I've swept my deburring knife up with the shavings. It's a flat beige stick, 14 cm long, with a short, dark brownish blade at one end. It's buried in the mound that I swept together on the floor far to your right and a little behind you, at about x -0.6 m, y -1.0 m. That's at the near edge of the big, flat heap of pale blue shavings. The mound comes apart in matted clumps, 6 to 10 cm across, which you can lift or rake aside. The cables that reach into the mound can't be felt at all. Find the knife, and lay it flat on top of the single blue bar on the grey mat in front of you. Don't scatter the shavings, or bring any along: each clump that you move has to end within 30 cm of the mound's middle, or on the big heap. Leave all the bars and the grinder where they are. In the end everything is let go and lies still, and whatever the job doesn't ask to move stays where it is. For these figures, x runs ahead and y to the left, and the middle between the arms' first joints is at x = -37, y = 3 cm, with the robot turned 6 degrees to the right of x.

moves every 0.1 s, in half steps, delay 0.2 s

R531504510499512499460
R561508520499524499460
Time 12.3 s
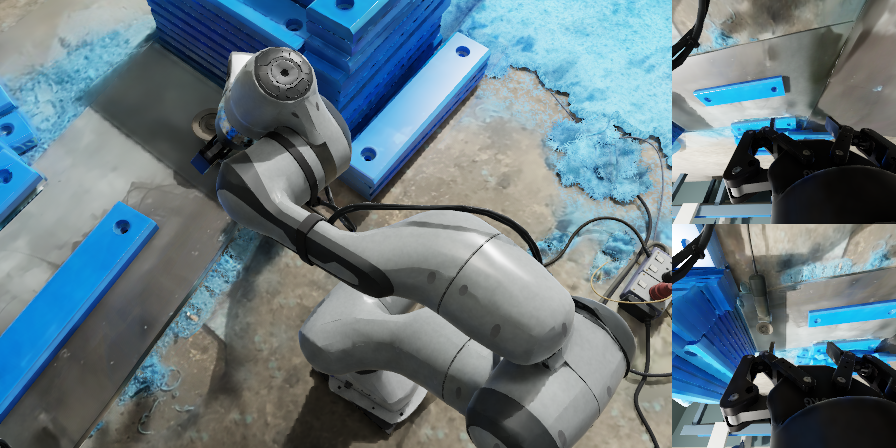C563 R453703387462587531435499424088e558659279 L349703266464588530434499424087e471660178

R604516536497538497460
R621520539497544497462
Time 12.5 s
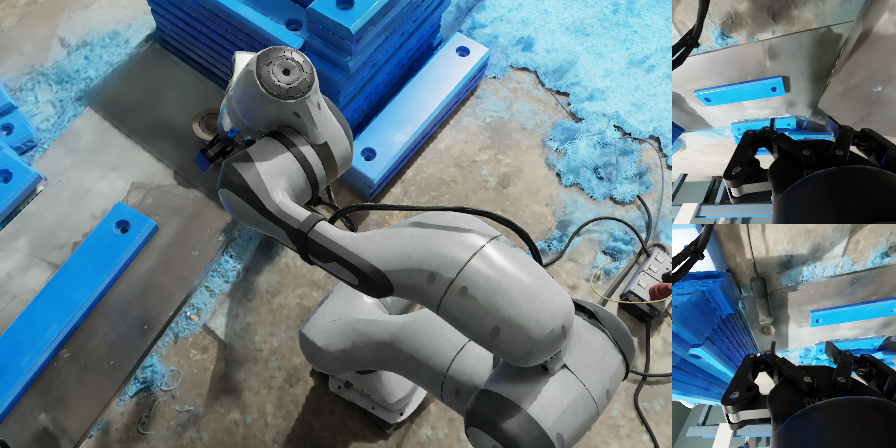C563 R461703391467588534426498433070e556662274 L349703266464588530434499424087e471660178

R631522541496546496471
R630522540497546497481
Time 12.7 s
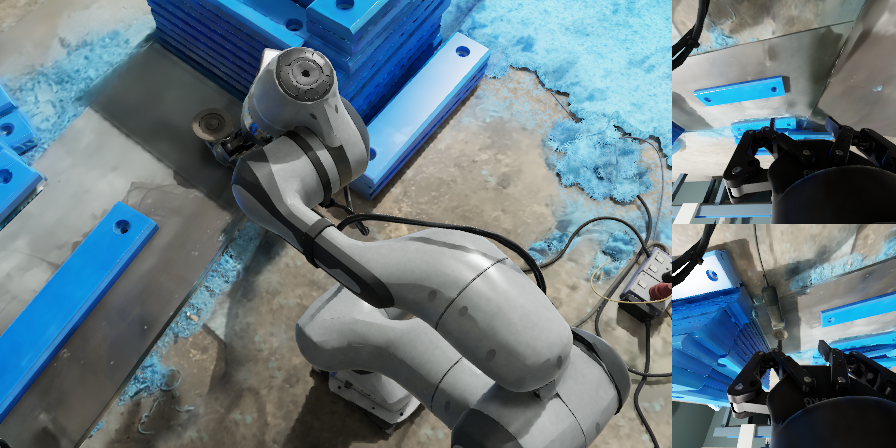C563 R471705394472589537418498443056e553664269 L349703266464588530434499424087e471660178

R631524536497544497490
R631526536499542496500
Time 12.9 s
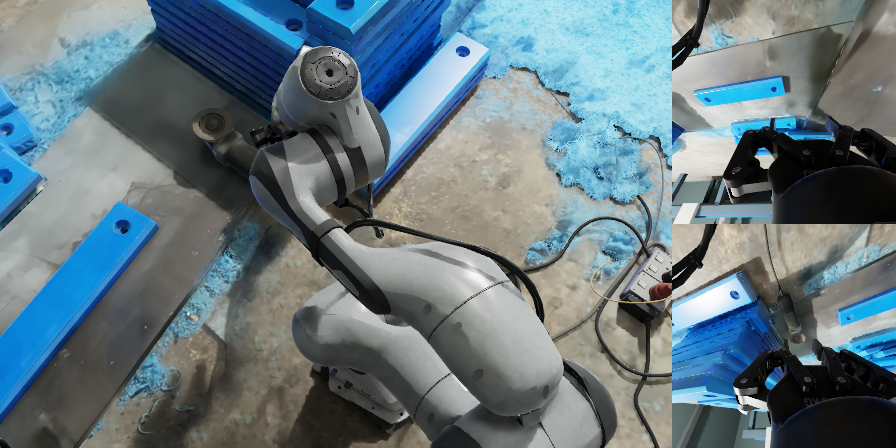C563 R484707398480589540409498458037e547666263 L349703266464588530434499424087e471660178

R631526533497540497500
R631526533499540499500
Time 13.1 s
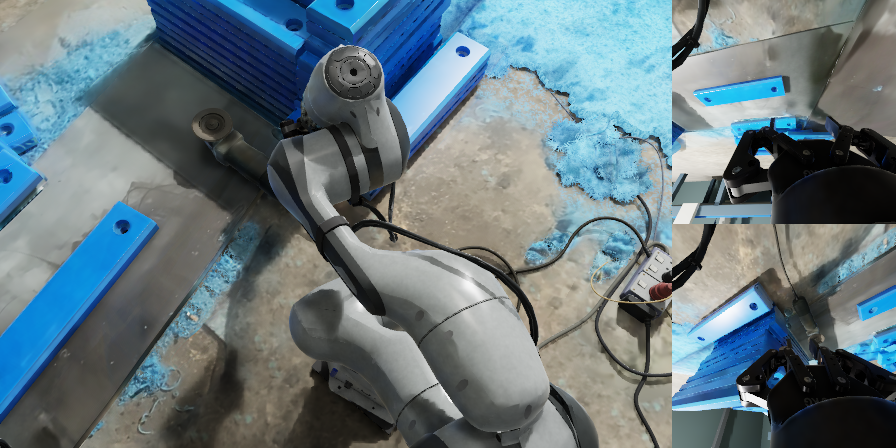C563 R498710401487590542404499473036e540666260 L349703266464588530434499424087e471660178

R631528533499538499500
R630530531500536497500
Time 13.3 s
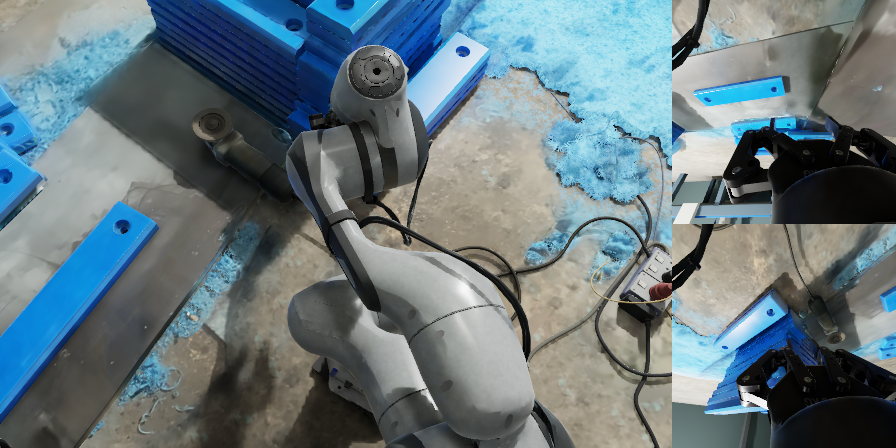C563 R515713405495590543400499491036e532663258 L349703266464588530434499424087e471660178

R630532528499534499500
R633530529500532500500
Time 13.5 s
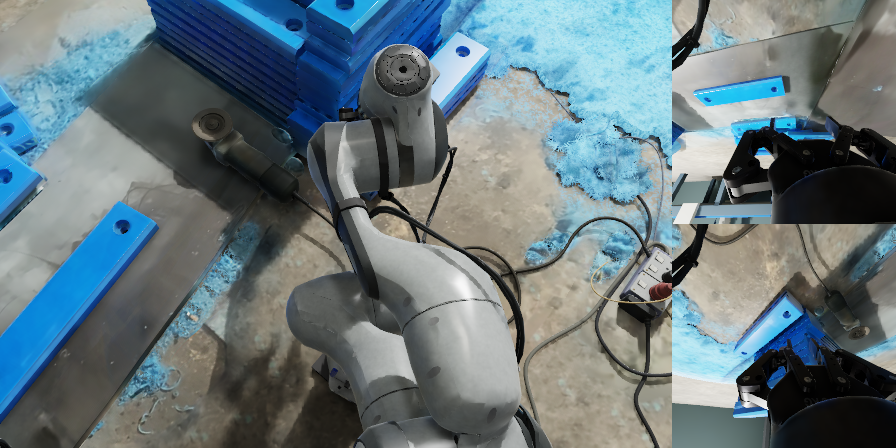C563 R525715407500590543400500501036e527660260 L349703266464588530434499424087e471660178

R633530526500530500500
R633532523500530497500
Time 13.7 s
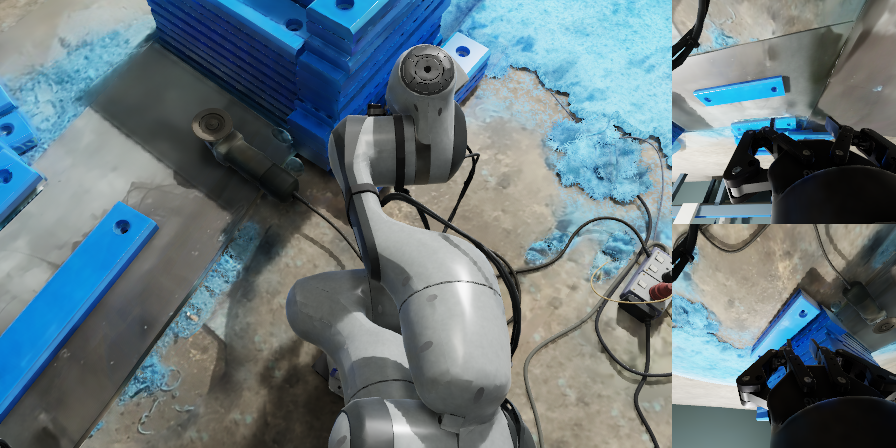C563 R542719411506590542401499516036e522653265 L349703266464588530434499424087e471660178

R632532522500530497500
R633532523501530499500e507444583
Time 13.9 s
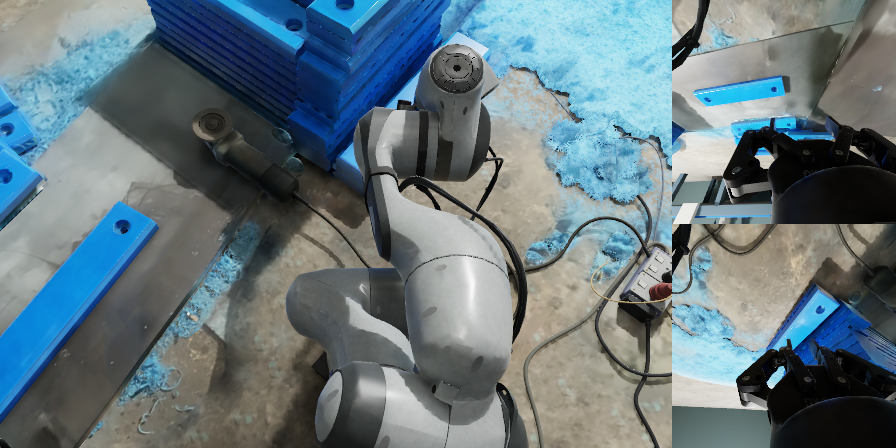C563 R556722413512590541404500527036e520647272 L349703266464588530434499424087e471660178

R635532524500530500500e518448592
R632532524500530500500
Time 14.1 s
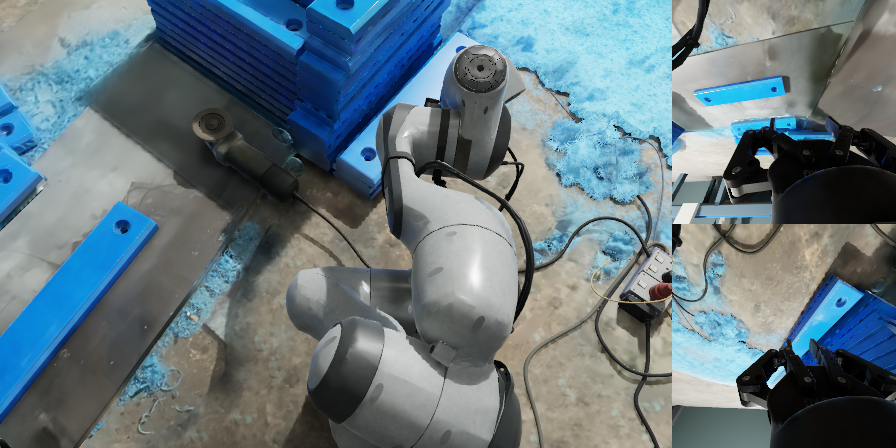C563 R566725414515590540406500535036e520643278 L349703266464588530434499424087e471660178

R630530526499530499500
R632532524500530497500
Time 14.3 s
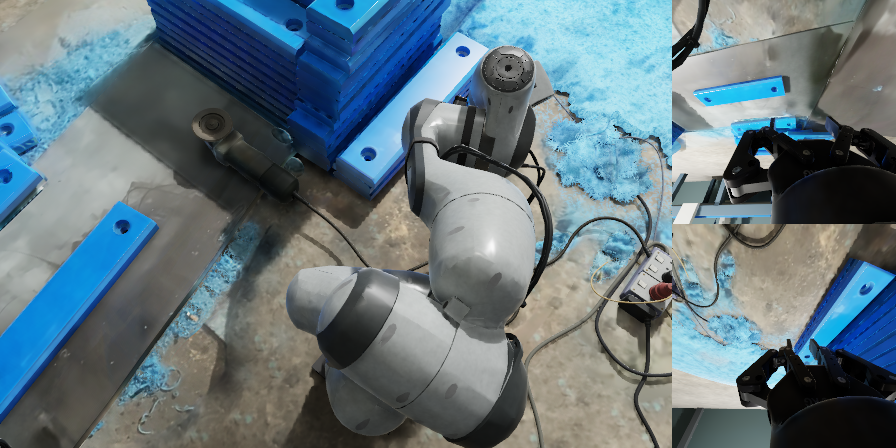C563 R580728416519590538411500546036e522638288 L349703266464588530434499424087e471660178

R633532523501530499500
R632532524501530501500
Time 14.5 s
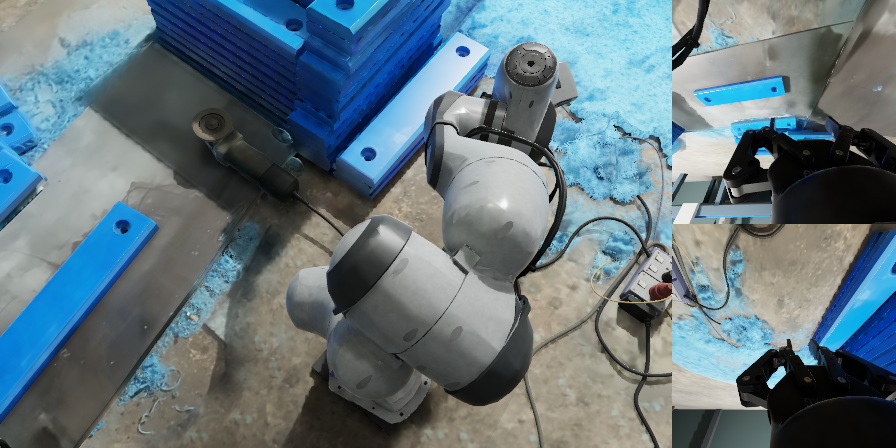C563 R594731418524590536417501555036e524635300 L349703266464588530434499424087e471660178

R629530524500530500500
R625528525500528500500
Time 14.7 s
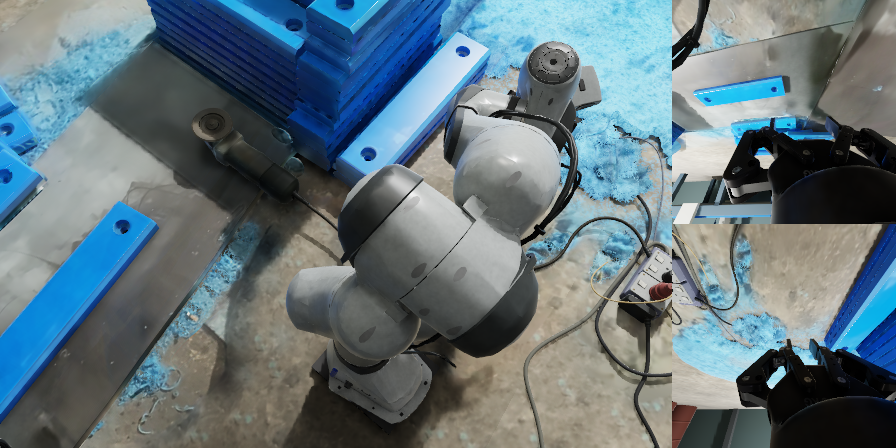C563 R607735420528590533424500565036e526633312 L349703266464588530434499424087e471660178

R597524521500522500500
R570518515500514500500
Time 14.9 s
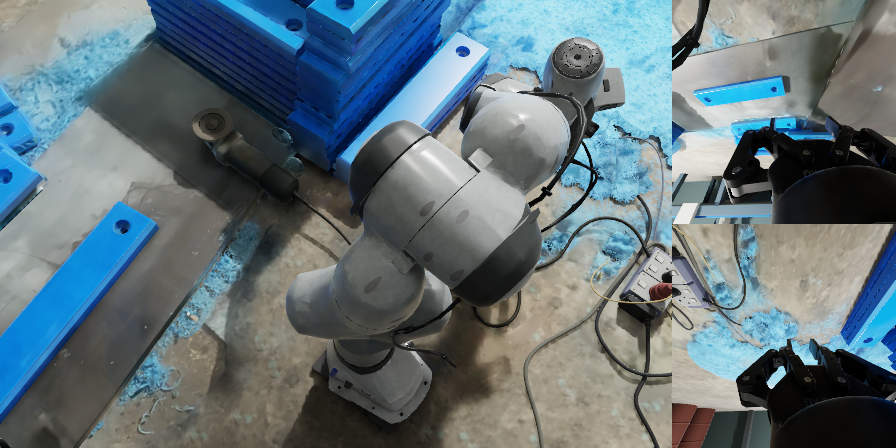C563 R620738423532590530431500573036e528633325 L349703266464588530434499424087e471660178

R531506507500506500500
R511502501
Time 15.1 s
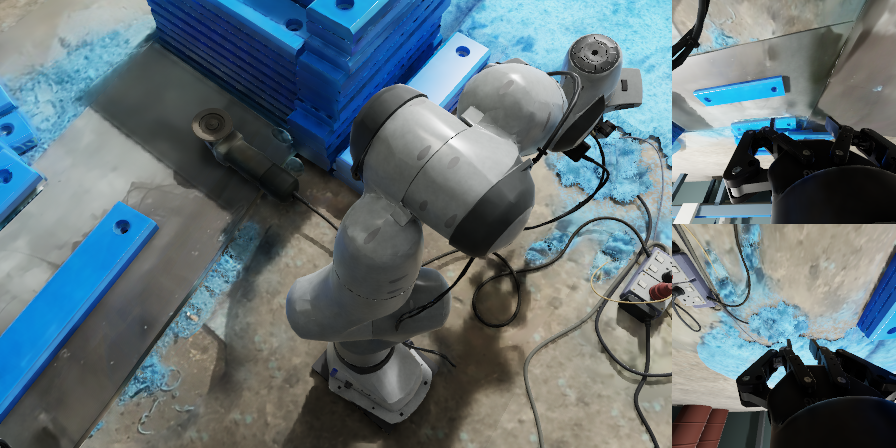C563 R628740425533590528436500577036e528634335 L349703266464588530434499424087e471660178

hold
hold
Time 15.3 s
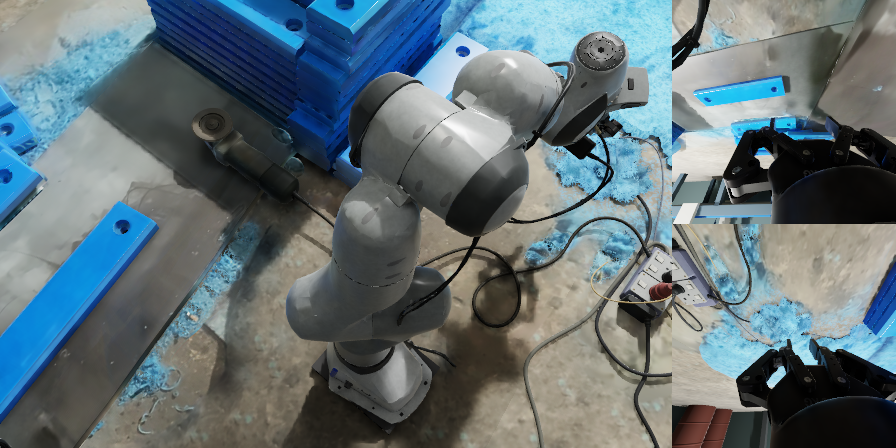C563 R629740425534590528436500577036e528634338 L349703266464588530434499424087e471660178

hold
hold
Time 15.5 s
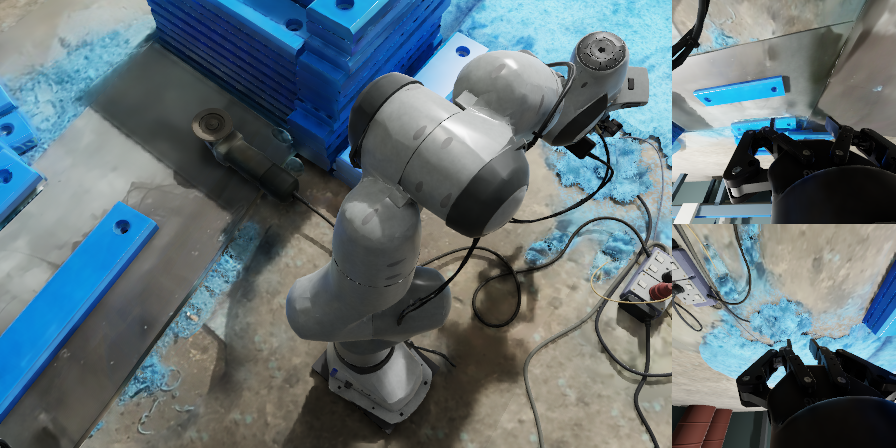C563 R629740425534590528436500577036e528634339 L349703266464588530434499424087e471660178

R522516513
R547534528497498503500
R581558554493496504500
R594570572493496507500
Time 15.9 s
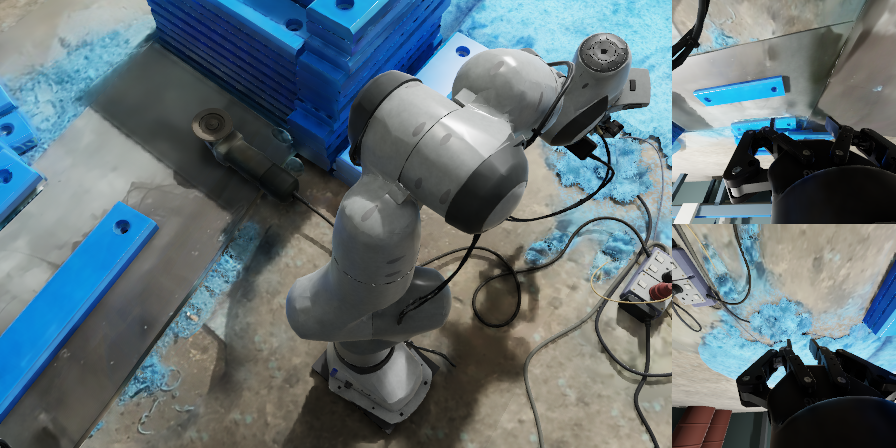C563 R635744427533591527435501576036e529638350 L349703266464588530434499424087e471660178

R604570574495496507500
R604568568495494507500
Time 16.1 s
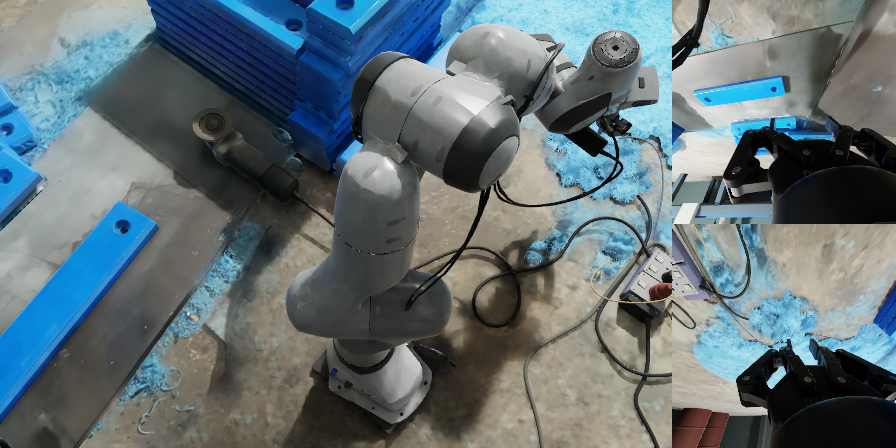C563 R645752434531592524434502575036e534646363 L349703266464588530434499424087e471660178

R598570571494494508500
R601572574494494508500
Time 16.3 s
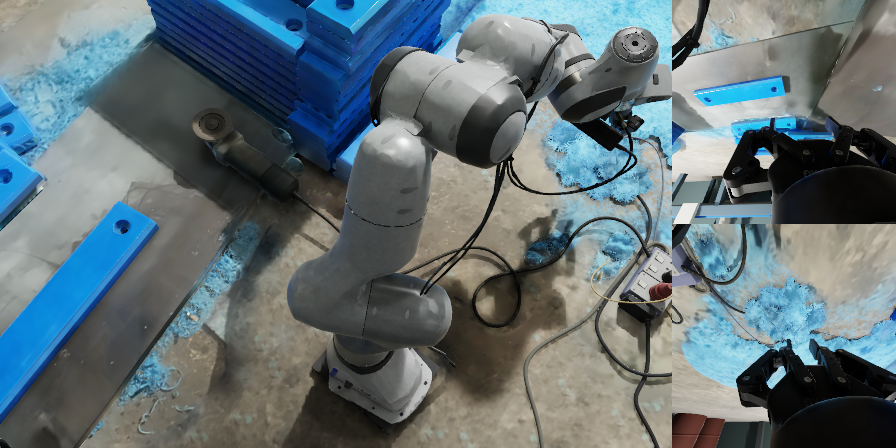C563 R655759441528593523433502574036e542656372 L349703266464588530434499424087e471660178

R602570572493496507500
R597564566494496505500
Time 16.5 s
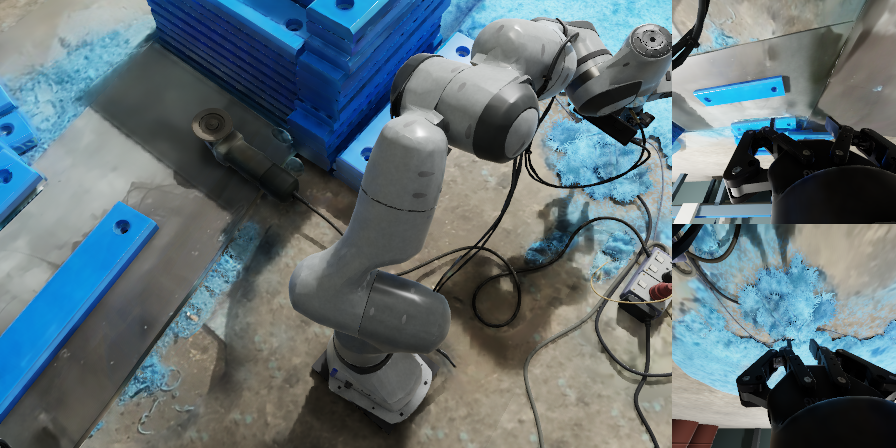C563 R665767448526594521431503572036e551669378 L349703266464588530434499424087e471660178

R558540544496498504500
R542538529498498504500
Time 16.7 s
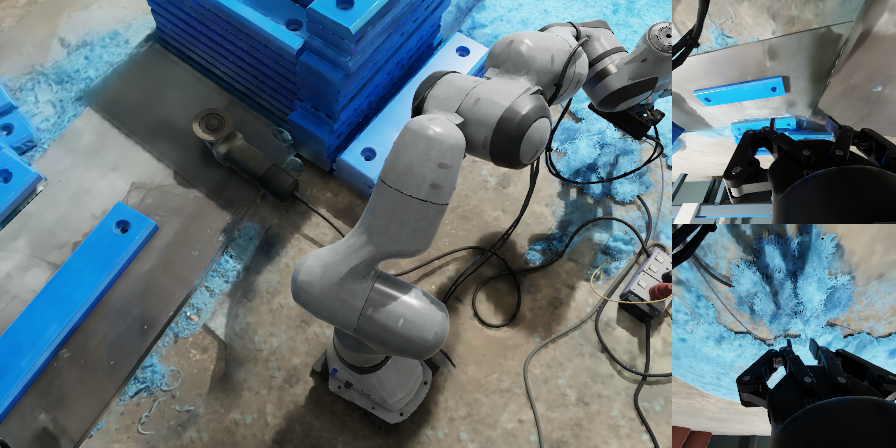C563 R674773453524595519430503571036e560682380 L349703266464588530434499424087e471660178

R537542526
R531562520
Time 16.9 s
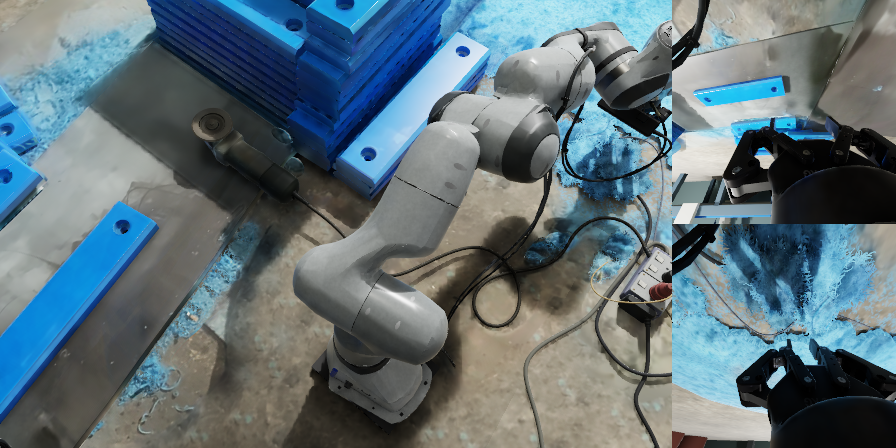C563 R677776456523596519429503571036e564691380 L349703266464588530434499424087e471660178

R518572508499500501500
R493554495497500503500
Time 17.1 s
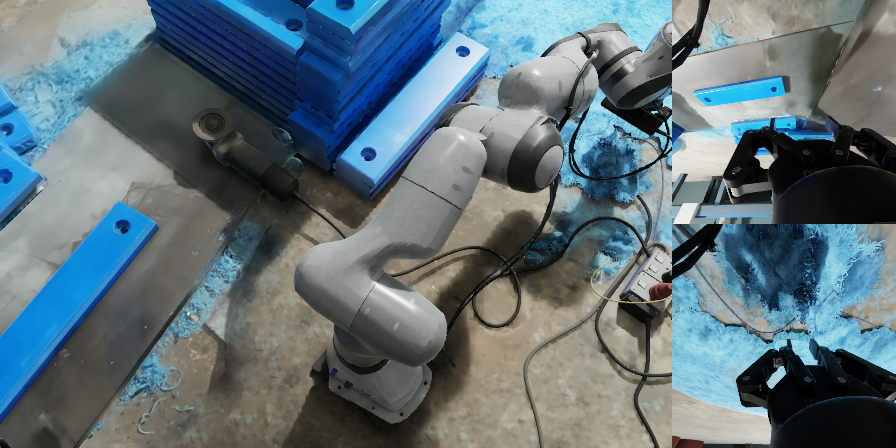C563 R681784457522596519429503570036e568699379 L349703266464588530434499424087e471660178

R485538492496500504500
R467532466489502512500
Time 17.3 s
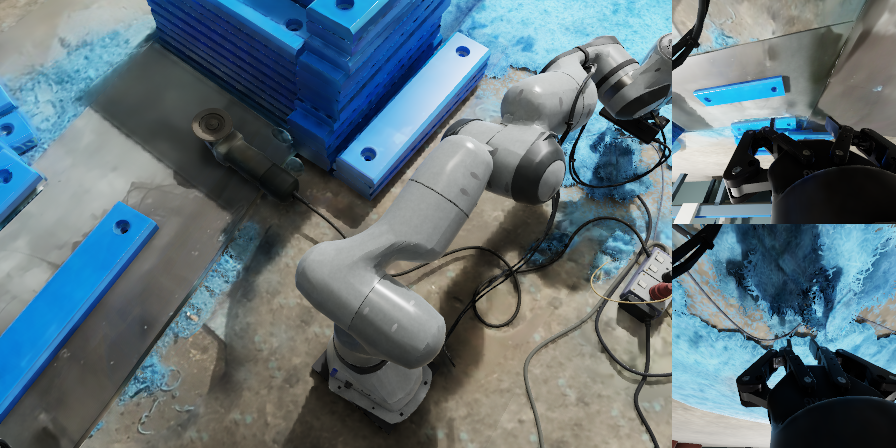C563 R680788457521596518429503570036e569702379 L349703266464588530434499424087e471660178

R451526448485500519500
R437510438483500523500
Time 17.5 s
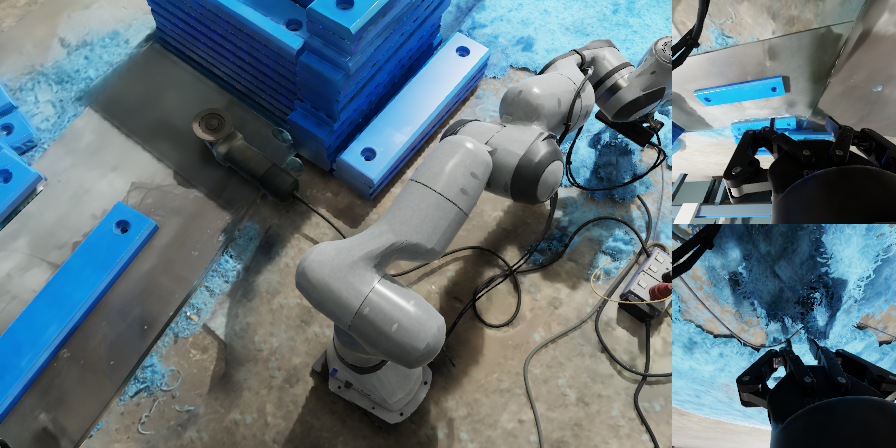C563 R677792455518597515429503570036e568701380 L349703266464588530434499424087e471660178

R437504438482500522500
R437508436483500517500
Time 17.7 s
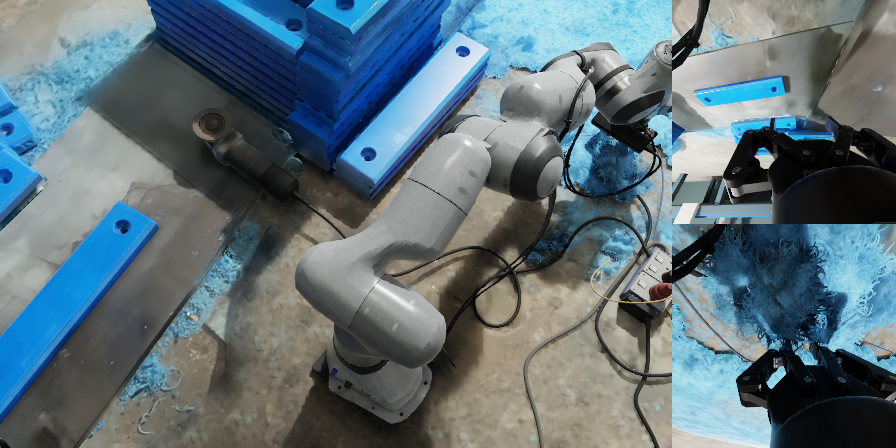C563 R669793447508599507429501570036e567695380 L349703266464588530434499424087e471660178

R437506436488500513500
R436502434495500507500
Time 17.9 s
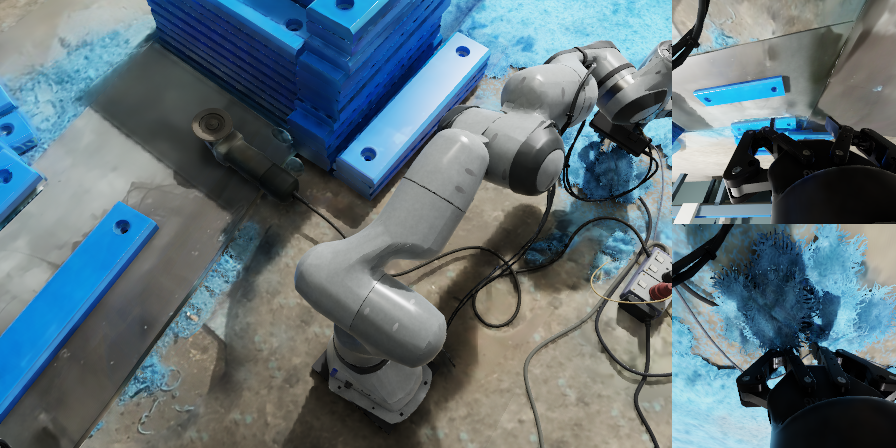C563 R663793441502600502429500570036e564690380 L349703266464588530434499424087e471660178

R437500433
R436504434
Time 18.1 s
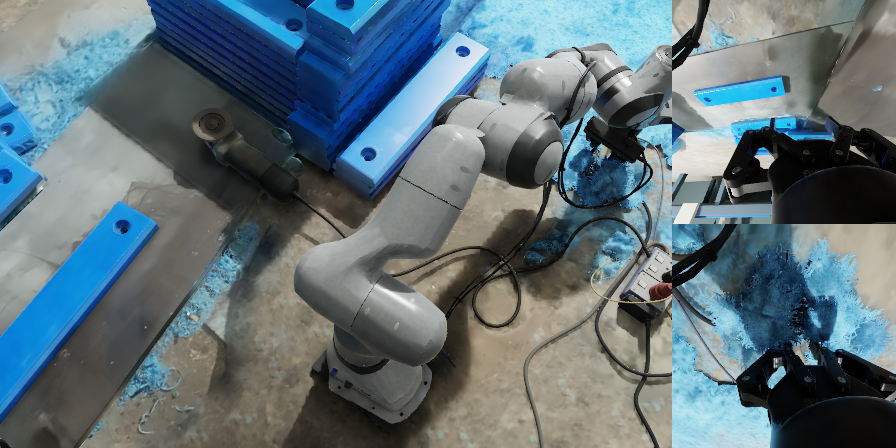C563 R659793436500600500429499570036e561684380 L349703266464588530434499424087e471660178

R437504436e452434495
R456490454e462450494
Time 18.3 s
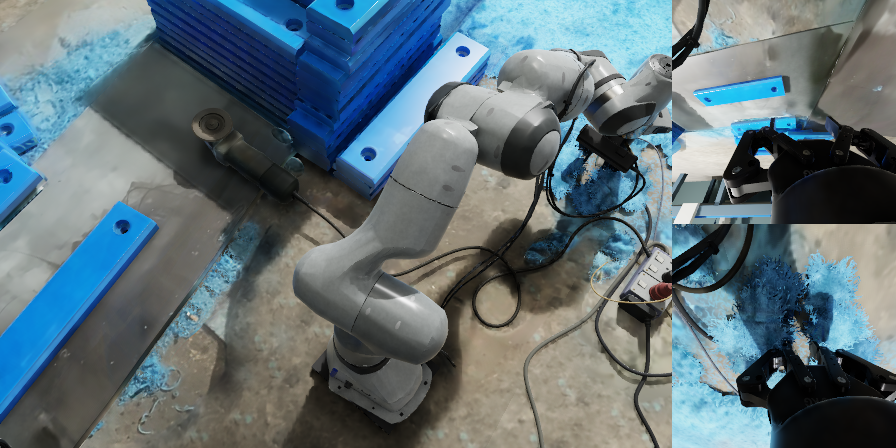C563 R651793428500600500429500570036e556674378 L349703266464588530434499424087e471660178

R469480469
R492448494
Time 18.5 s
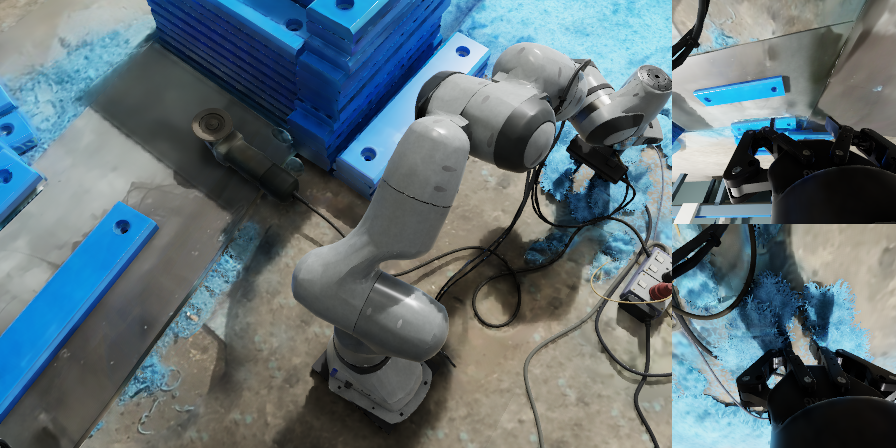C563 R647793424500600500429500570036e553670378 L349703266464588530434499424087e471660178

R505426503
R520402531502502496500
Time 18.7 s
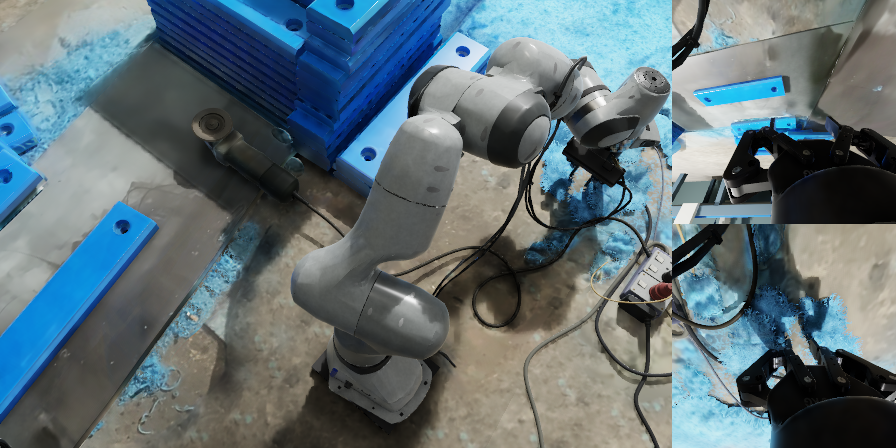C563 R646789423501600501428500570036e551666376 L349703266464588530434499424087e471660178

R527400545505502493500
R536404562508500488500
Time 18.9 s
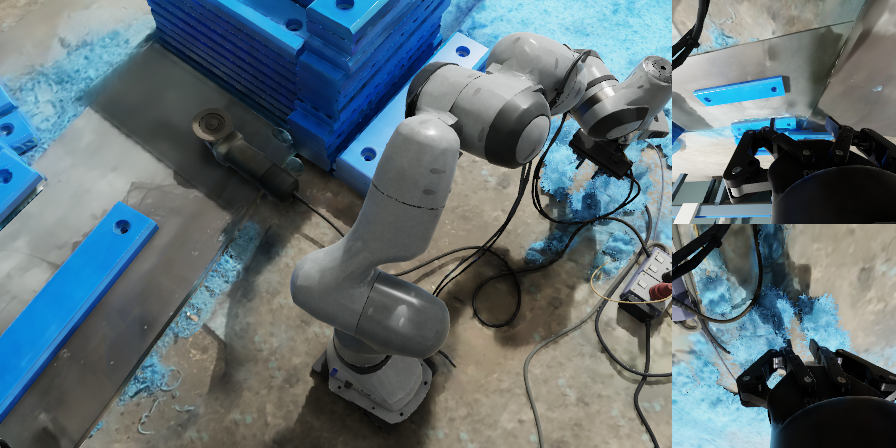C563 R648778425501600502429499570036e549663375 L349703266464588530434499424087e471660178

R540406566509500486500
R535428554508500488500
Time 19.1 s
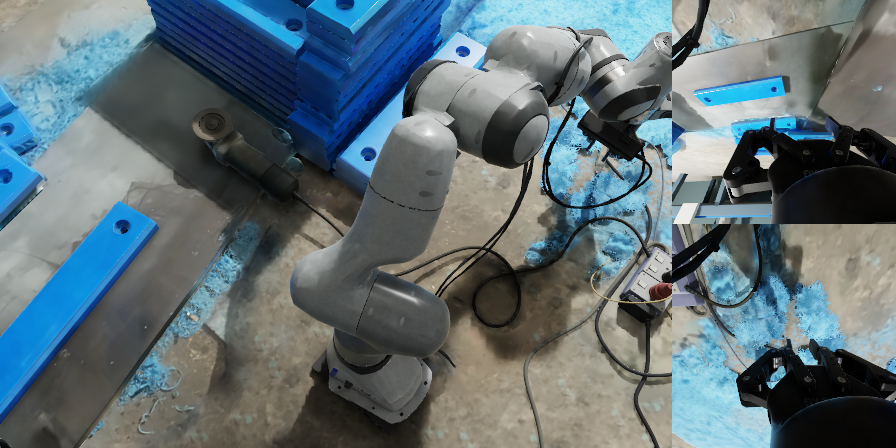C563 R653765434507599507429501570036e548662374 L349703266464588530434499424087e471660178

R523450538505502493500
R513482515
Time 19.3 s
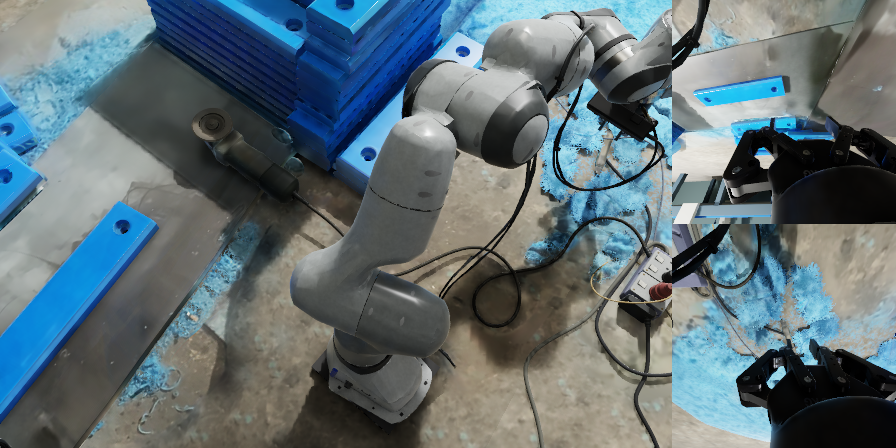C563 R655758439511599509428501570036e548661374 L349703266464588530434499424087e471660178

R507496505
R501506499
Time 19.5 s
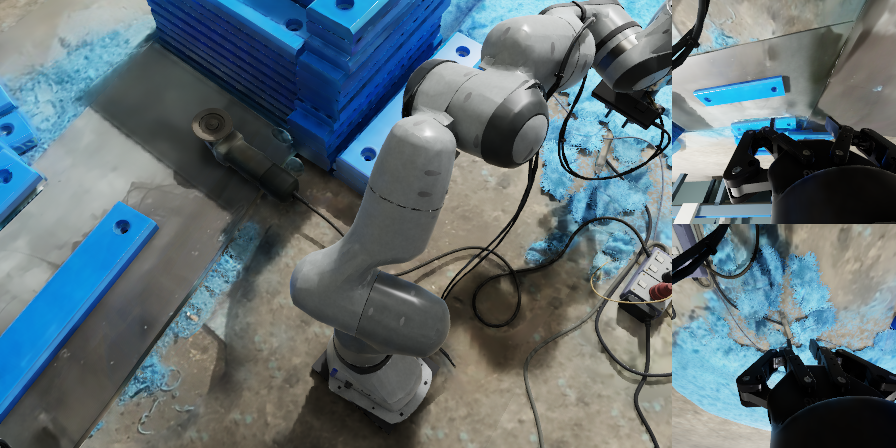C563 R657755441512599510429501570036e549662374 L349703266464588530434499424087e471660178

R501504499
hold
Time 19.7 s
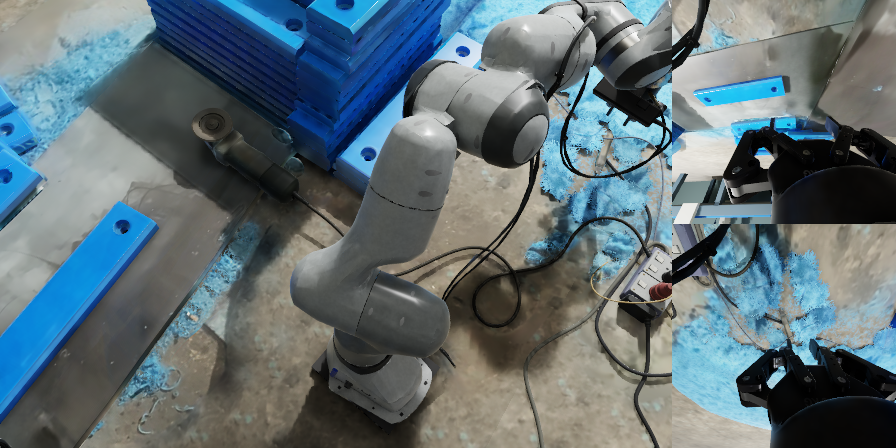C563 R657756440512599510429501570036e549662374 L349703266464588530434499424087e471660178

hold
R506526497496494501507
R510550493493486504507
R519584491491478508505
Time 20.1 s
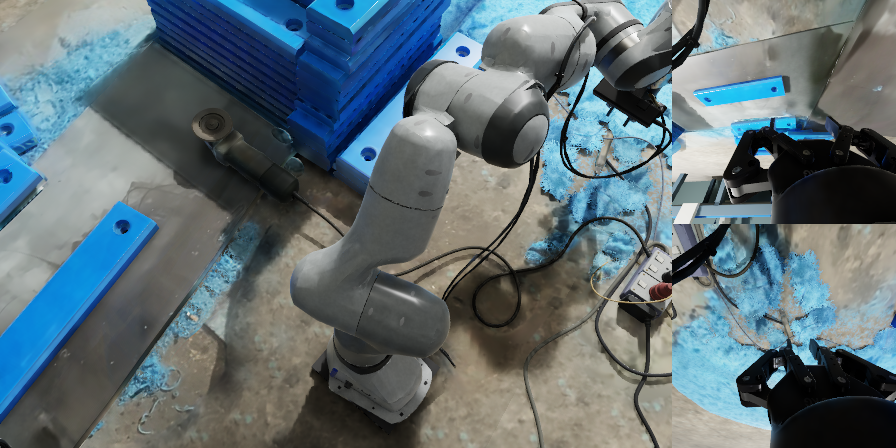C563 R657759440511599508427502568041e550664375 L349703266464588530434499424087e471660178

R522598488492474509500
R522600491491474511500
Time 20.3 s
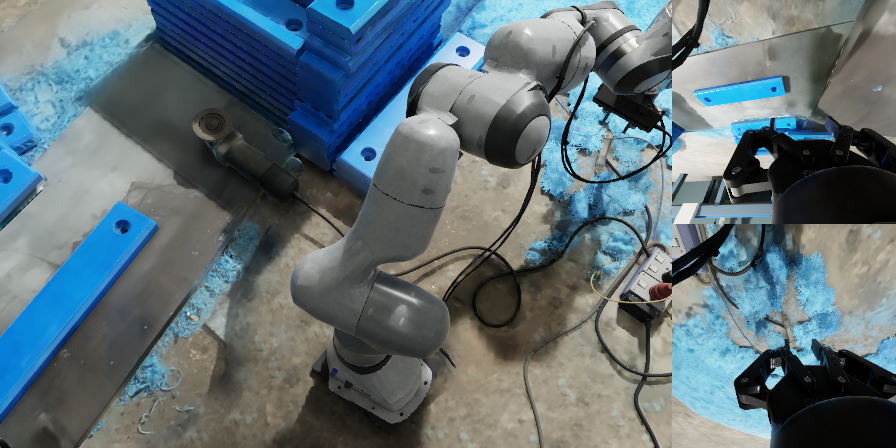C563 R659768438508600505421503561043e554669376 L349703266464588530434499424087e471660178

R520596493491476511500
R514570498494482508500
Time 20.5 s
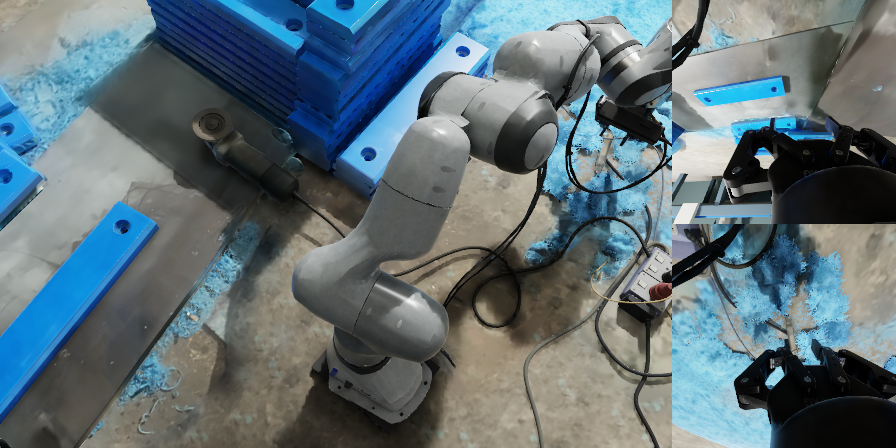C563 R661779437504600502416502554043e559677378 L349703266464588530434499424087e471660178

R513550496495486507500
R504518499497492503500
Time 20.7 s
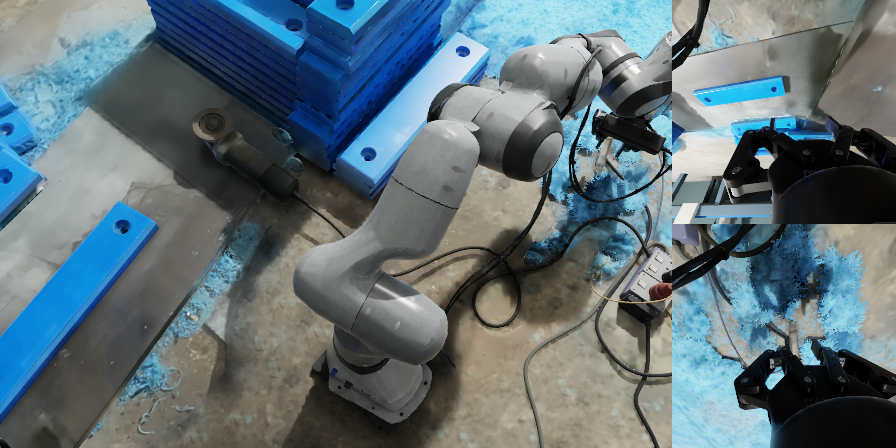C563 R662785436502600501413501550043e562682378 L349703266464588530434499424087e471660178

hold
R499496501
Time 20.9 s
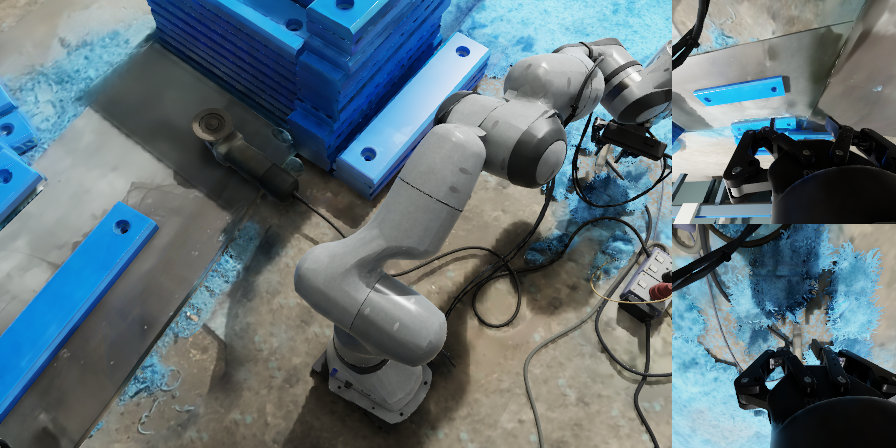C563 R663788436500600499411501546043e564685378 L349703266464588530434499424087e471660178

hold
hold
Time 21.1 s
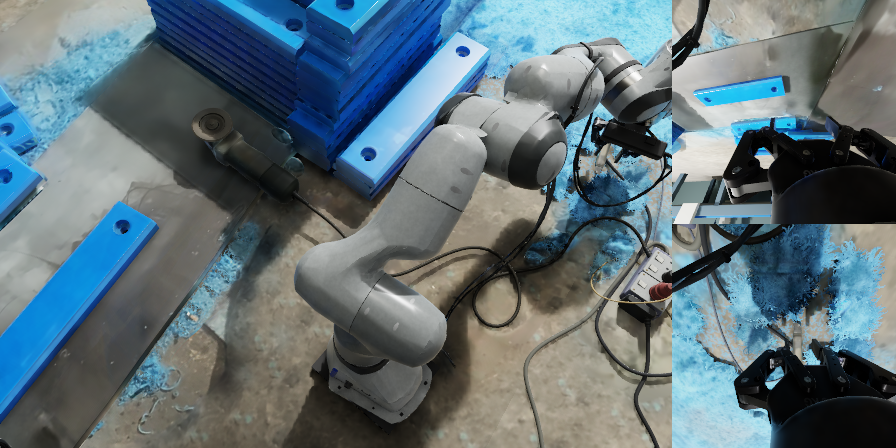C563 R663788437500600499411501546043e564685378 L349703266464588530434499424087e471660178

hold
hold
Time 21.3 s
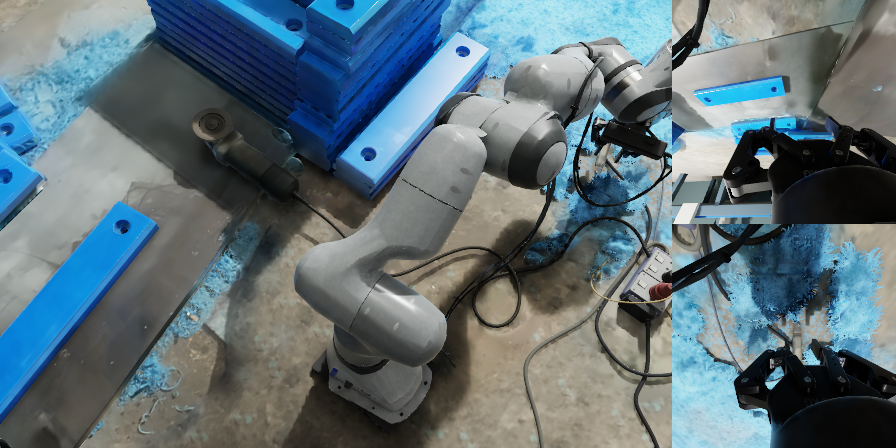C563 R663788436500600499411501546043e564685378 L349703266464588530434499424087e471660178

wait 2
R500516500
R500532500501498501500
R503542500
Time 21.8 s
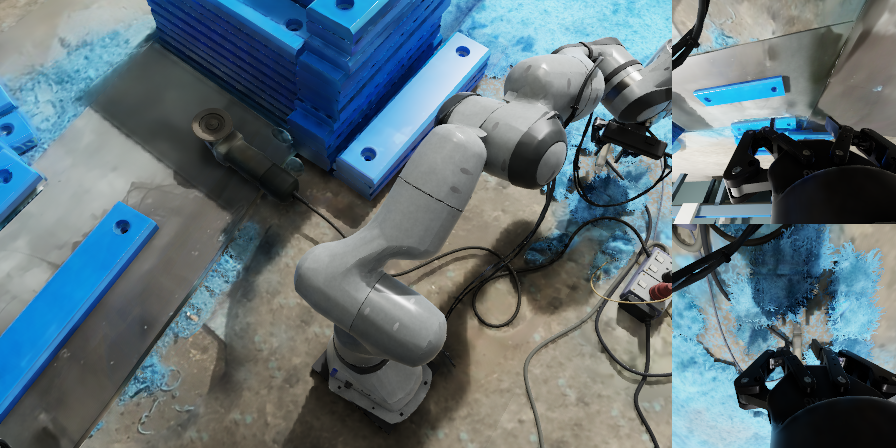C563 R662789436500600499411500546043e564686379 L349703266464588530434499424087e471660178

R504540502503496500500
R509526513
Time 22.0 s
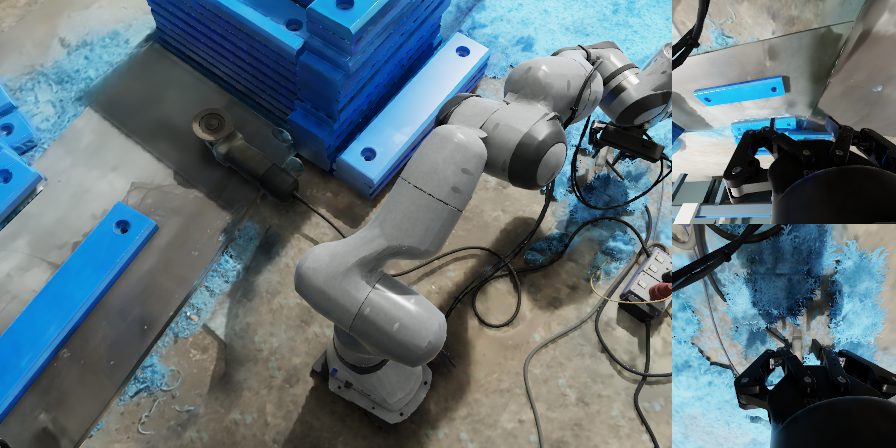C563 R662793436500600499411500546043e565687379 L349703266464588530434499424087e471660178

R511518525
R518510535
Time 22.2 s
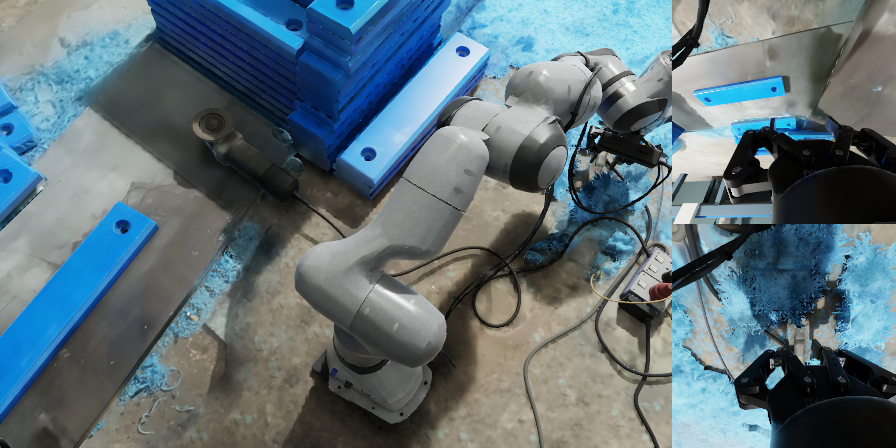C563 R663796436500600500410500544043e565690379 L349703266464588530434499424087e471660178

R519506536
R514502522
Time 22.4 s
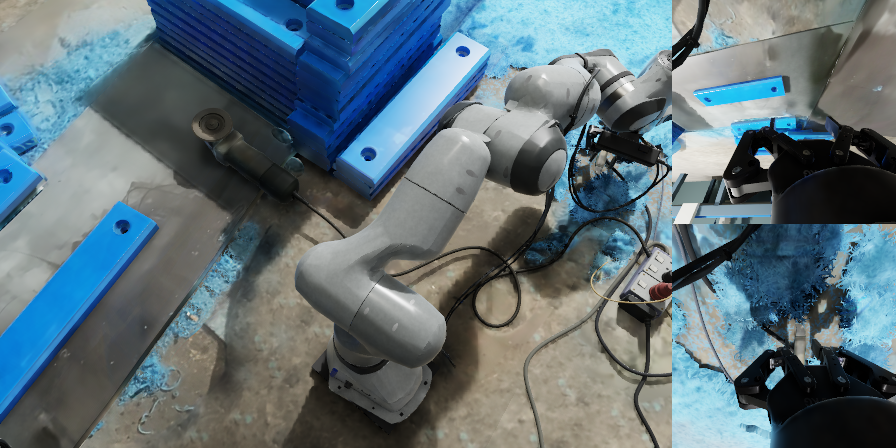C563 R664797440500600500410500544043e567694379 L349703266464588530434499424087e471660178

R507502507
hold
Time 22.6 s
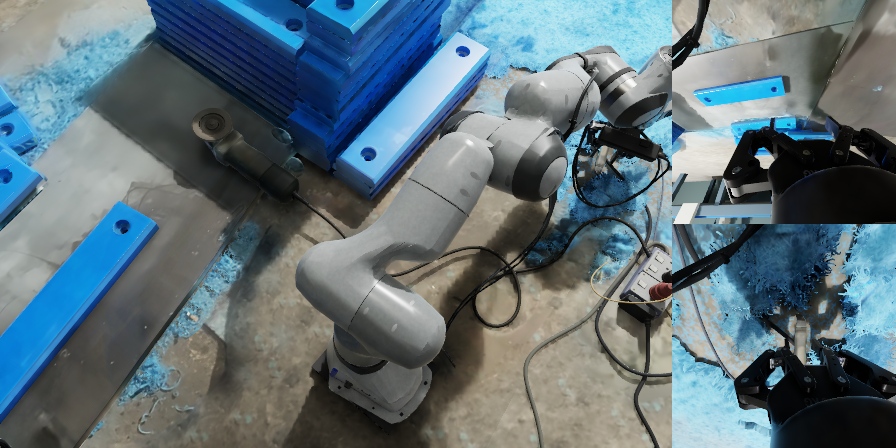C563 R666797442500600500411500545043e569698379 L349703266464588530434499424087e471660178

hold
hold
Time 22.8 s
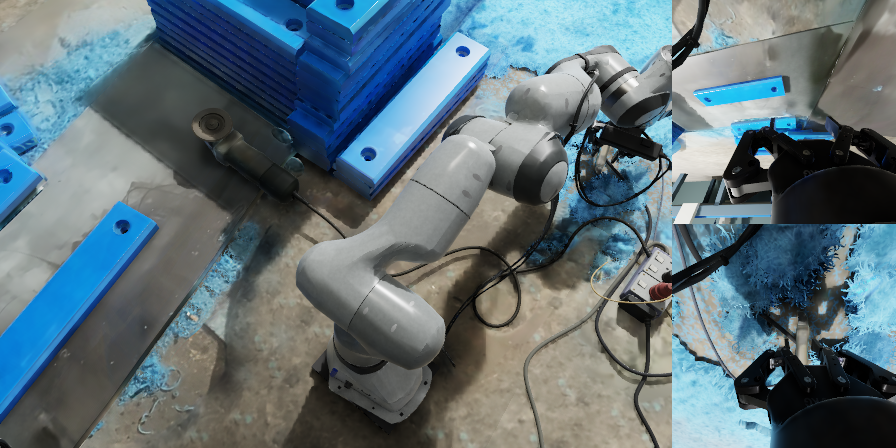C563 R666797442500600500411500545043e569699378 L349703266464588530434499424087e471660178

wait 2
R500500500500500500460
R500500500500500500460
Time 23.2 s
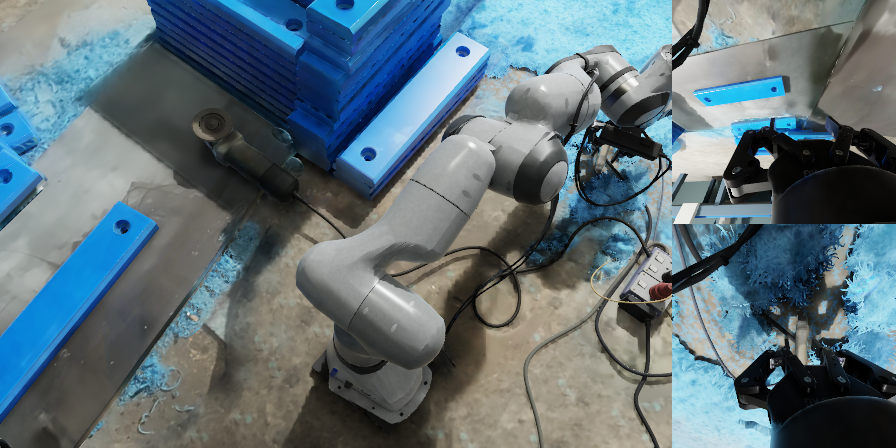C563 R666797442500600500411500545041e569699378 L349703266464588530434499424087e471660178

R500500500500500500461
R500500500500500500470
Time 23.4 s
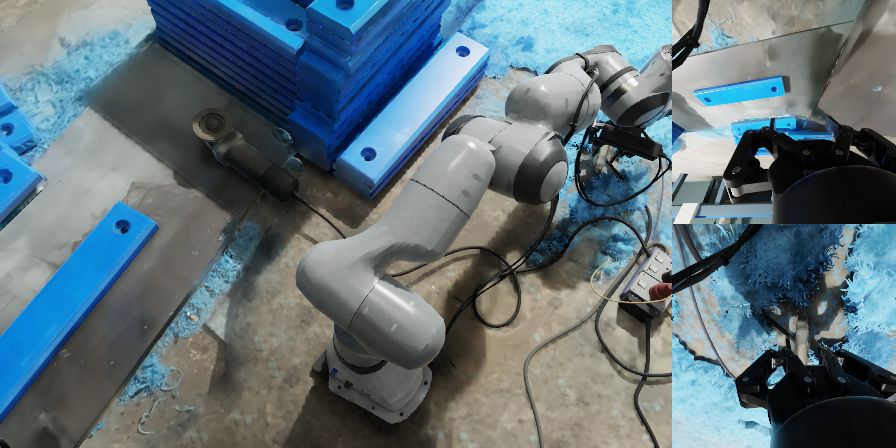C563 R666797442500600500410500545030e569699378 L349703266464588530434499424087e471660178

R500500500500500500477
R500500500500500500477
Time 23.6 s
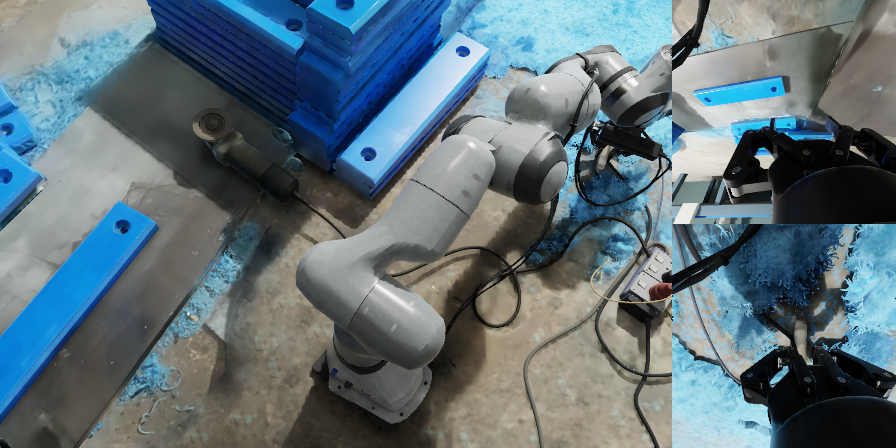C563 R666797442500600500410500545023e569699378 L349703266464588530434499424087e471660178

R500500500500500500477
hold
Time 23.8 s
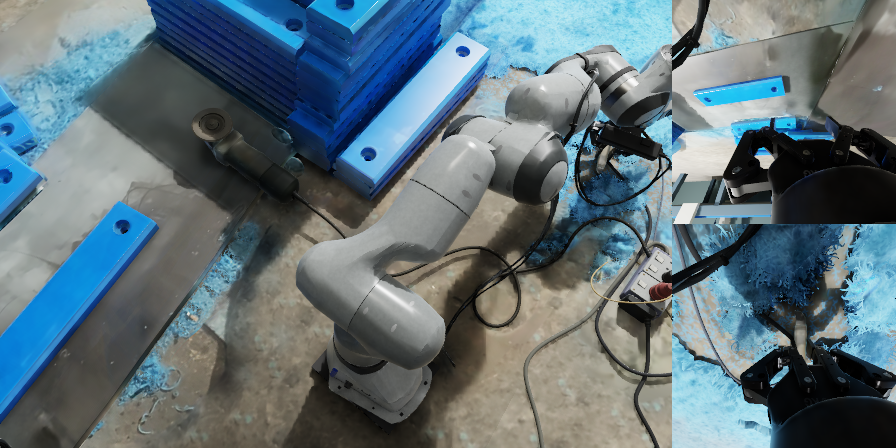C563 R666797442500600500411500545023e569699378 L349703266464588530434499424087e471660178

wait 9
R496482498
R492462497
R485438495
R481430493
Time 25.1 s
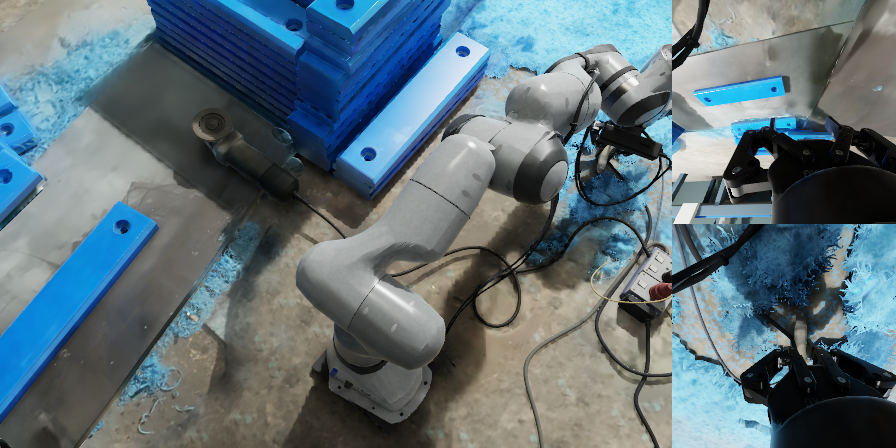C563 R665792442500600501411500545023e568694378 L349703266464588530434499424087e471660178

R483446493
R488460495
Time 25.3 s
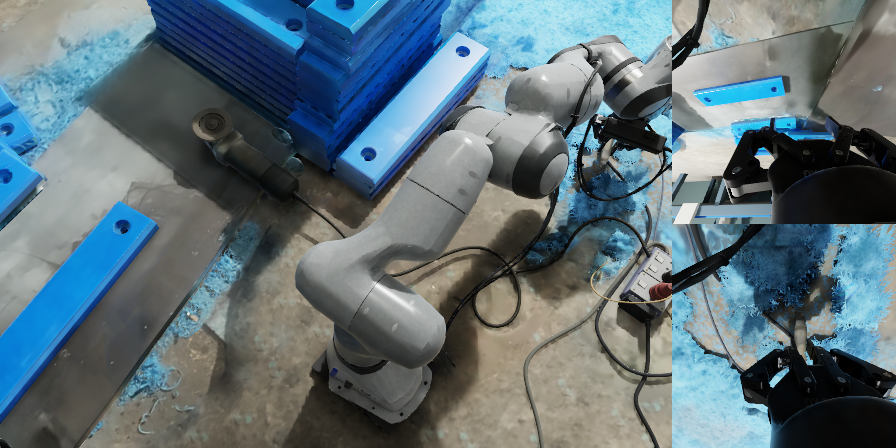C563 R663785442500600500411500545023e565689378 L349703266464588530434499424087e471660178

R496484496
R499496499
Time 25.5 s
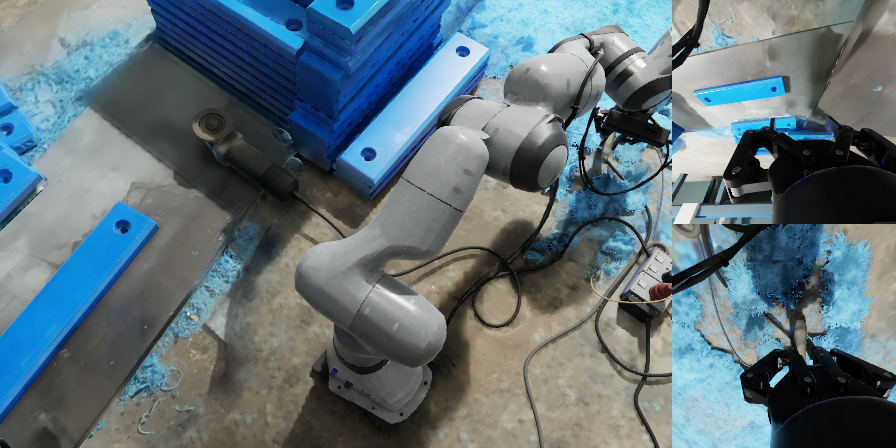C563 R663782442500600500411500545023e564686378 L349703266464588530434499424087e471660178

hold
hold
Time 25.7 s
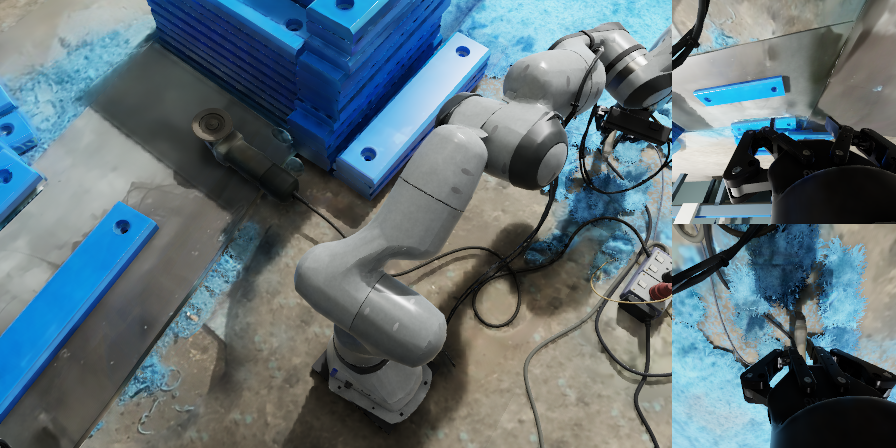C563 R662781441500600500411500545023e564685378 L349703266464588530434499424087e471660178

hold
hold
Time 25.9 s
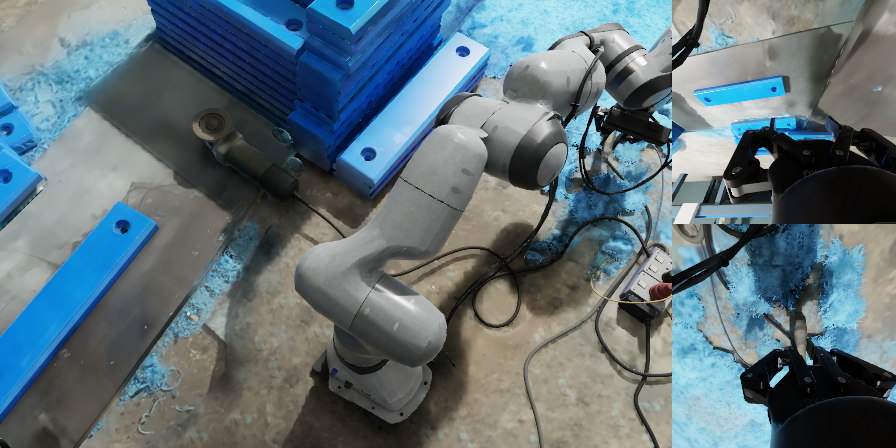C563 R662782441500600500411500545023e564685378 L349703266464588530434499424087e471660178

R472488493
R443476484
R400458472
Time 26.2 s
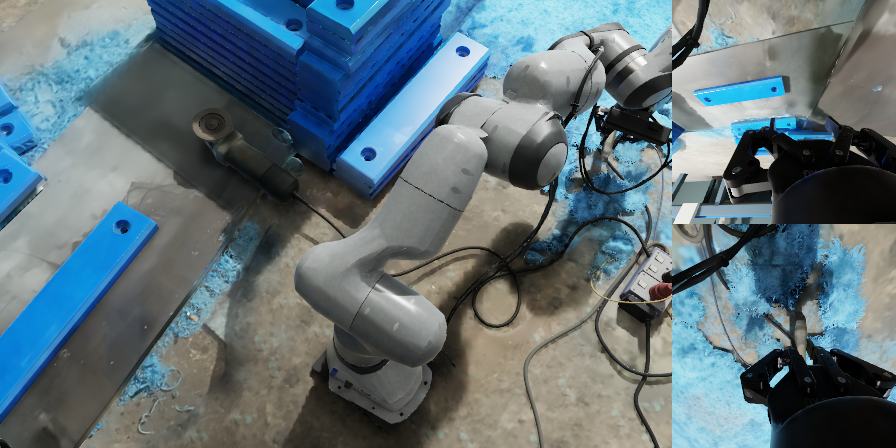C563 R662781441500600500410500545023e562682378 L349703266464588530434499424087e471660178

R382450464
R373452458
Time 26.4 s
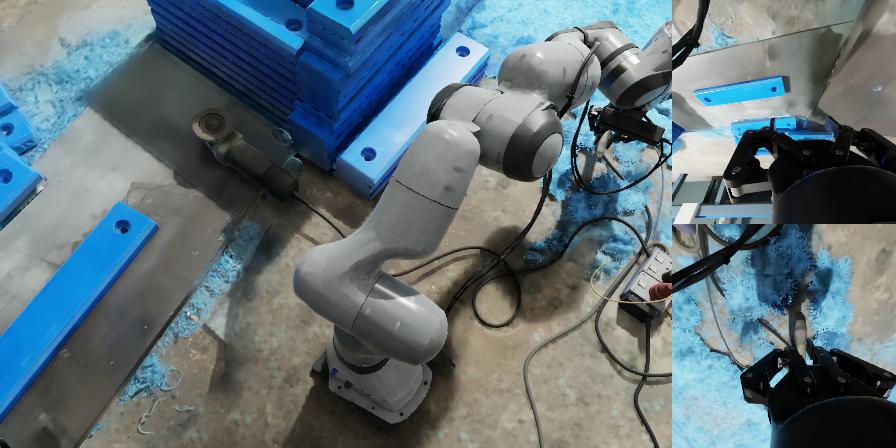C563 R649776438499600500410499544023e553670377 L349703266464588530434499424087e471660178

R375452459
R375452459500502500490
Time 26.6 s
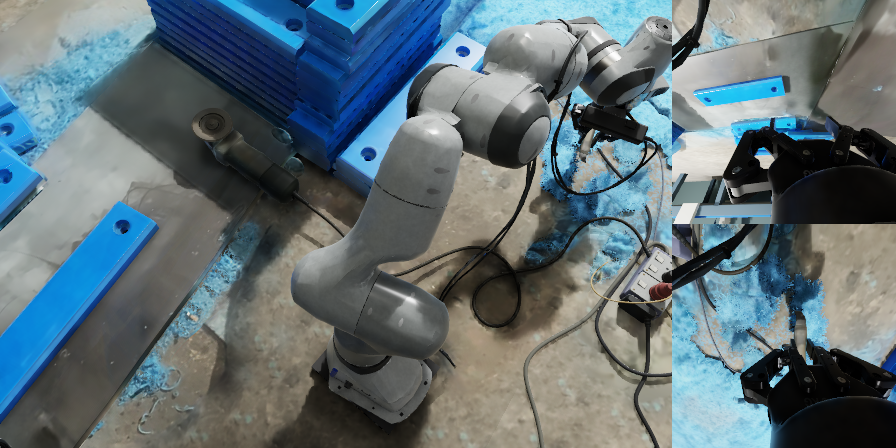C563 R639772435499600500410499544023e547661374 L349703266464588530434499424087e471660178

R375450459
R376450458
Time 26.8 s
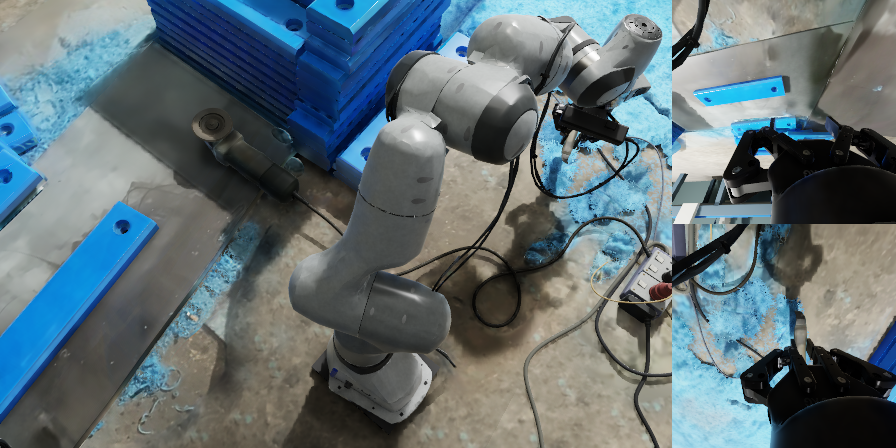C563 R627767432499600500411499545023e538651368 L349703266464588530434499424087e471660178

R376452461
R376452461500502497490
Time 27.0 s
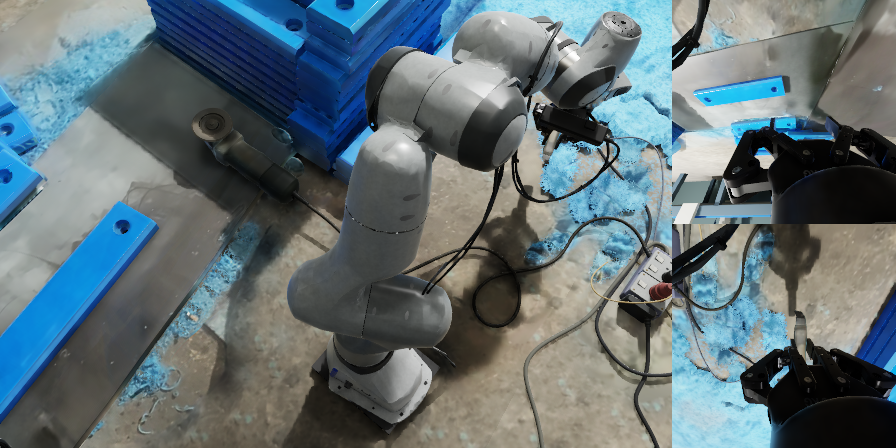C563 R614761428499600500411499545023e532643359 L349703266464588530434499424087e471660178

R376452461
R376452461
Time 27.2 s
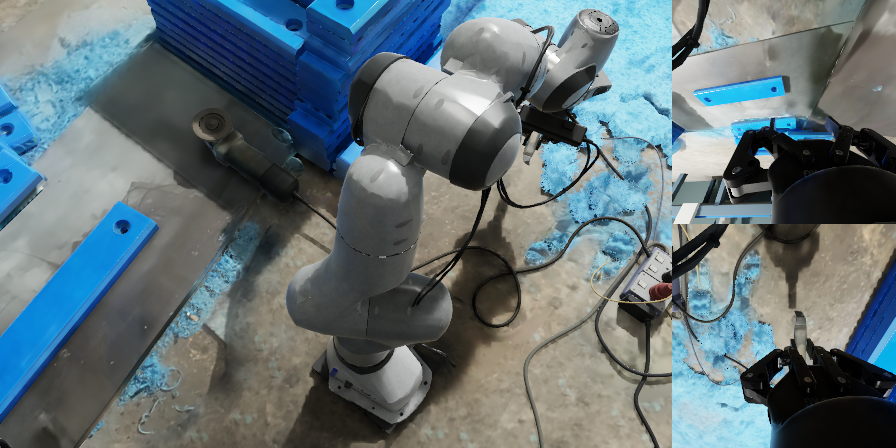C563 R598755423500600500411500545023e527636344 L349703266464588530434499424087e471660178

R375454462
R374458465
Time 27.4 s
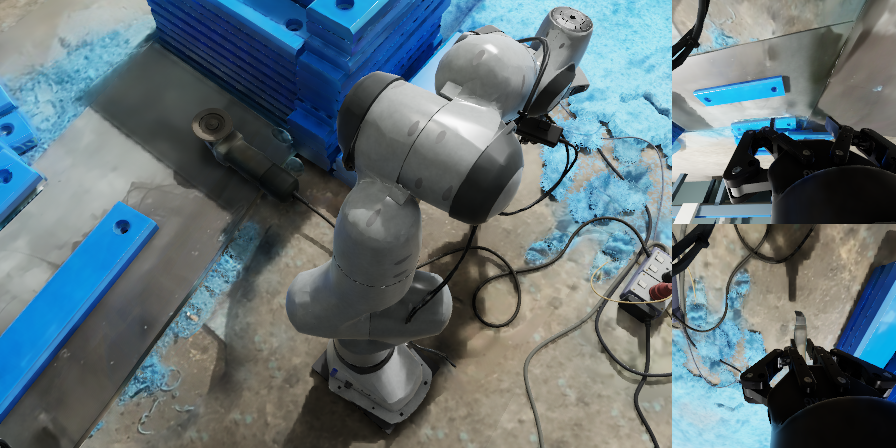C563 R585750420500600501411499546023e525632330 L349703266464588530434499424087e471660178

R372462467500502500490
R372466467
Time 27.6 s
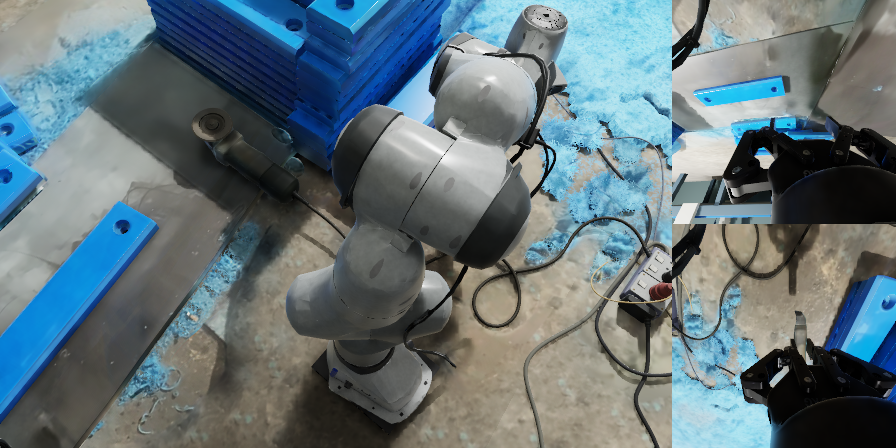C563 R575747417500600501411500546023e524632320 L349703266464588530434499424087e471660178

R370468469
R369472470499502499490
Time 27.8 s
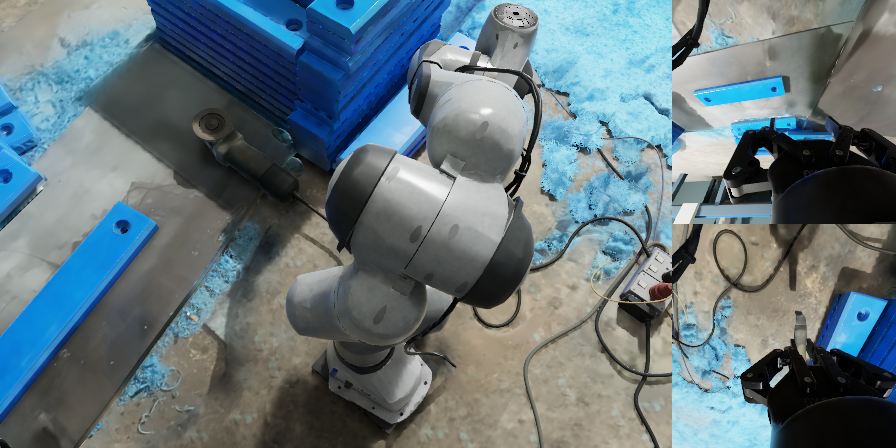C563 R558742413499600501411499546023e522633307 L349703266464588530434499424087e471660178

R367476471
R367480474
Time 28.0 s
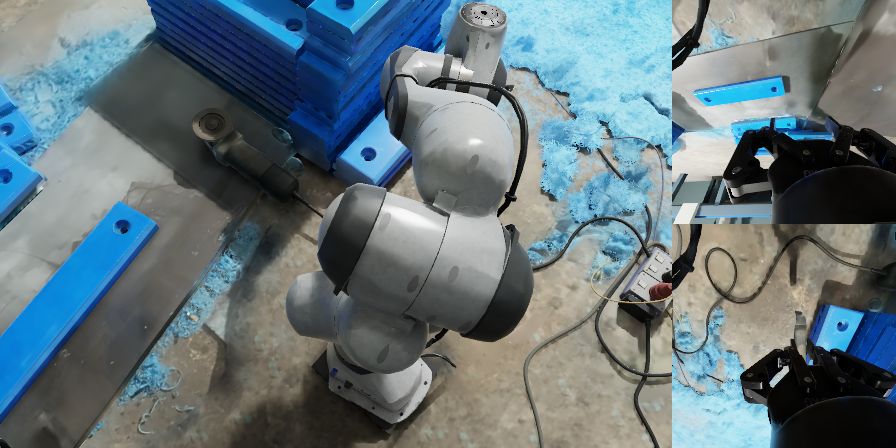C563 R548740411500600501411499546023e521634301 L349703266464588530434499424087e471660178

R367482474500502500490
R366488473
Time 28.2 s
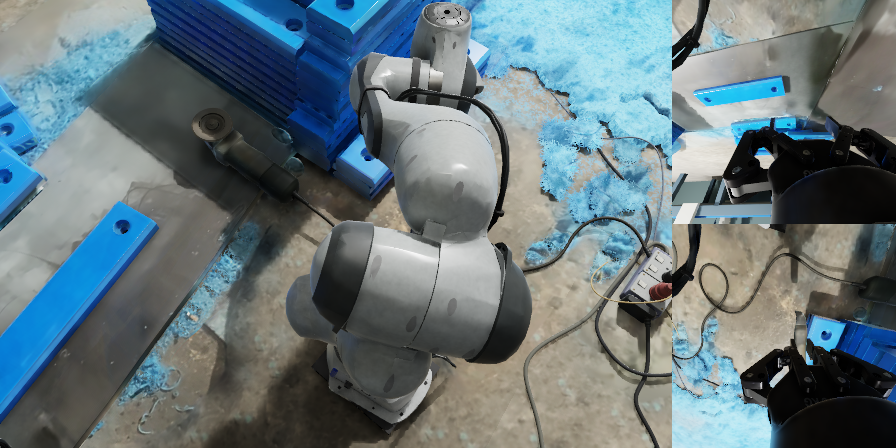C563 R534738409500600500411500546023e520635295 L349703266464588530434499424087e471660178

R364494471500504500490
R364500471e514512477
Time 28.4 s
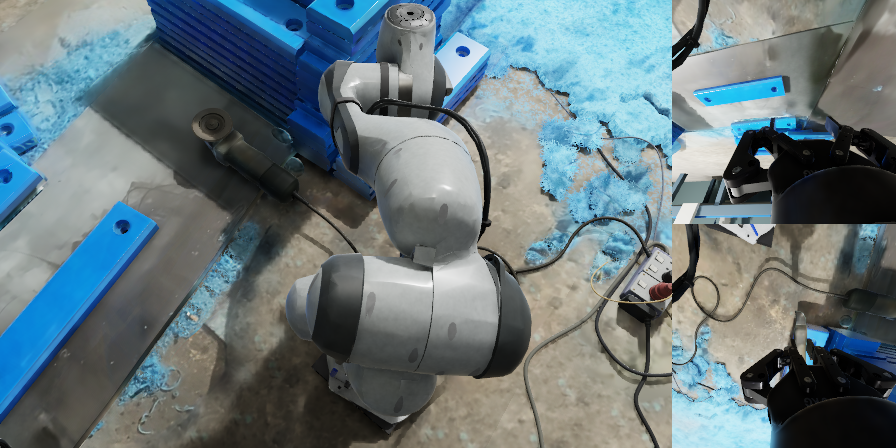C563 R517736405500600500412500547023e520637289 L349703266464588530434499424087e471660178

R366504470e516506488
R367510469
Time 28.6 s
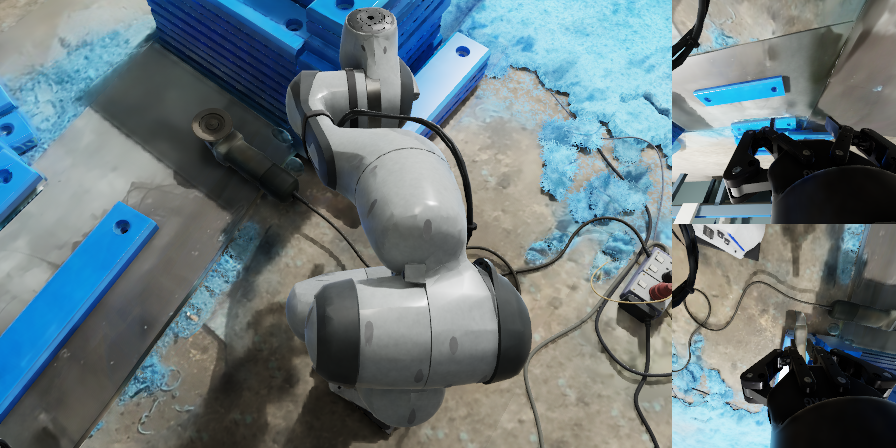C563 R507737403500600500412500548023e521638288 L349703266464588530434499424087e471660178

R369514467
R370522469
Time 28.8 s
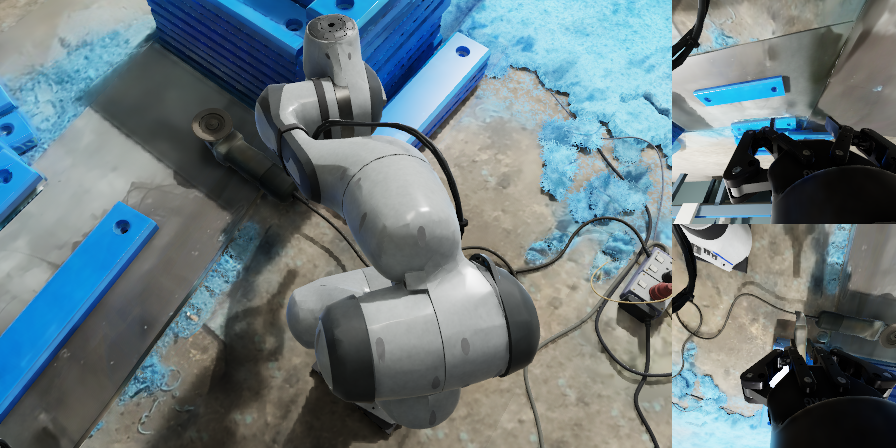C563 R489738399500600500412500548023e522638288 L349703266464588530434499424087e471660178

R367526469500504500490
R369530467
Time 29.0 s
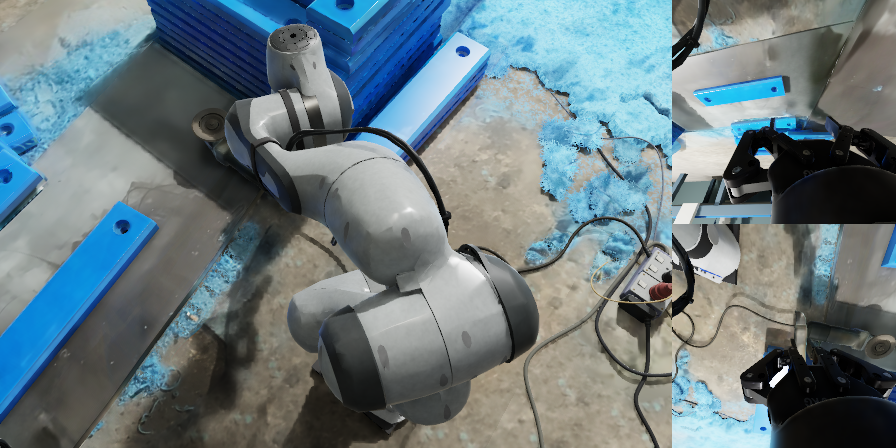C563 R476740395500600500412500548023e522637290 L349703266464588530434499424087e471660178

R369528467
R370530463
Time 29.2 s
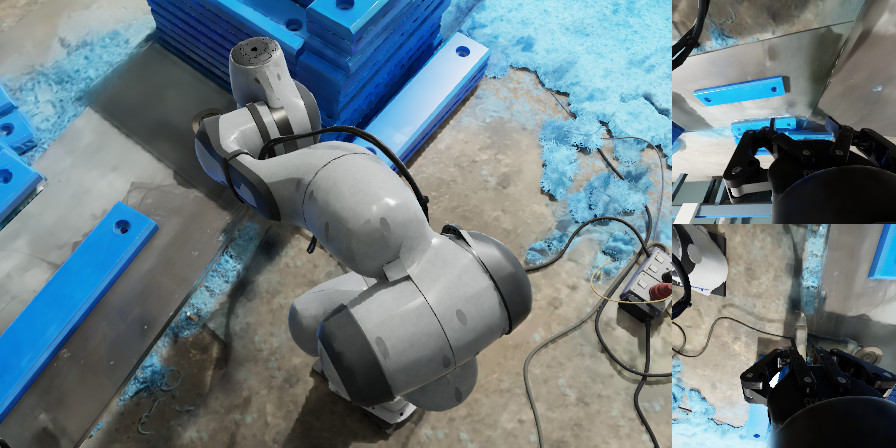C563 R462743392500600500413500549023e520635295 L349703266464588530434499424087e471660178

R372530462
R373532458
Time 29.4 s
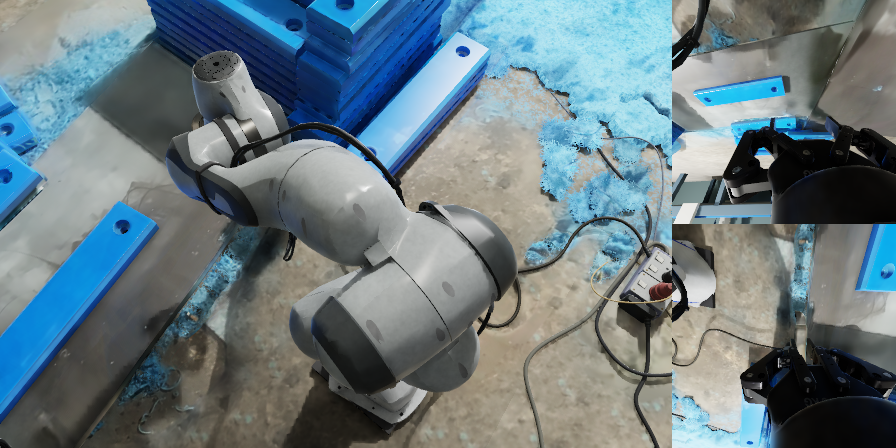C563 R452745389500600500413500549023e517634299 L349703266464588530434499424087e471660178

R373532458
R375534453500504500490
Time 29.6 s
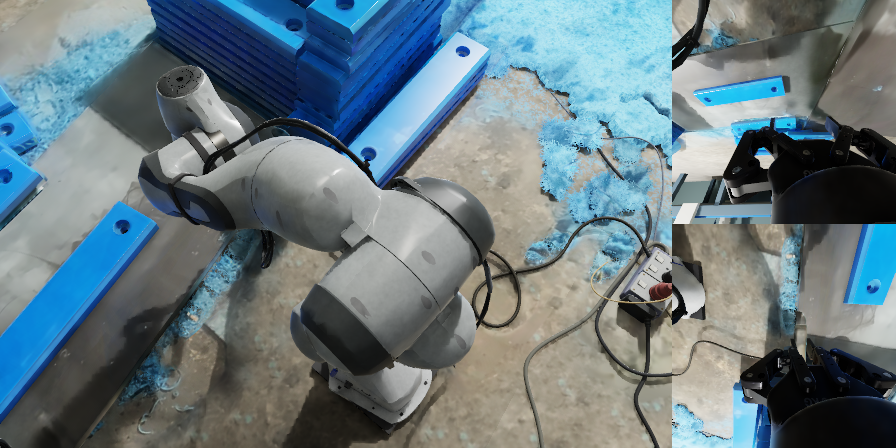C563 R436749383500600500413500549023e512632306 L349703266464588530434499424087e471660178

R375532453
R378532451
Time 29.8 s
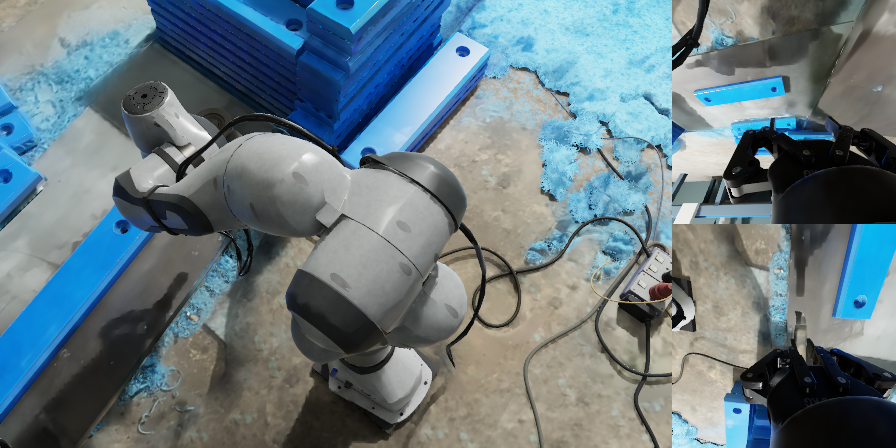C563 R426752379500600500413500550023e508632311 L349703266464588530434499424087e471660178

R378532448
R380536447
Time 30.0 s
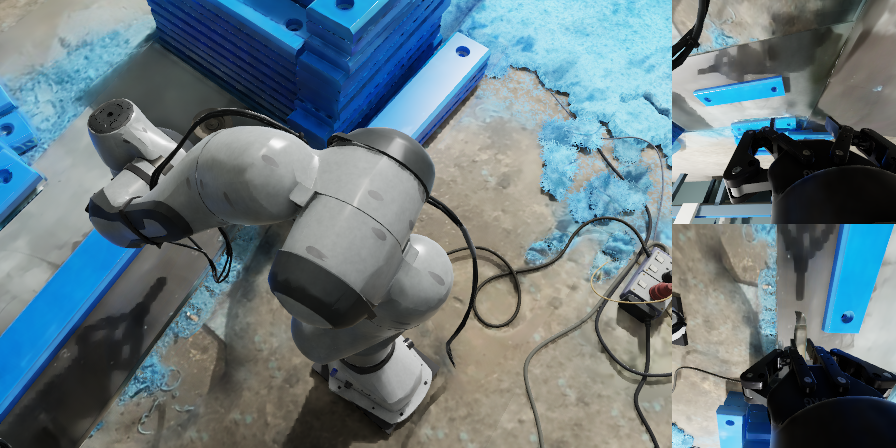C563 R410756372500600500414500550023e500632320 L349703266464588530434499424087e471660178

R380536447
R380534447
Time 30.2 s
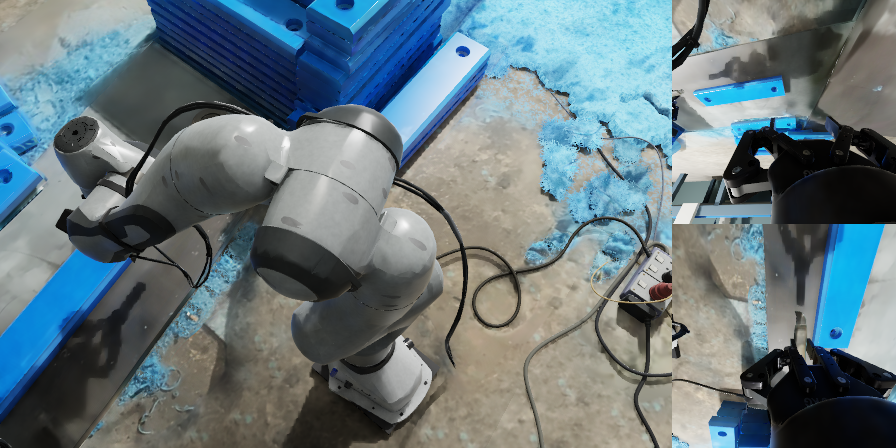C563 R401759368500600500414500550023e495633327 L349703266464588530434499424087e471660178

R378532445501504499490
R380532447
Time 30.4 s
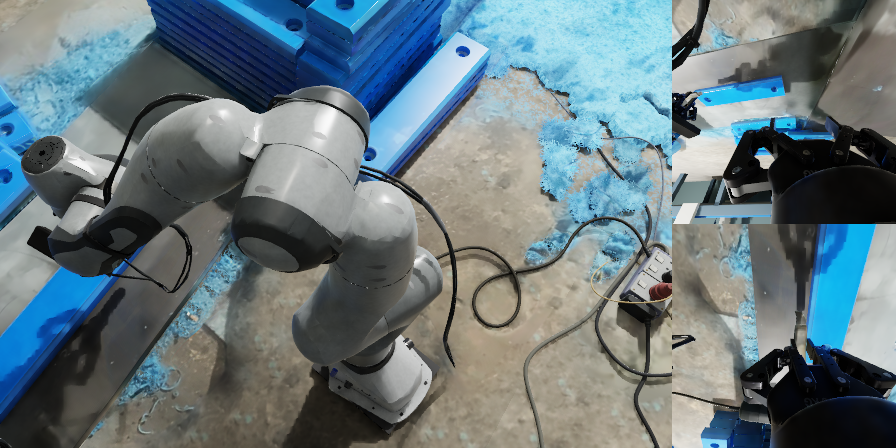C563 R389763362500600500414500550023e488636335 L349703266464588530434499424087e471660178

R381534448
R404538462
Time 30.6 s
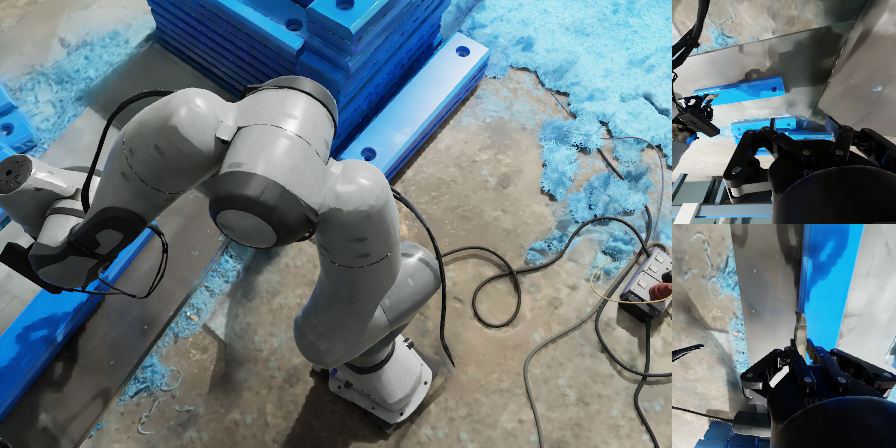C563 R373767354500600500414500552023e477643344 L349703266464588530434499424087e471660178

R425540470
R451540482
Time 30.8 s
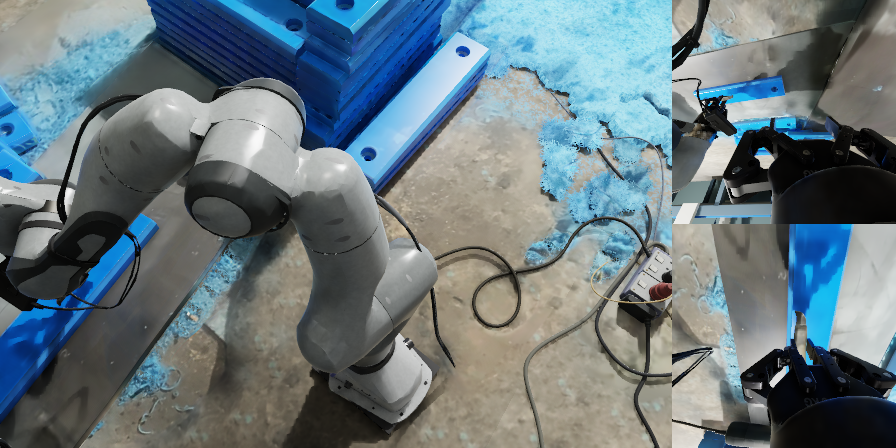C563 R364771350500600500414500552023e469649347 L349703266464588530434499424087e471660178

R460540485
R481524493
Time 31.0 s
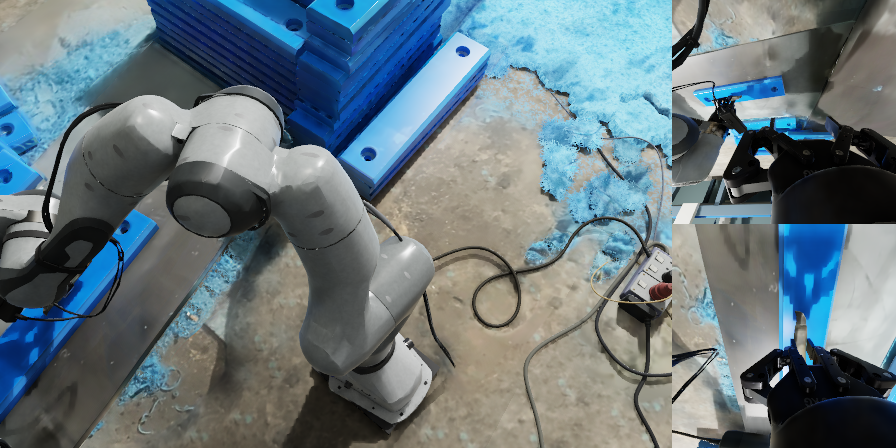C563 R360774348500600500414500552023e465652348 L349703266464588530434499424087e471660178

R492504500
R500492503
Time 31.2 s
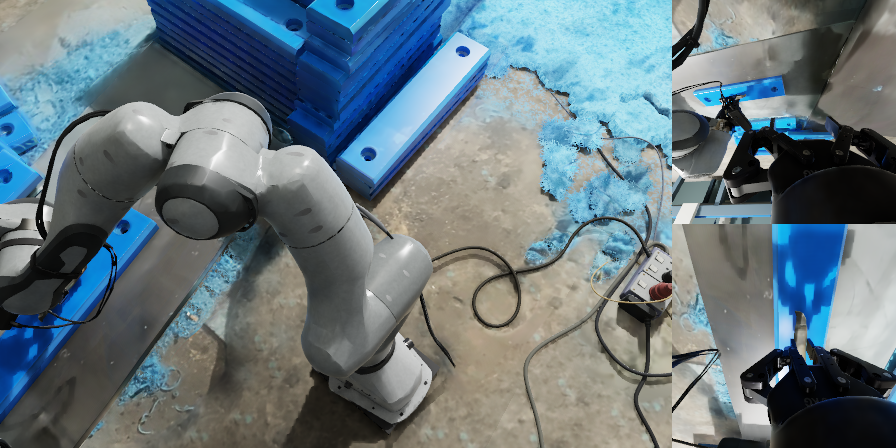C563 R358778347501600500414500552023e462655348 L349703266464588530434499424087e471660178

R501496499
hold
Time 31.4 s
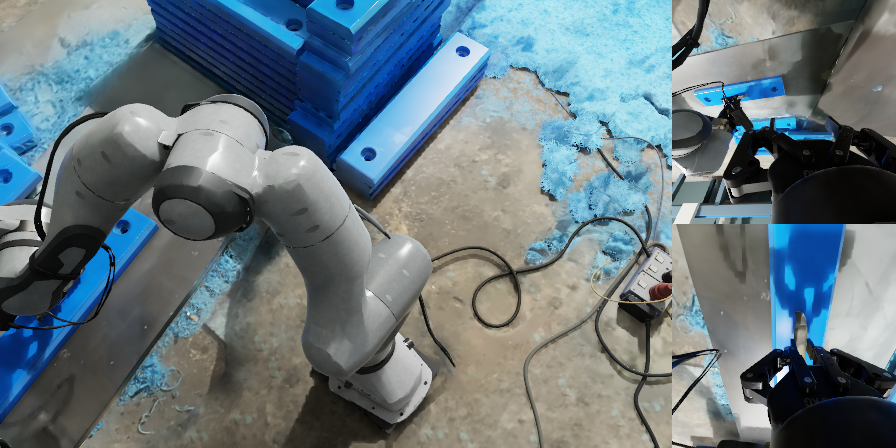C563 R358777348500600501414500552023e462655349 L349703266464588530434499424087e471660178

hold
hold
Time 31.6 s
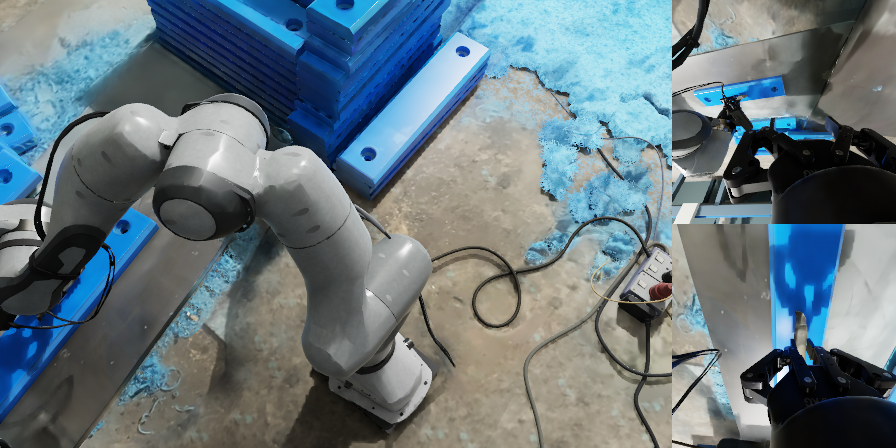C563 R358777347501600501414500552023e462655348 L349703266464588530434499424087e471660178

hold
hold
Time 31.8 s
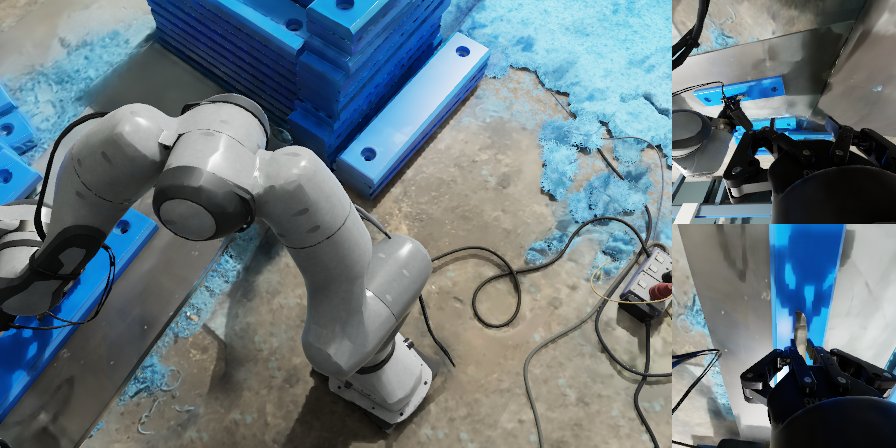C563 R358778347501600501414500552023e462655349 L349703266464588530434499424087e471660178

R499506501
R499512501
R499512501
R497512503
R497512503
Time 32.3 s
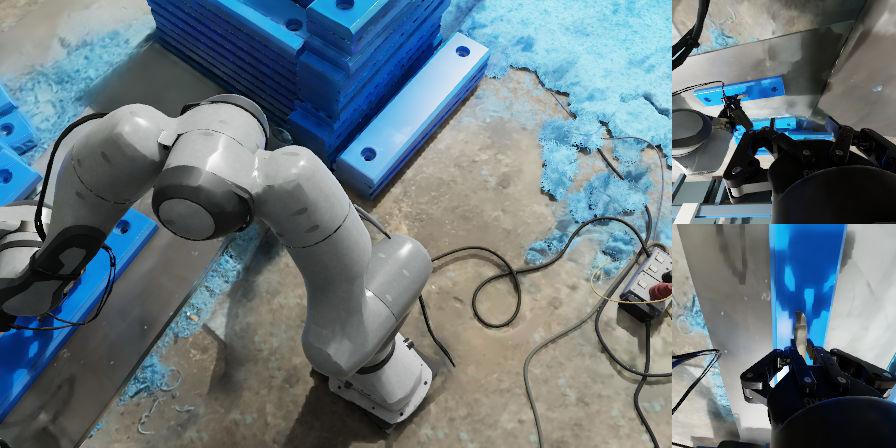C563 R358779347501600500415500552023e461655349 L349703266464588530434499424087e471660178

R499512501
R499512501
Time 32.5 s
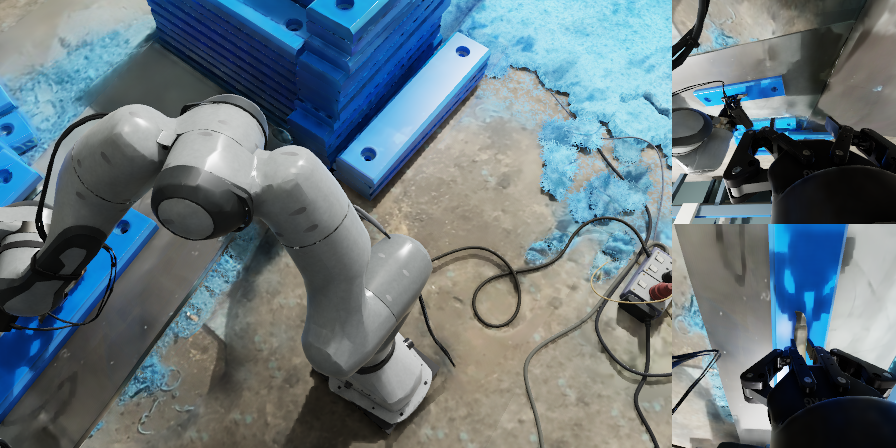C563 R358780347501600500415500552023e461656349 L349703266464588530434499424087e471660178

R497512503
R497512503
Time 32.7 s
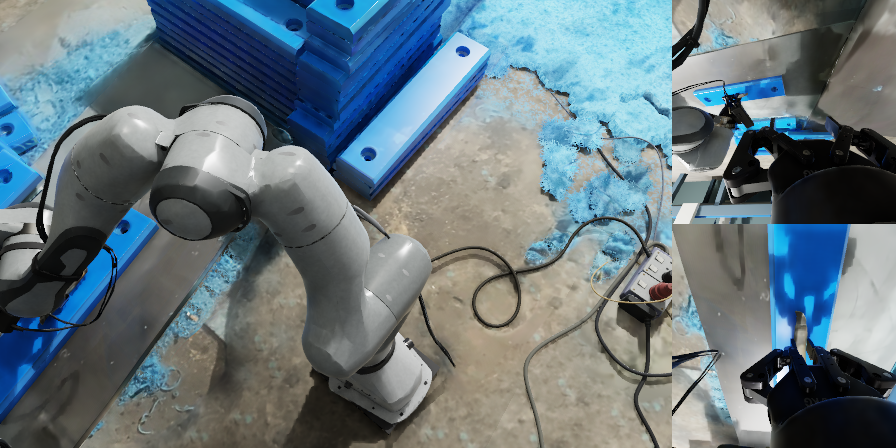C563 R358781347500600500415500552023e460657349 L349703266464588530434499424087e471660178

R497514503499500501490
R498512504
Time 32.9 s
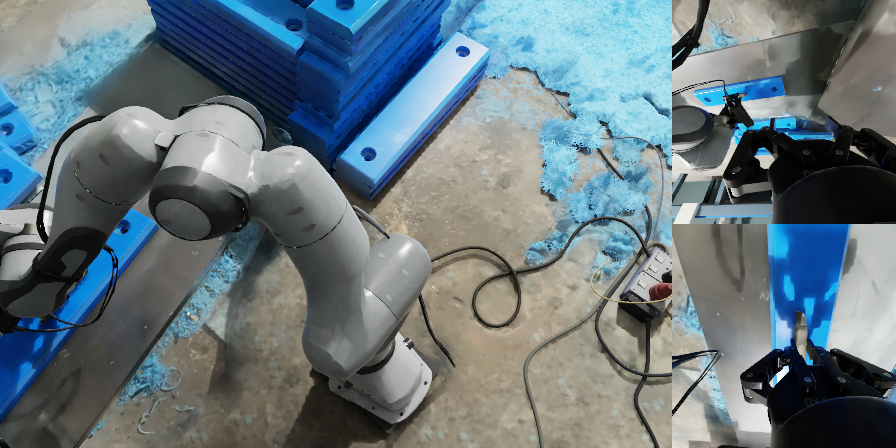C563 R357782347501600500414500552023e460657349 L349703266464588530434499424087e471660178

R500500500
hold
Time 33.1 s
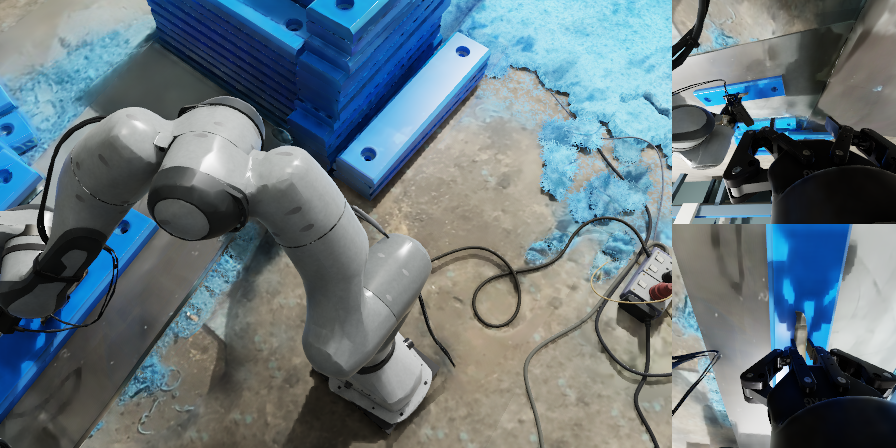C563 R357782347500600500415500552023e460657350 L349703266464588530434499424087e471660178

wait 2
R500500500500500500530
R500500500500500500530
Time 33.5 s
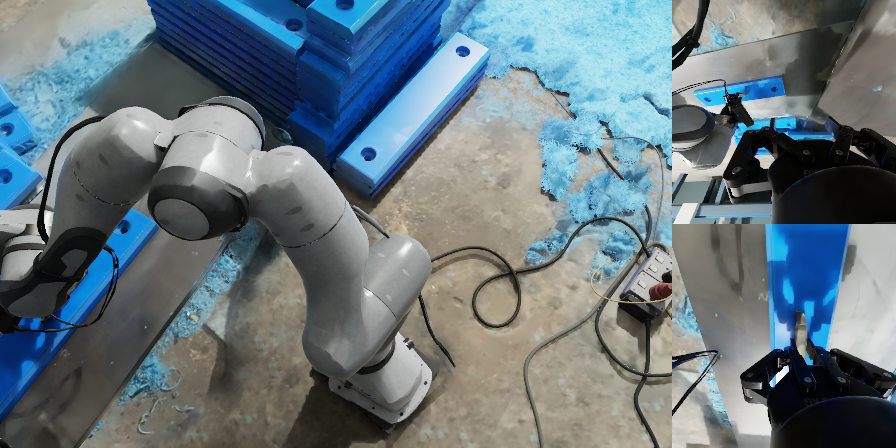C563 R357782347500600500415500552023e460657350 L349703266464588530434499424087e471660178

R500500500500500500529
R500498500500500500520
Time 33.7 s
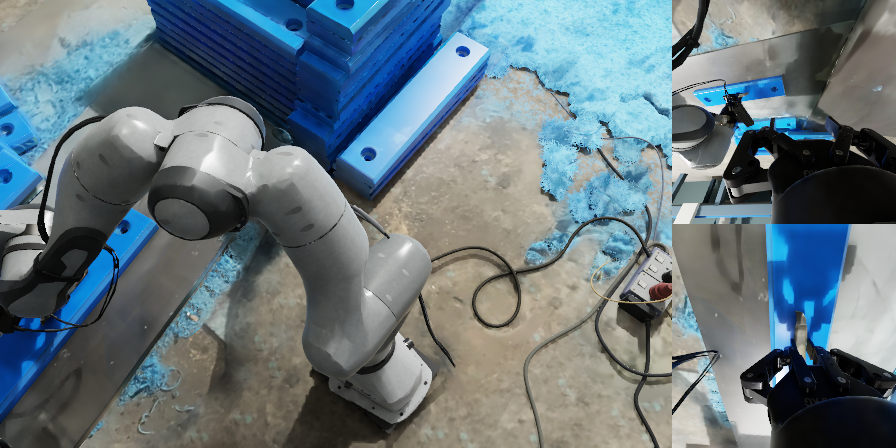C563 R357782347500600500415500552032e460657350 L349703266464588530434499424087e471660178

R500470500500500500512
R500442500
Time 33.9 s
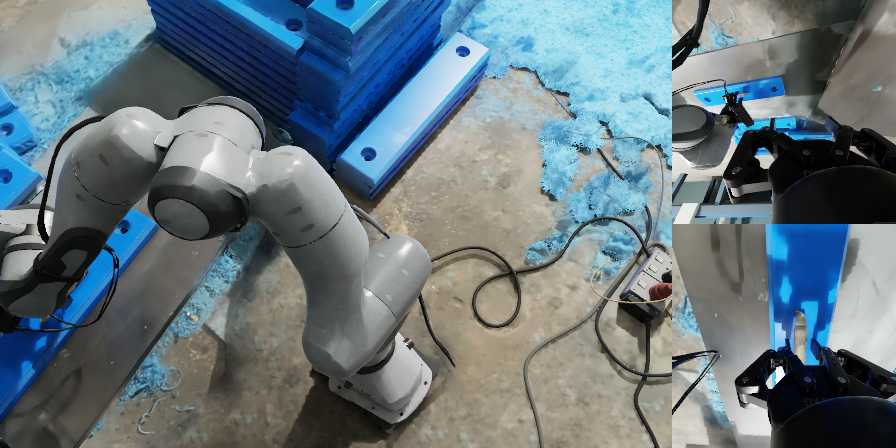C563 R357782347500600500415500552051e460657349 L349703266464588530434499424087e471660178

R503408500
R504396499
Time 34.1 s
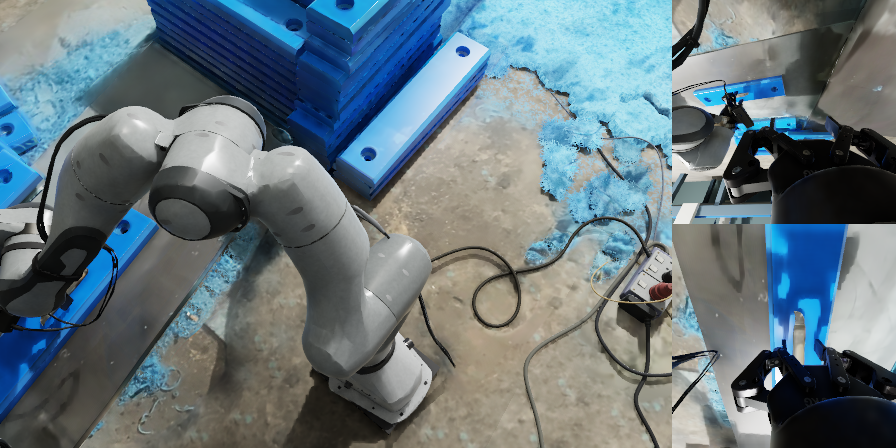C563 R357775347499600500415499552053e463654348 L349703266464588530434499424087e471660178

R503414500
R503438500
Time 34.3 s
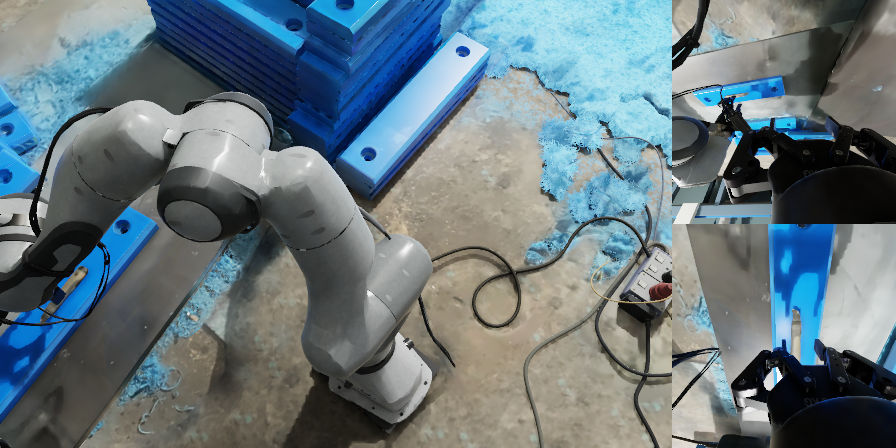C563 R357764347499600500415499552053e466650345 L349703266464588530434499424087e471660178

R501476499
R500494500
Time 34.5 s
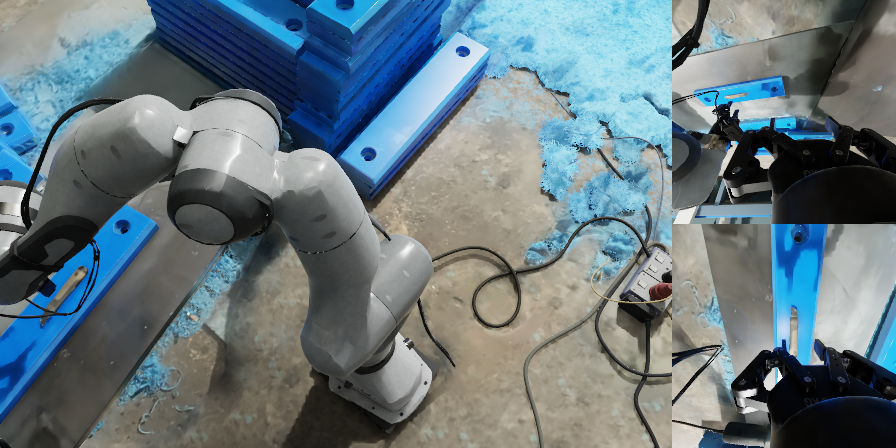C563 R357759347500600500415500552053e468648344 L349703266464588530434499424087e471660178

hold
hold
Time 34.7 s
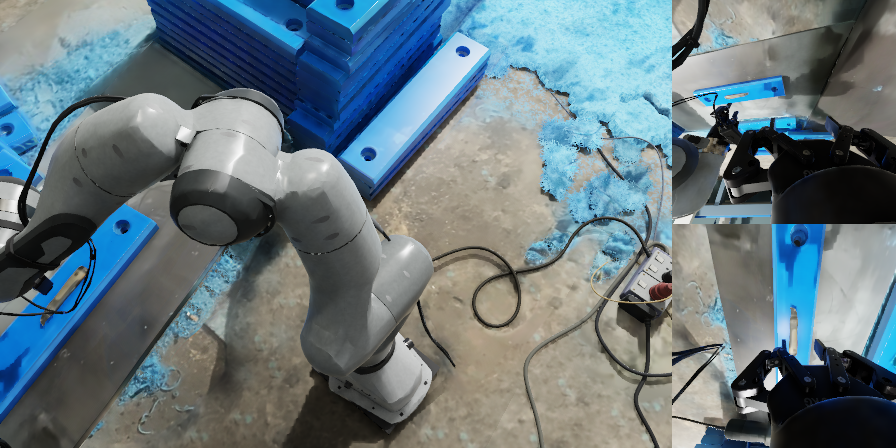C563 R357758347500600500415500552053e468648344 L349703266464588530434499424087e471660178

hold
hold
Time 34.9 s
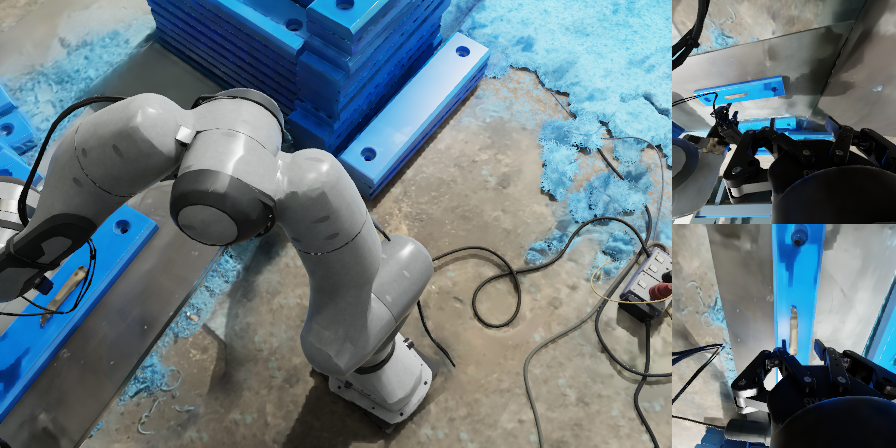C563 R357758347500600500415500552053e468648344 L349703266464588530434499424087e471660178

hold
hold
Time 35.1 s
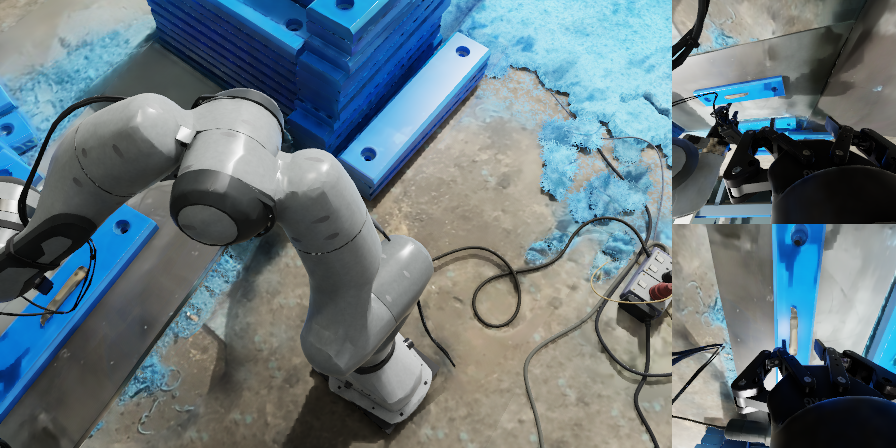C563 R357758347500600500415500552053e468648344 L349703266464588530434499424087e471660178

hold
hold
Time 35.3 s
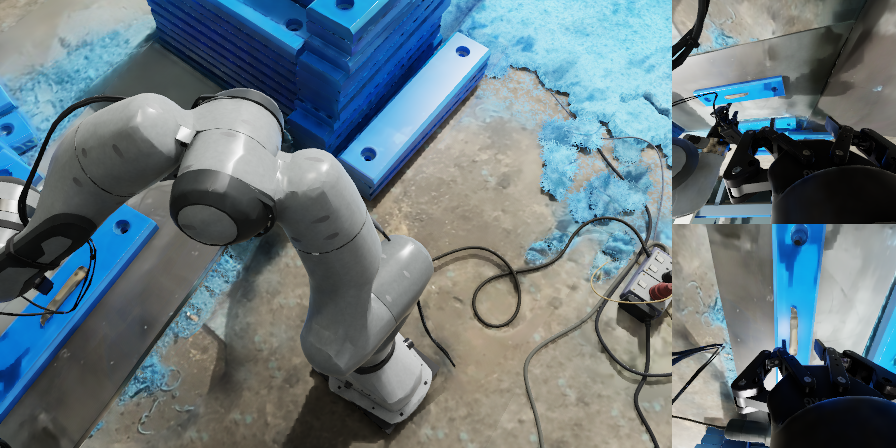C563 R357758347500600500415500552053e468648344 L349703266464588530434499424087e471660178

hold
hold
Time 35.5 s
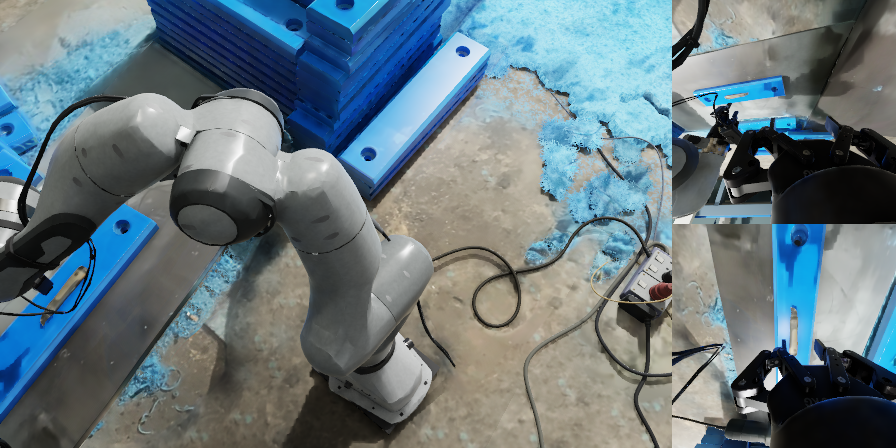C563 R357758347500600500415500552053e468648344 L349703266464588530434499424087e471660178

hold
hold
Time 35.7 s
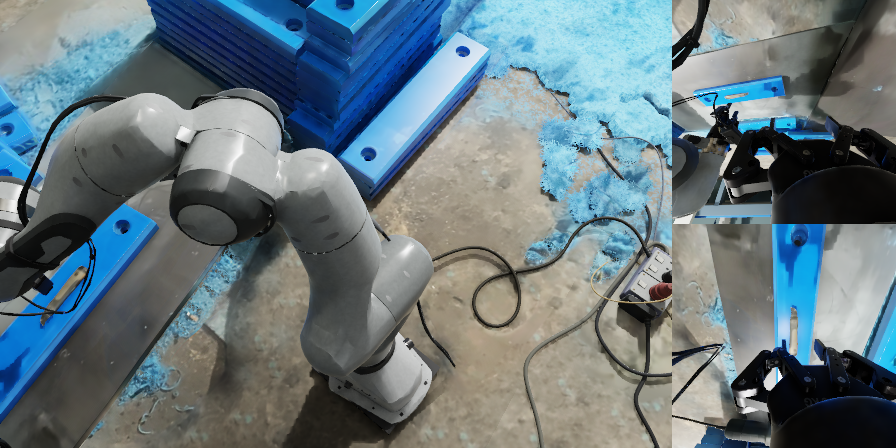C563 R357758347500600500415500552053e468648344 L349703266464588530434499424087e471660178

done
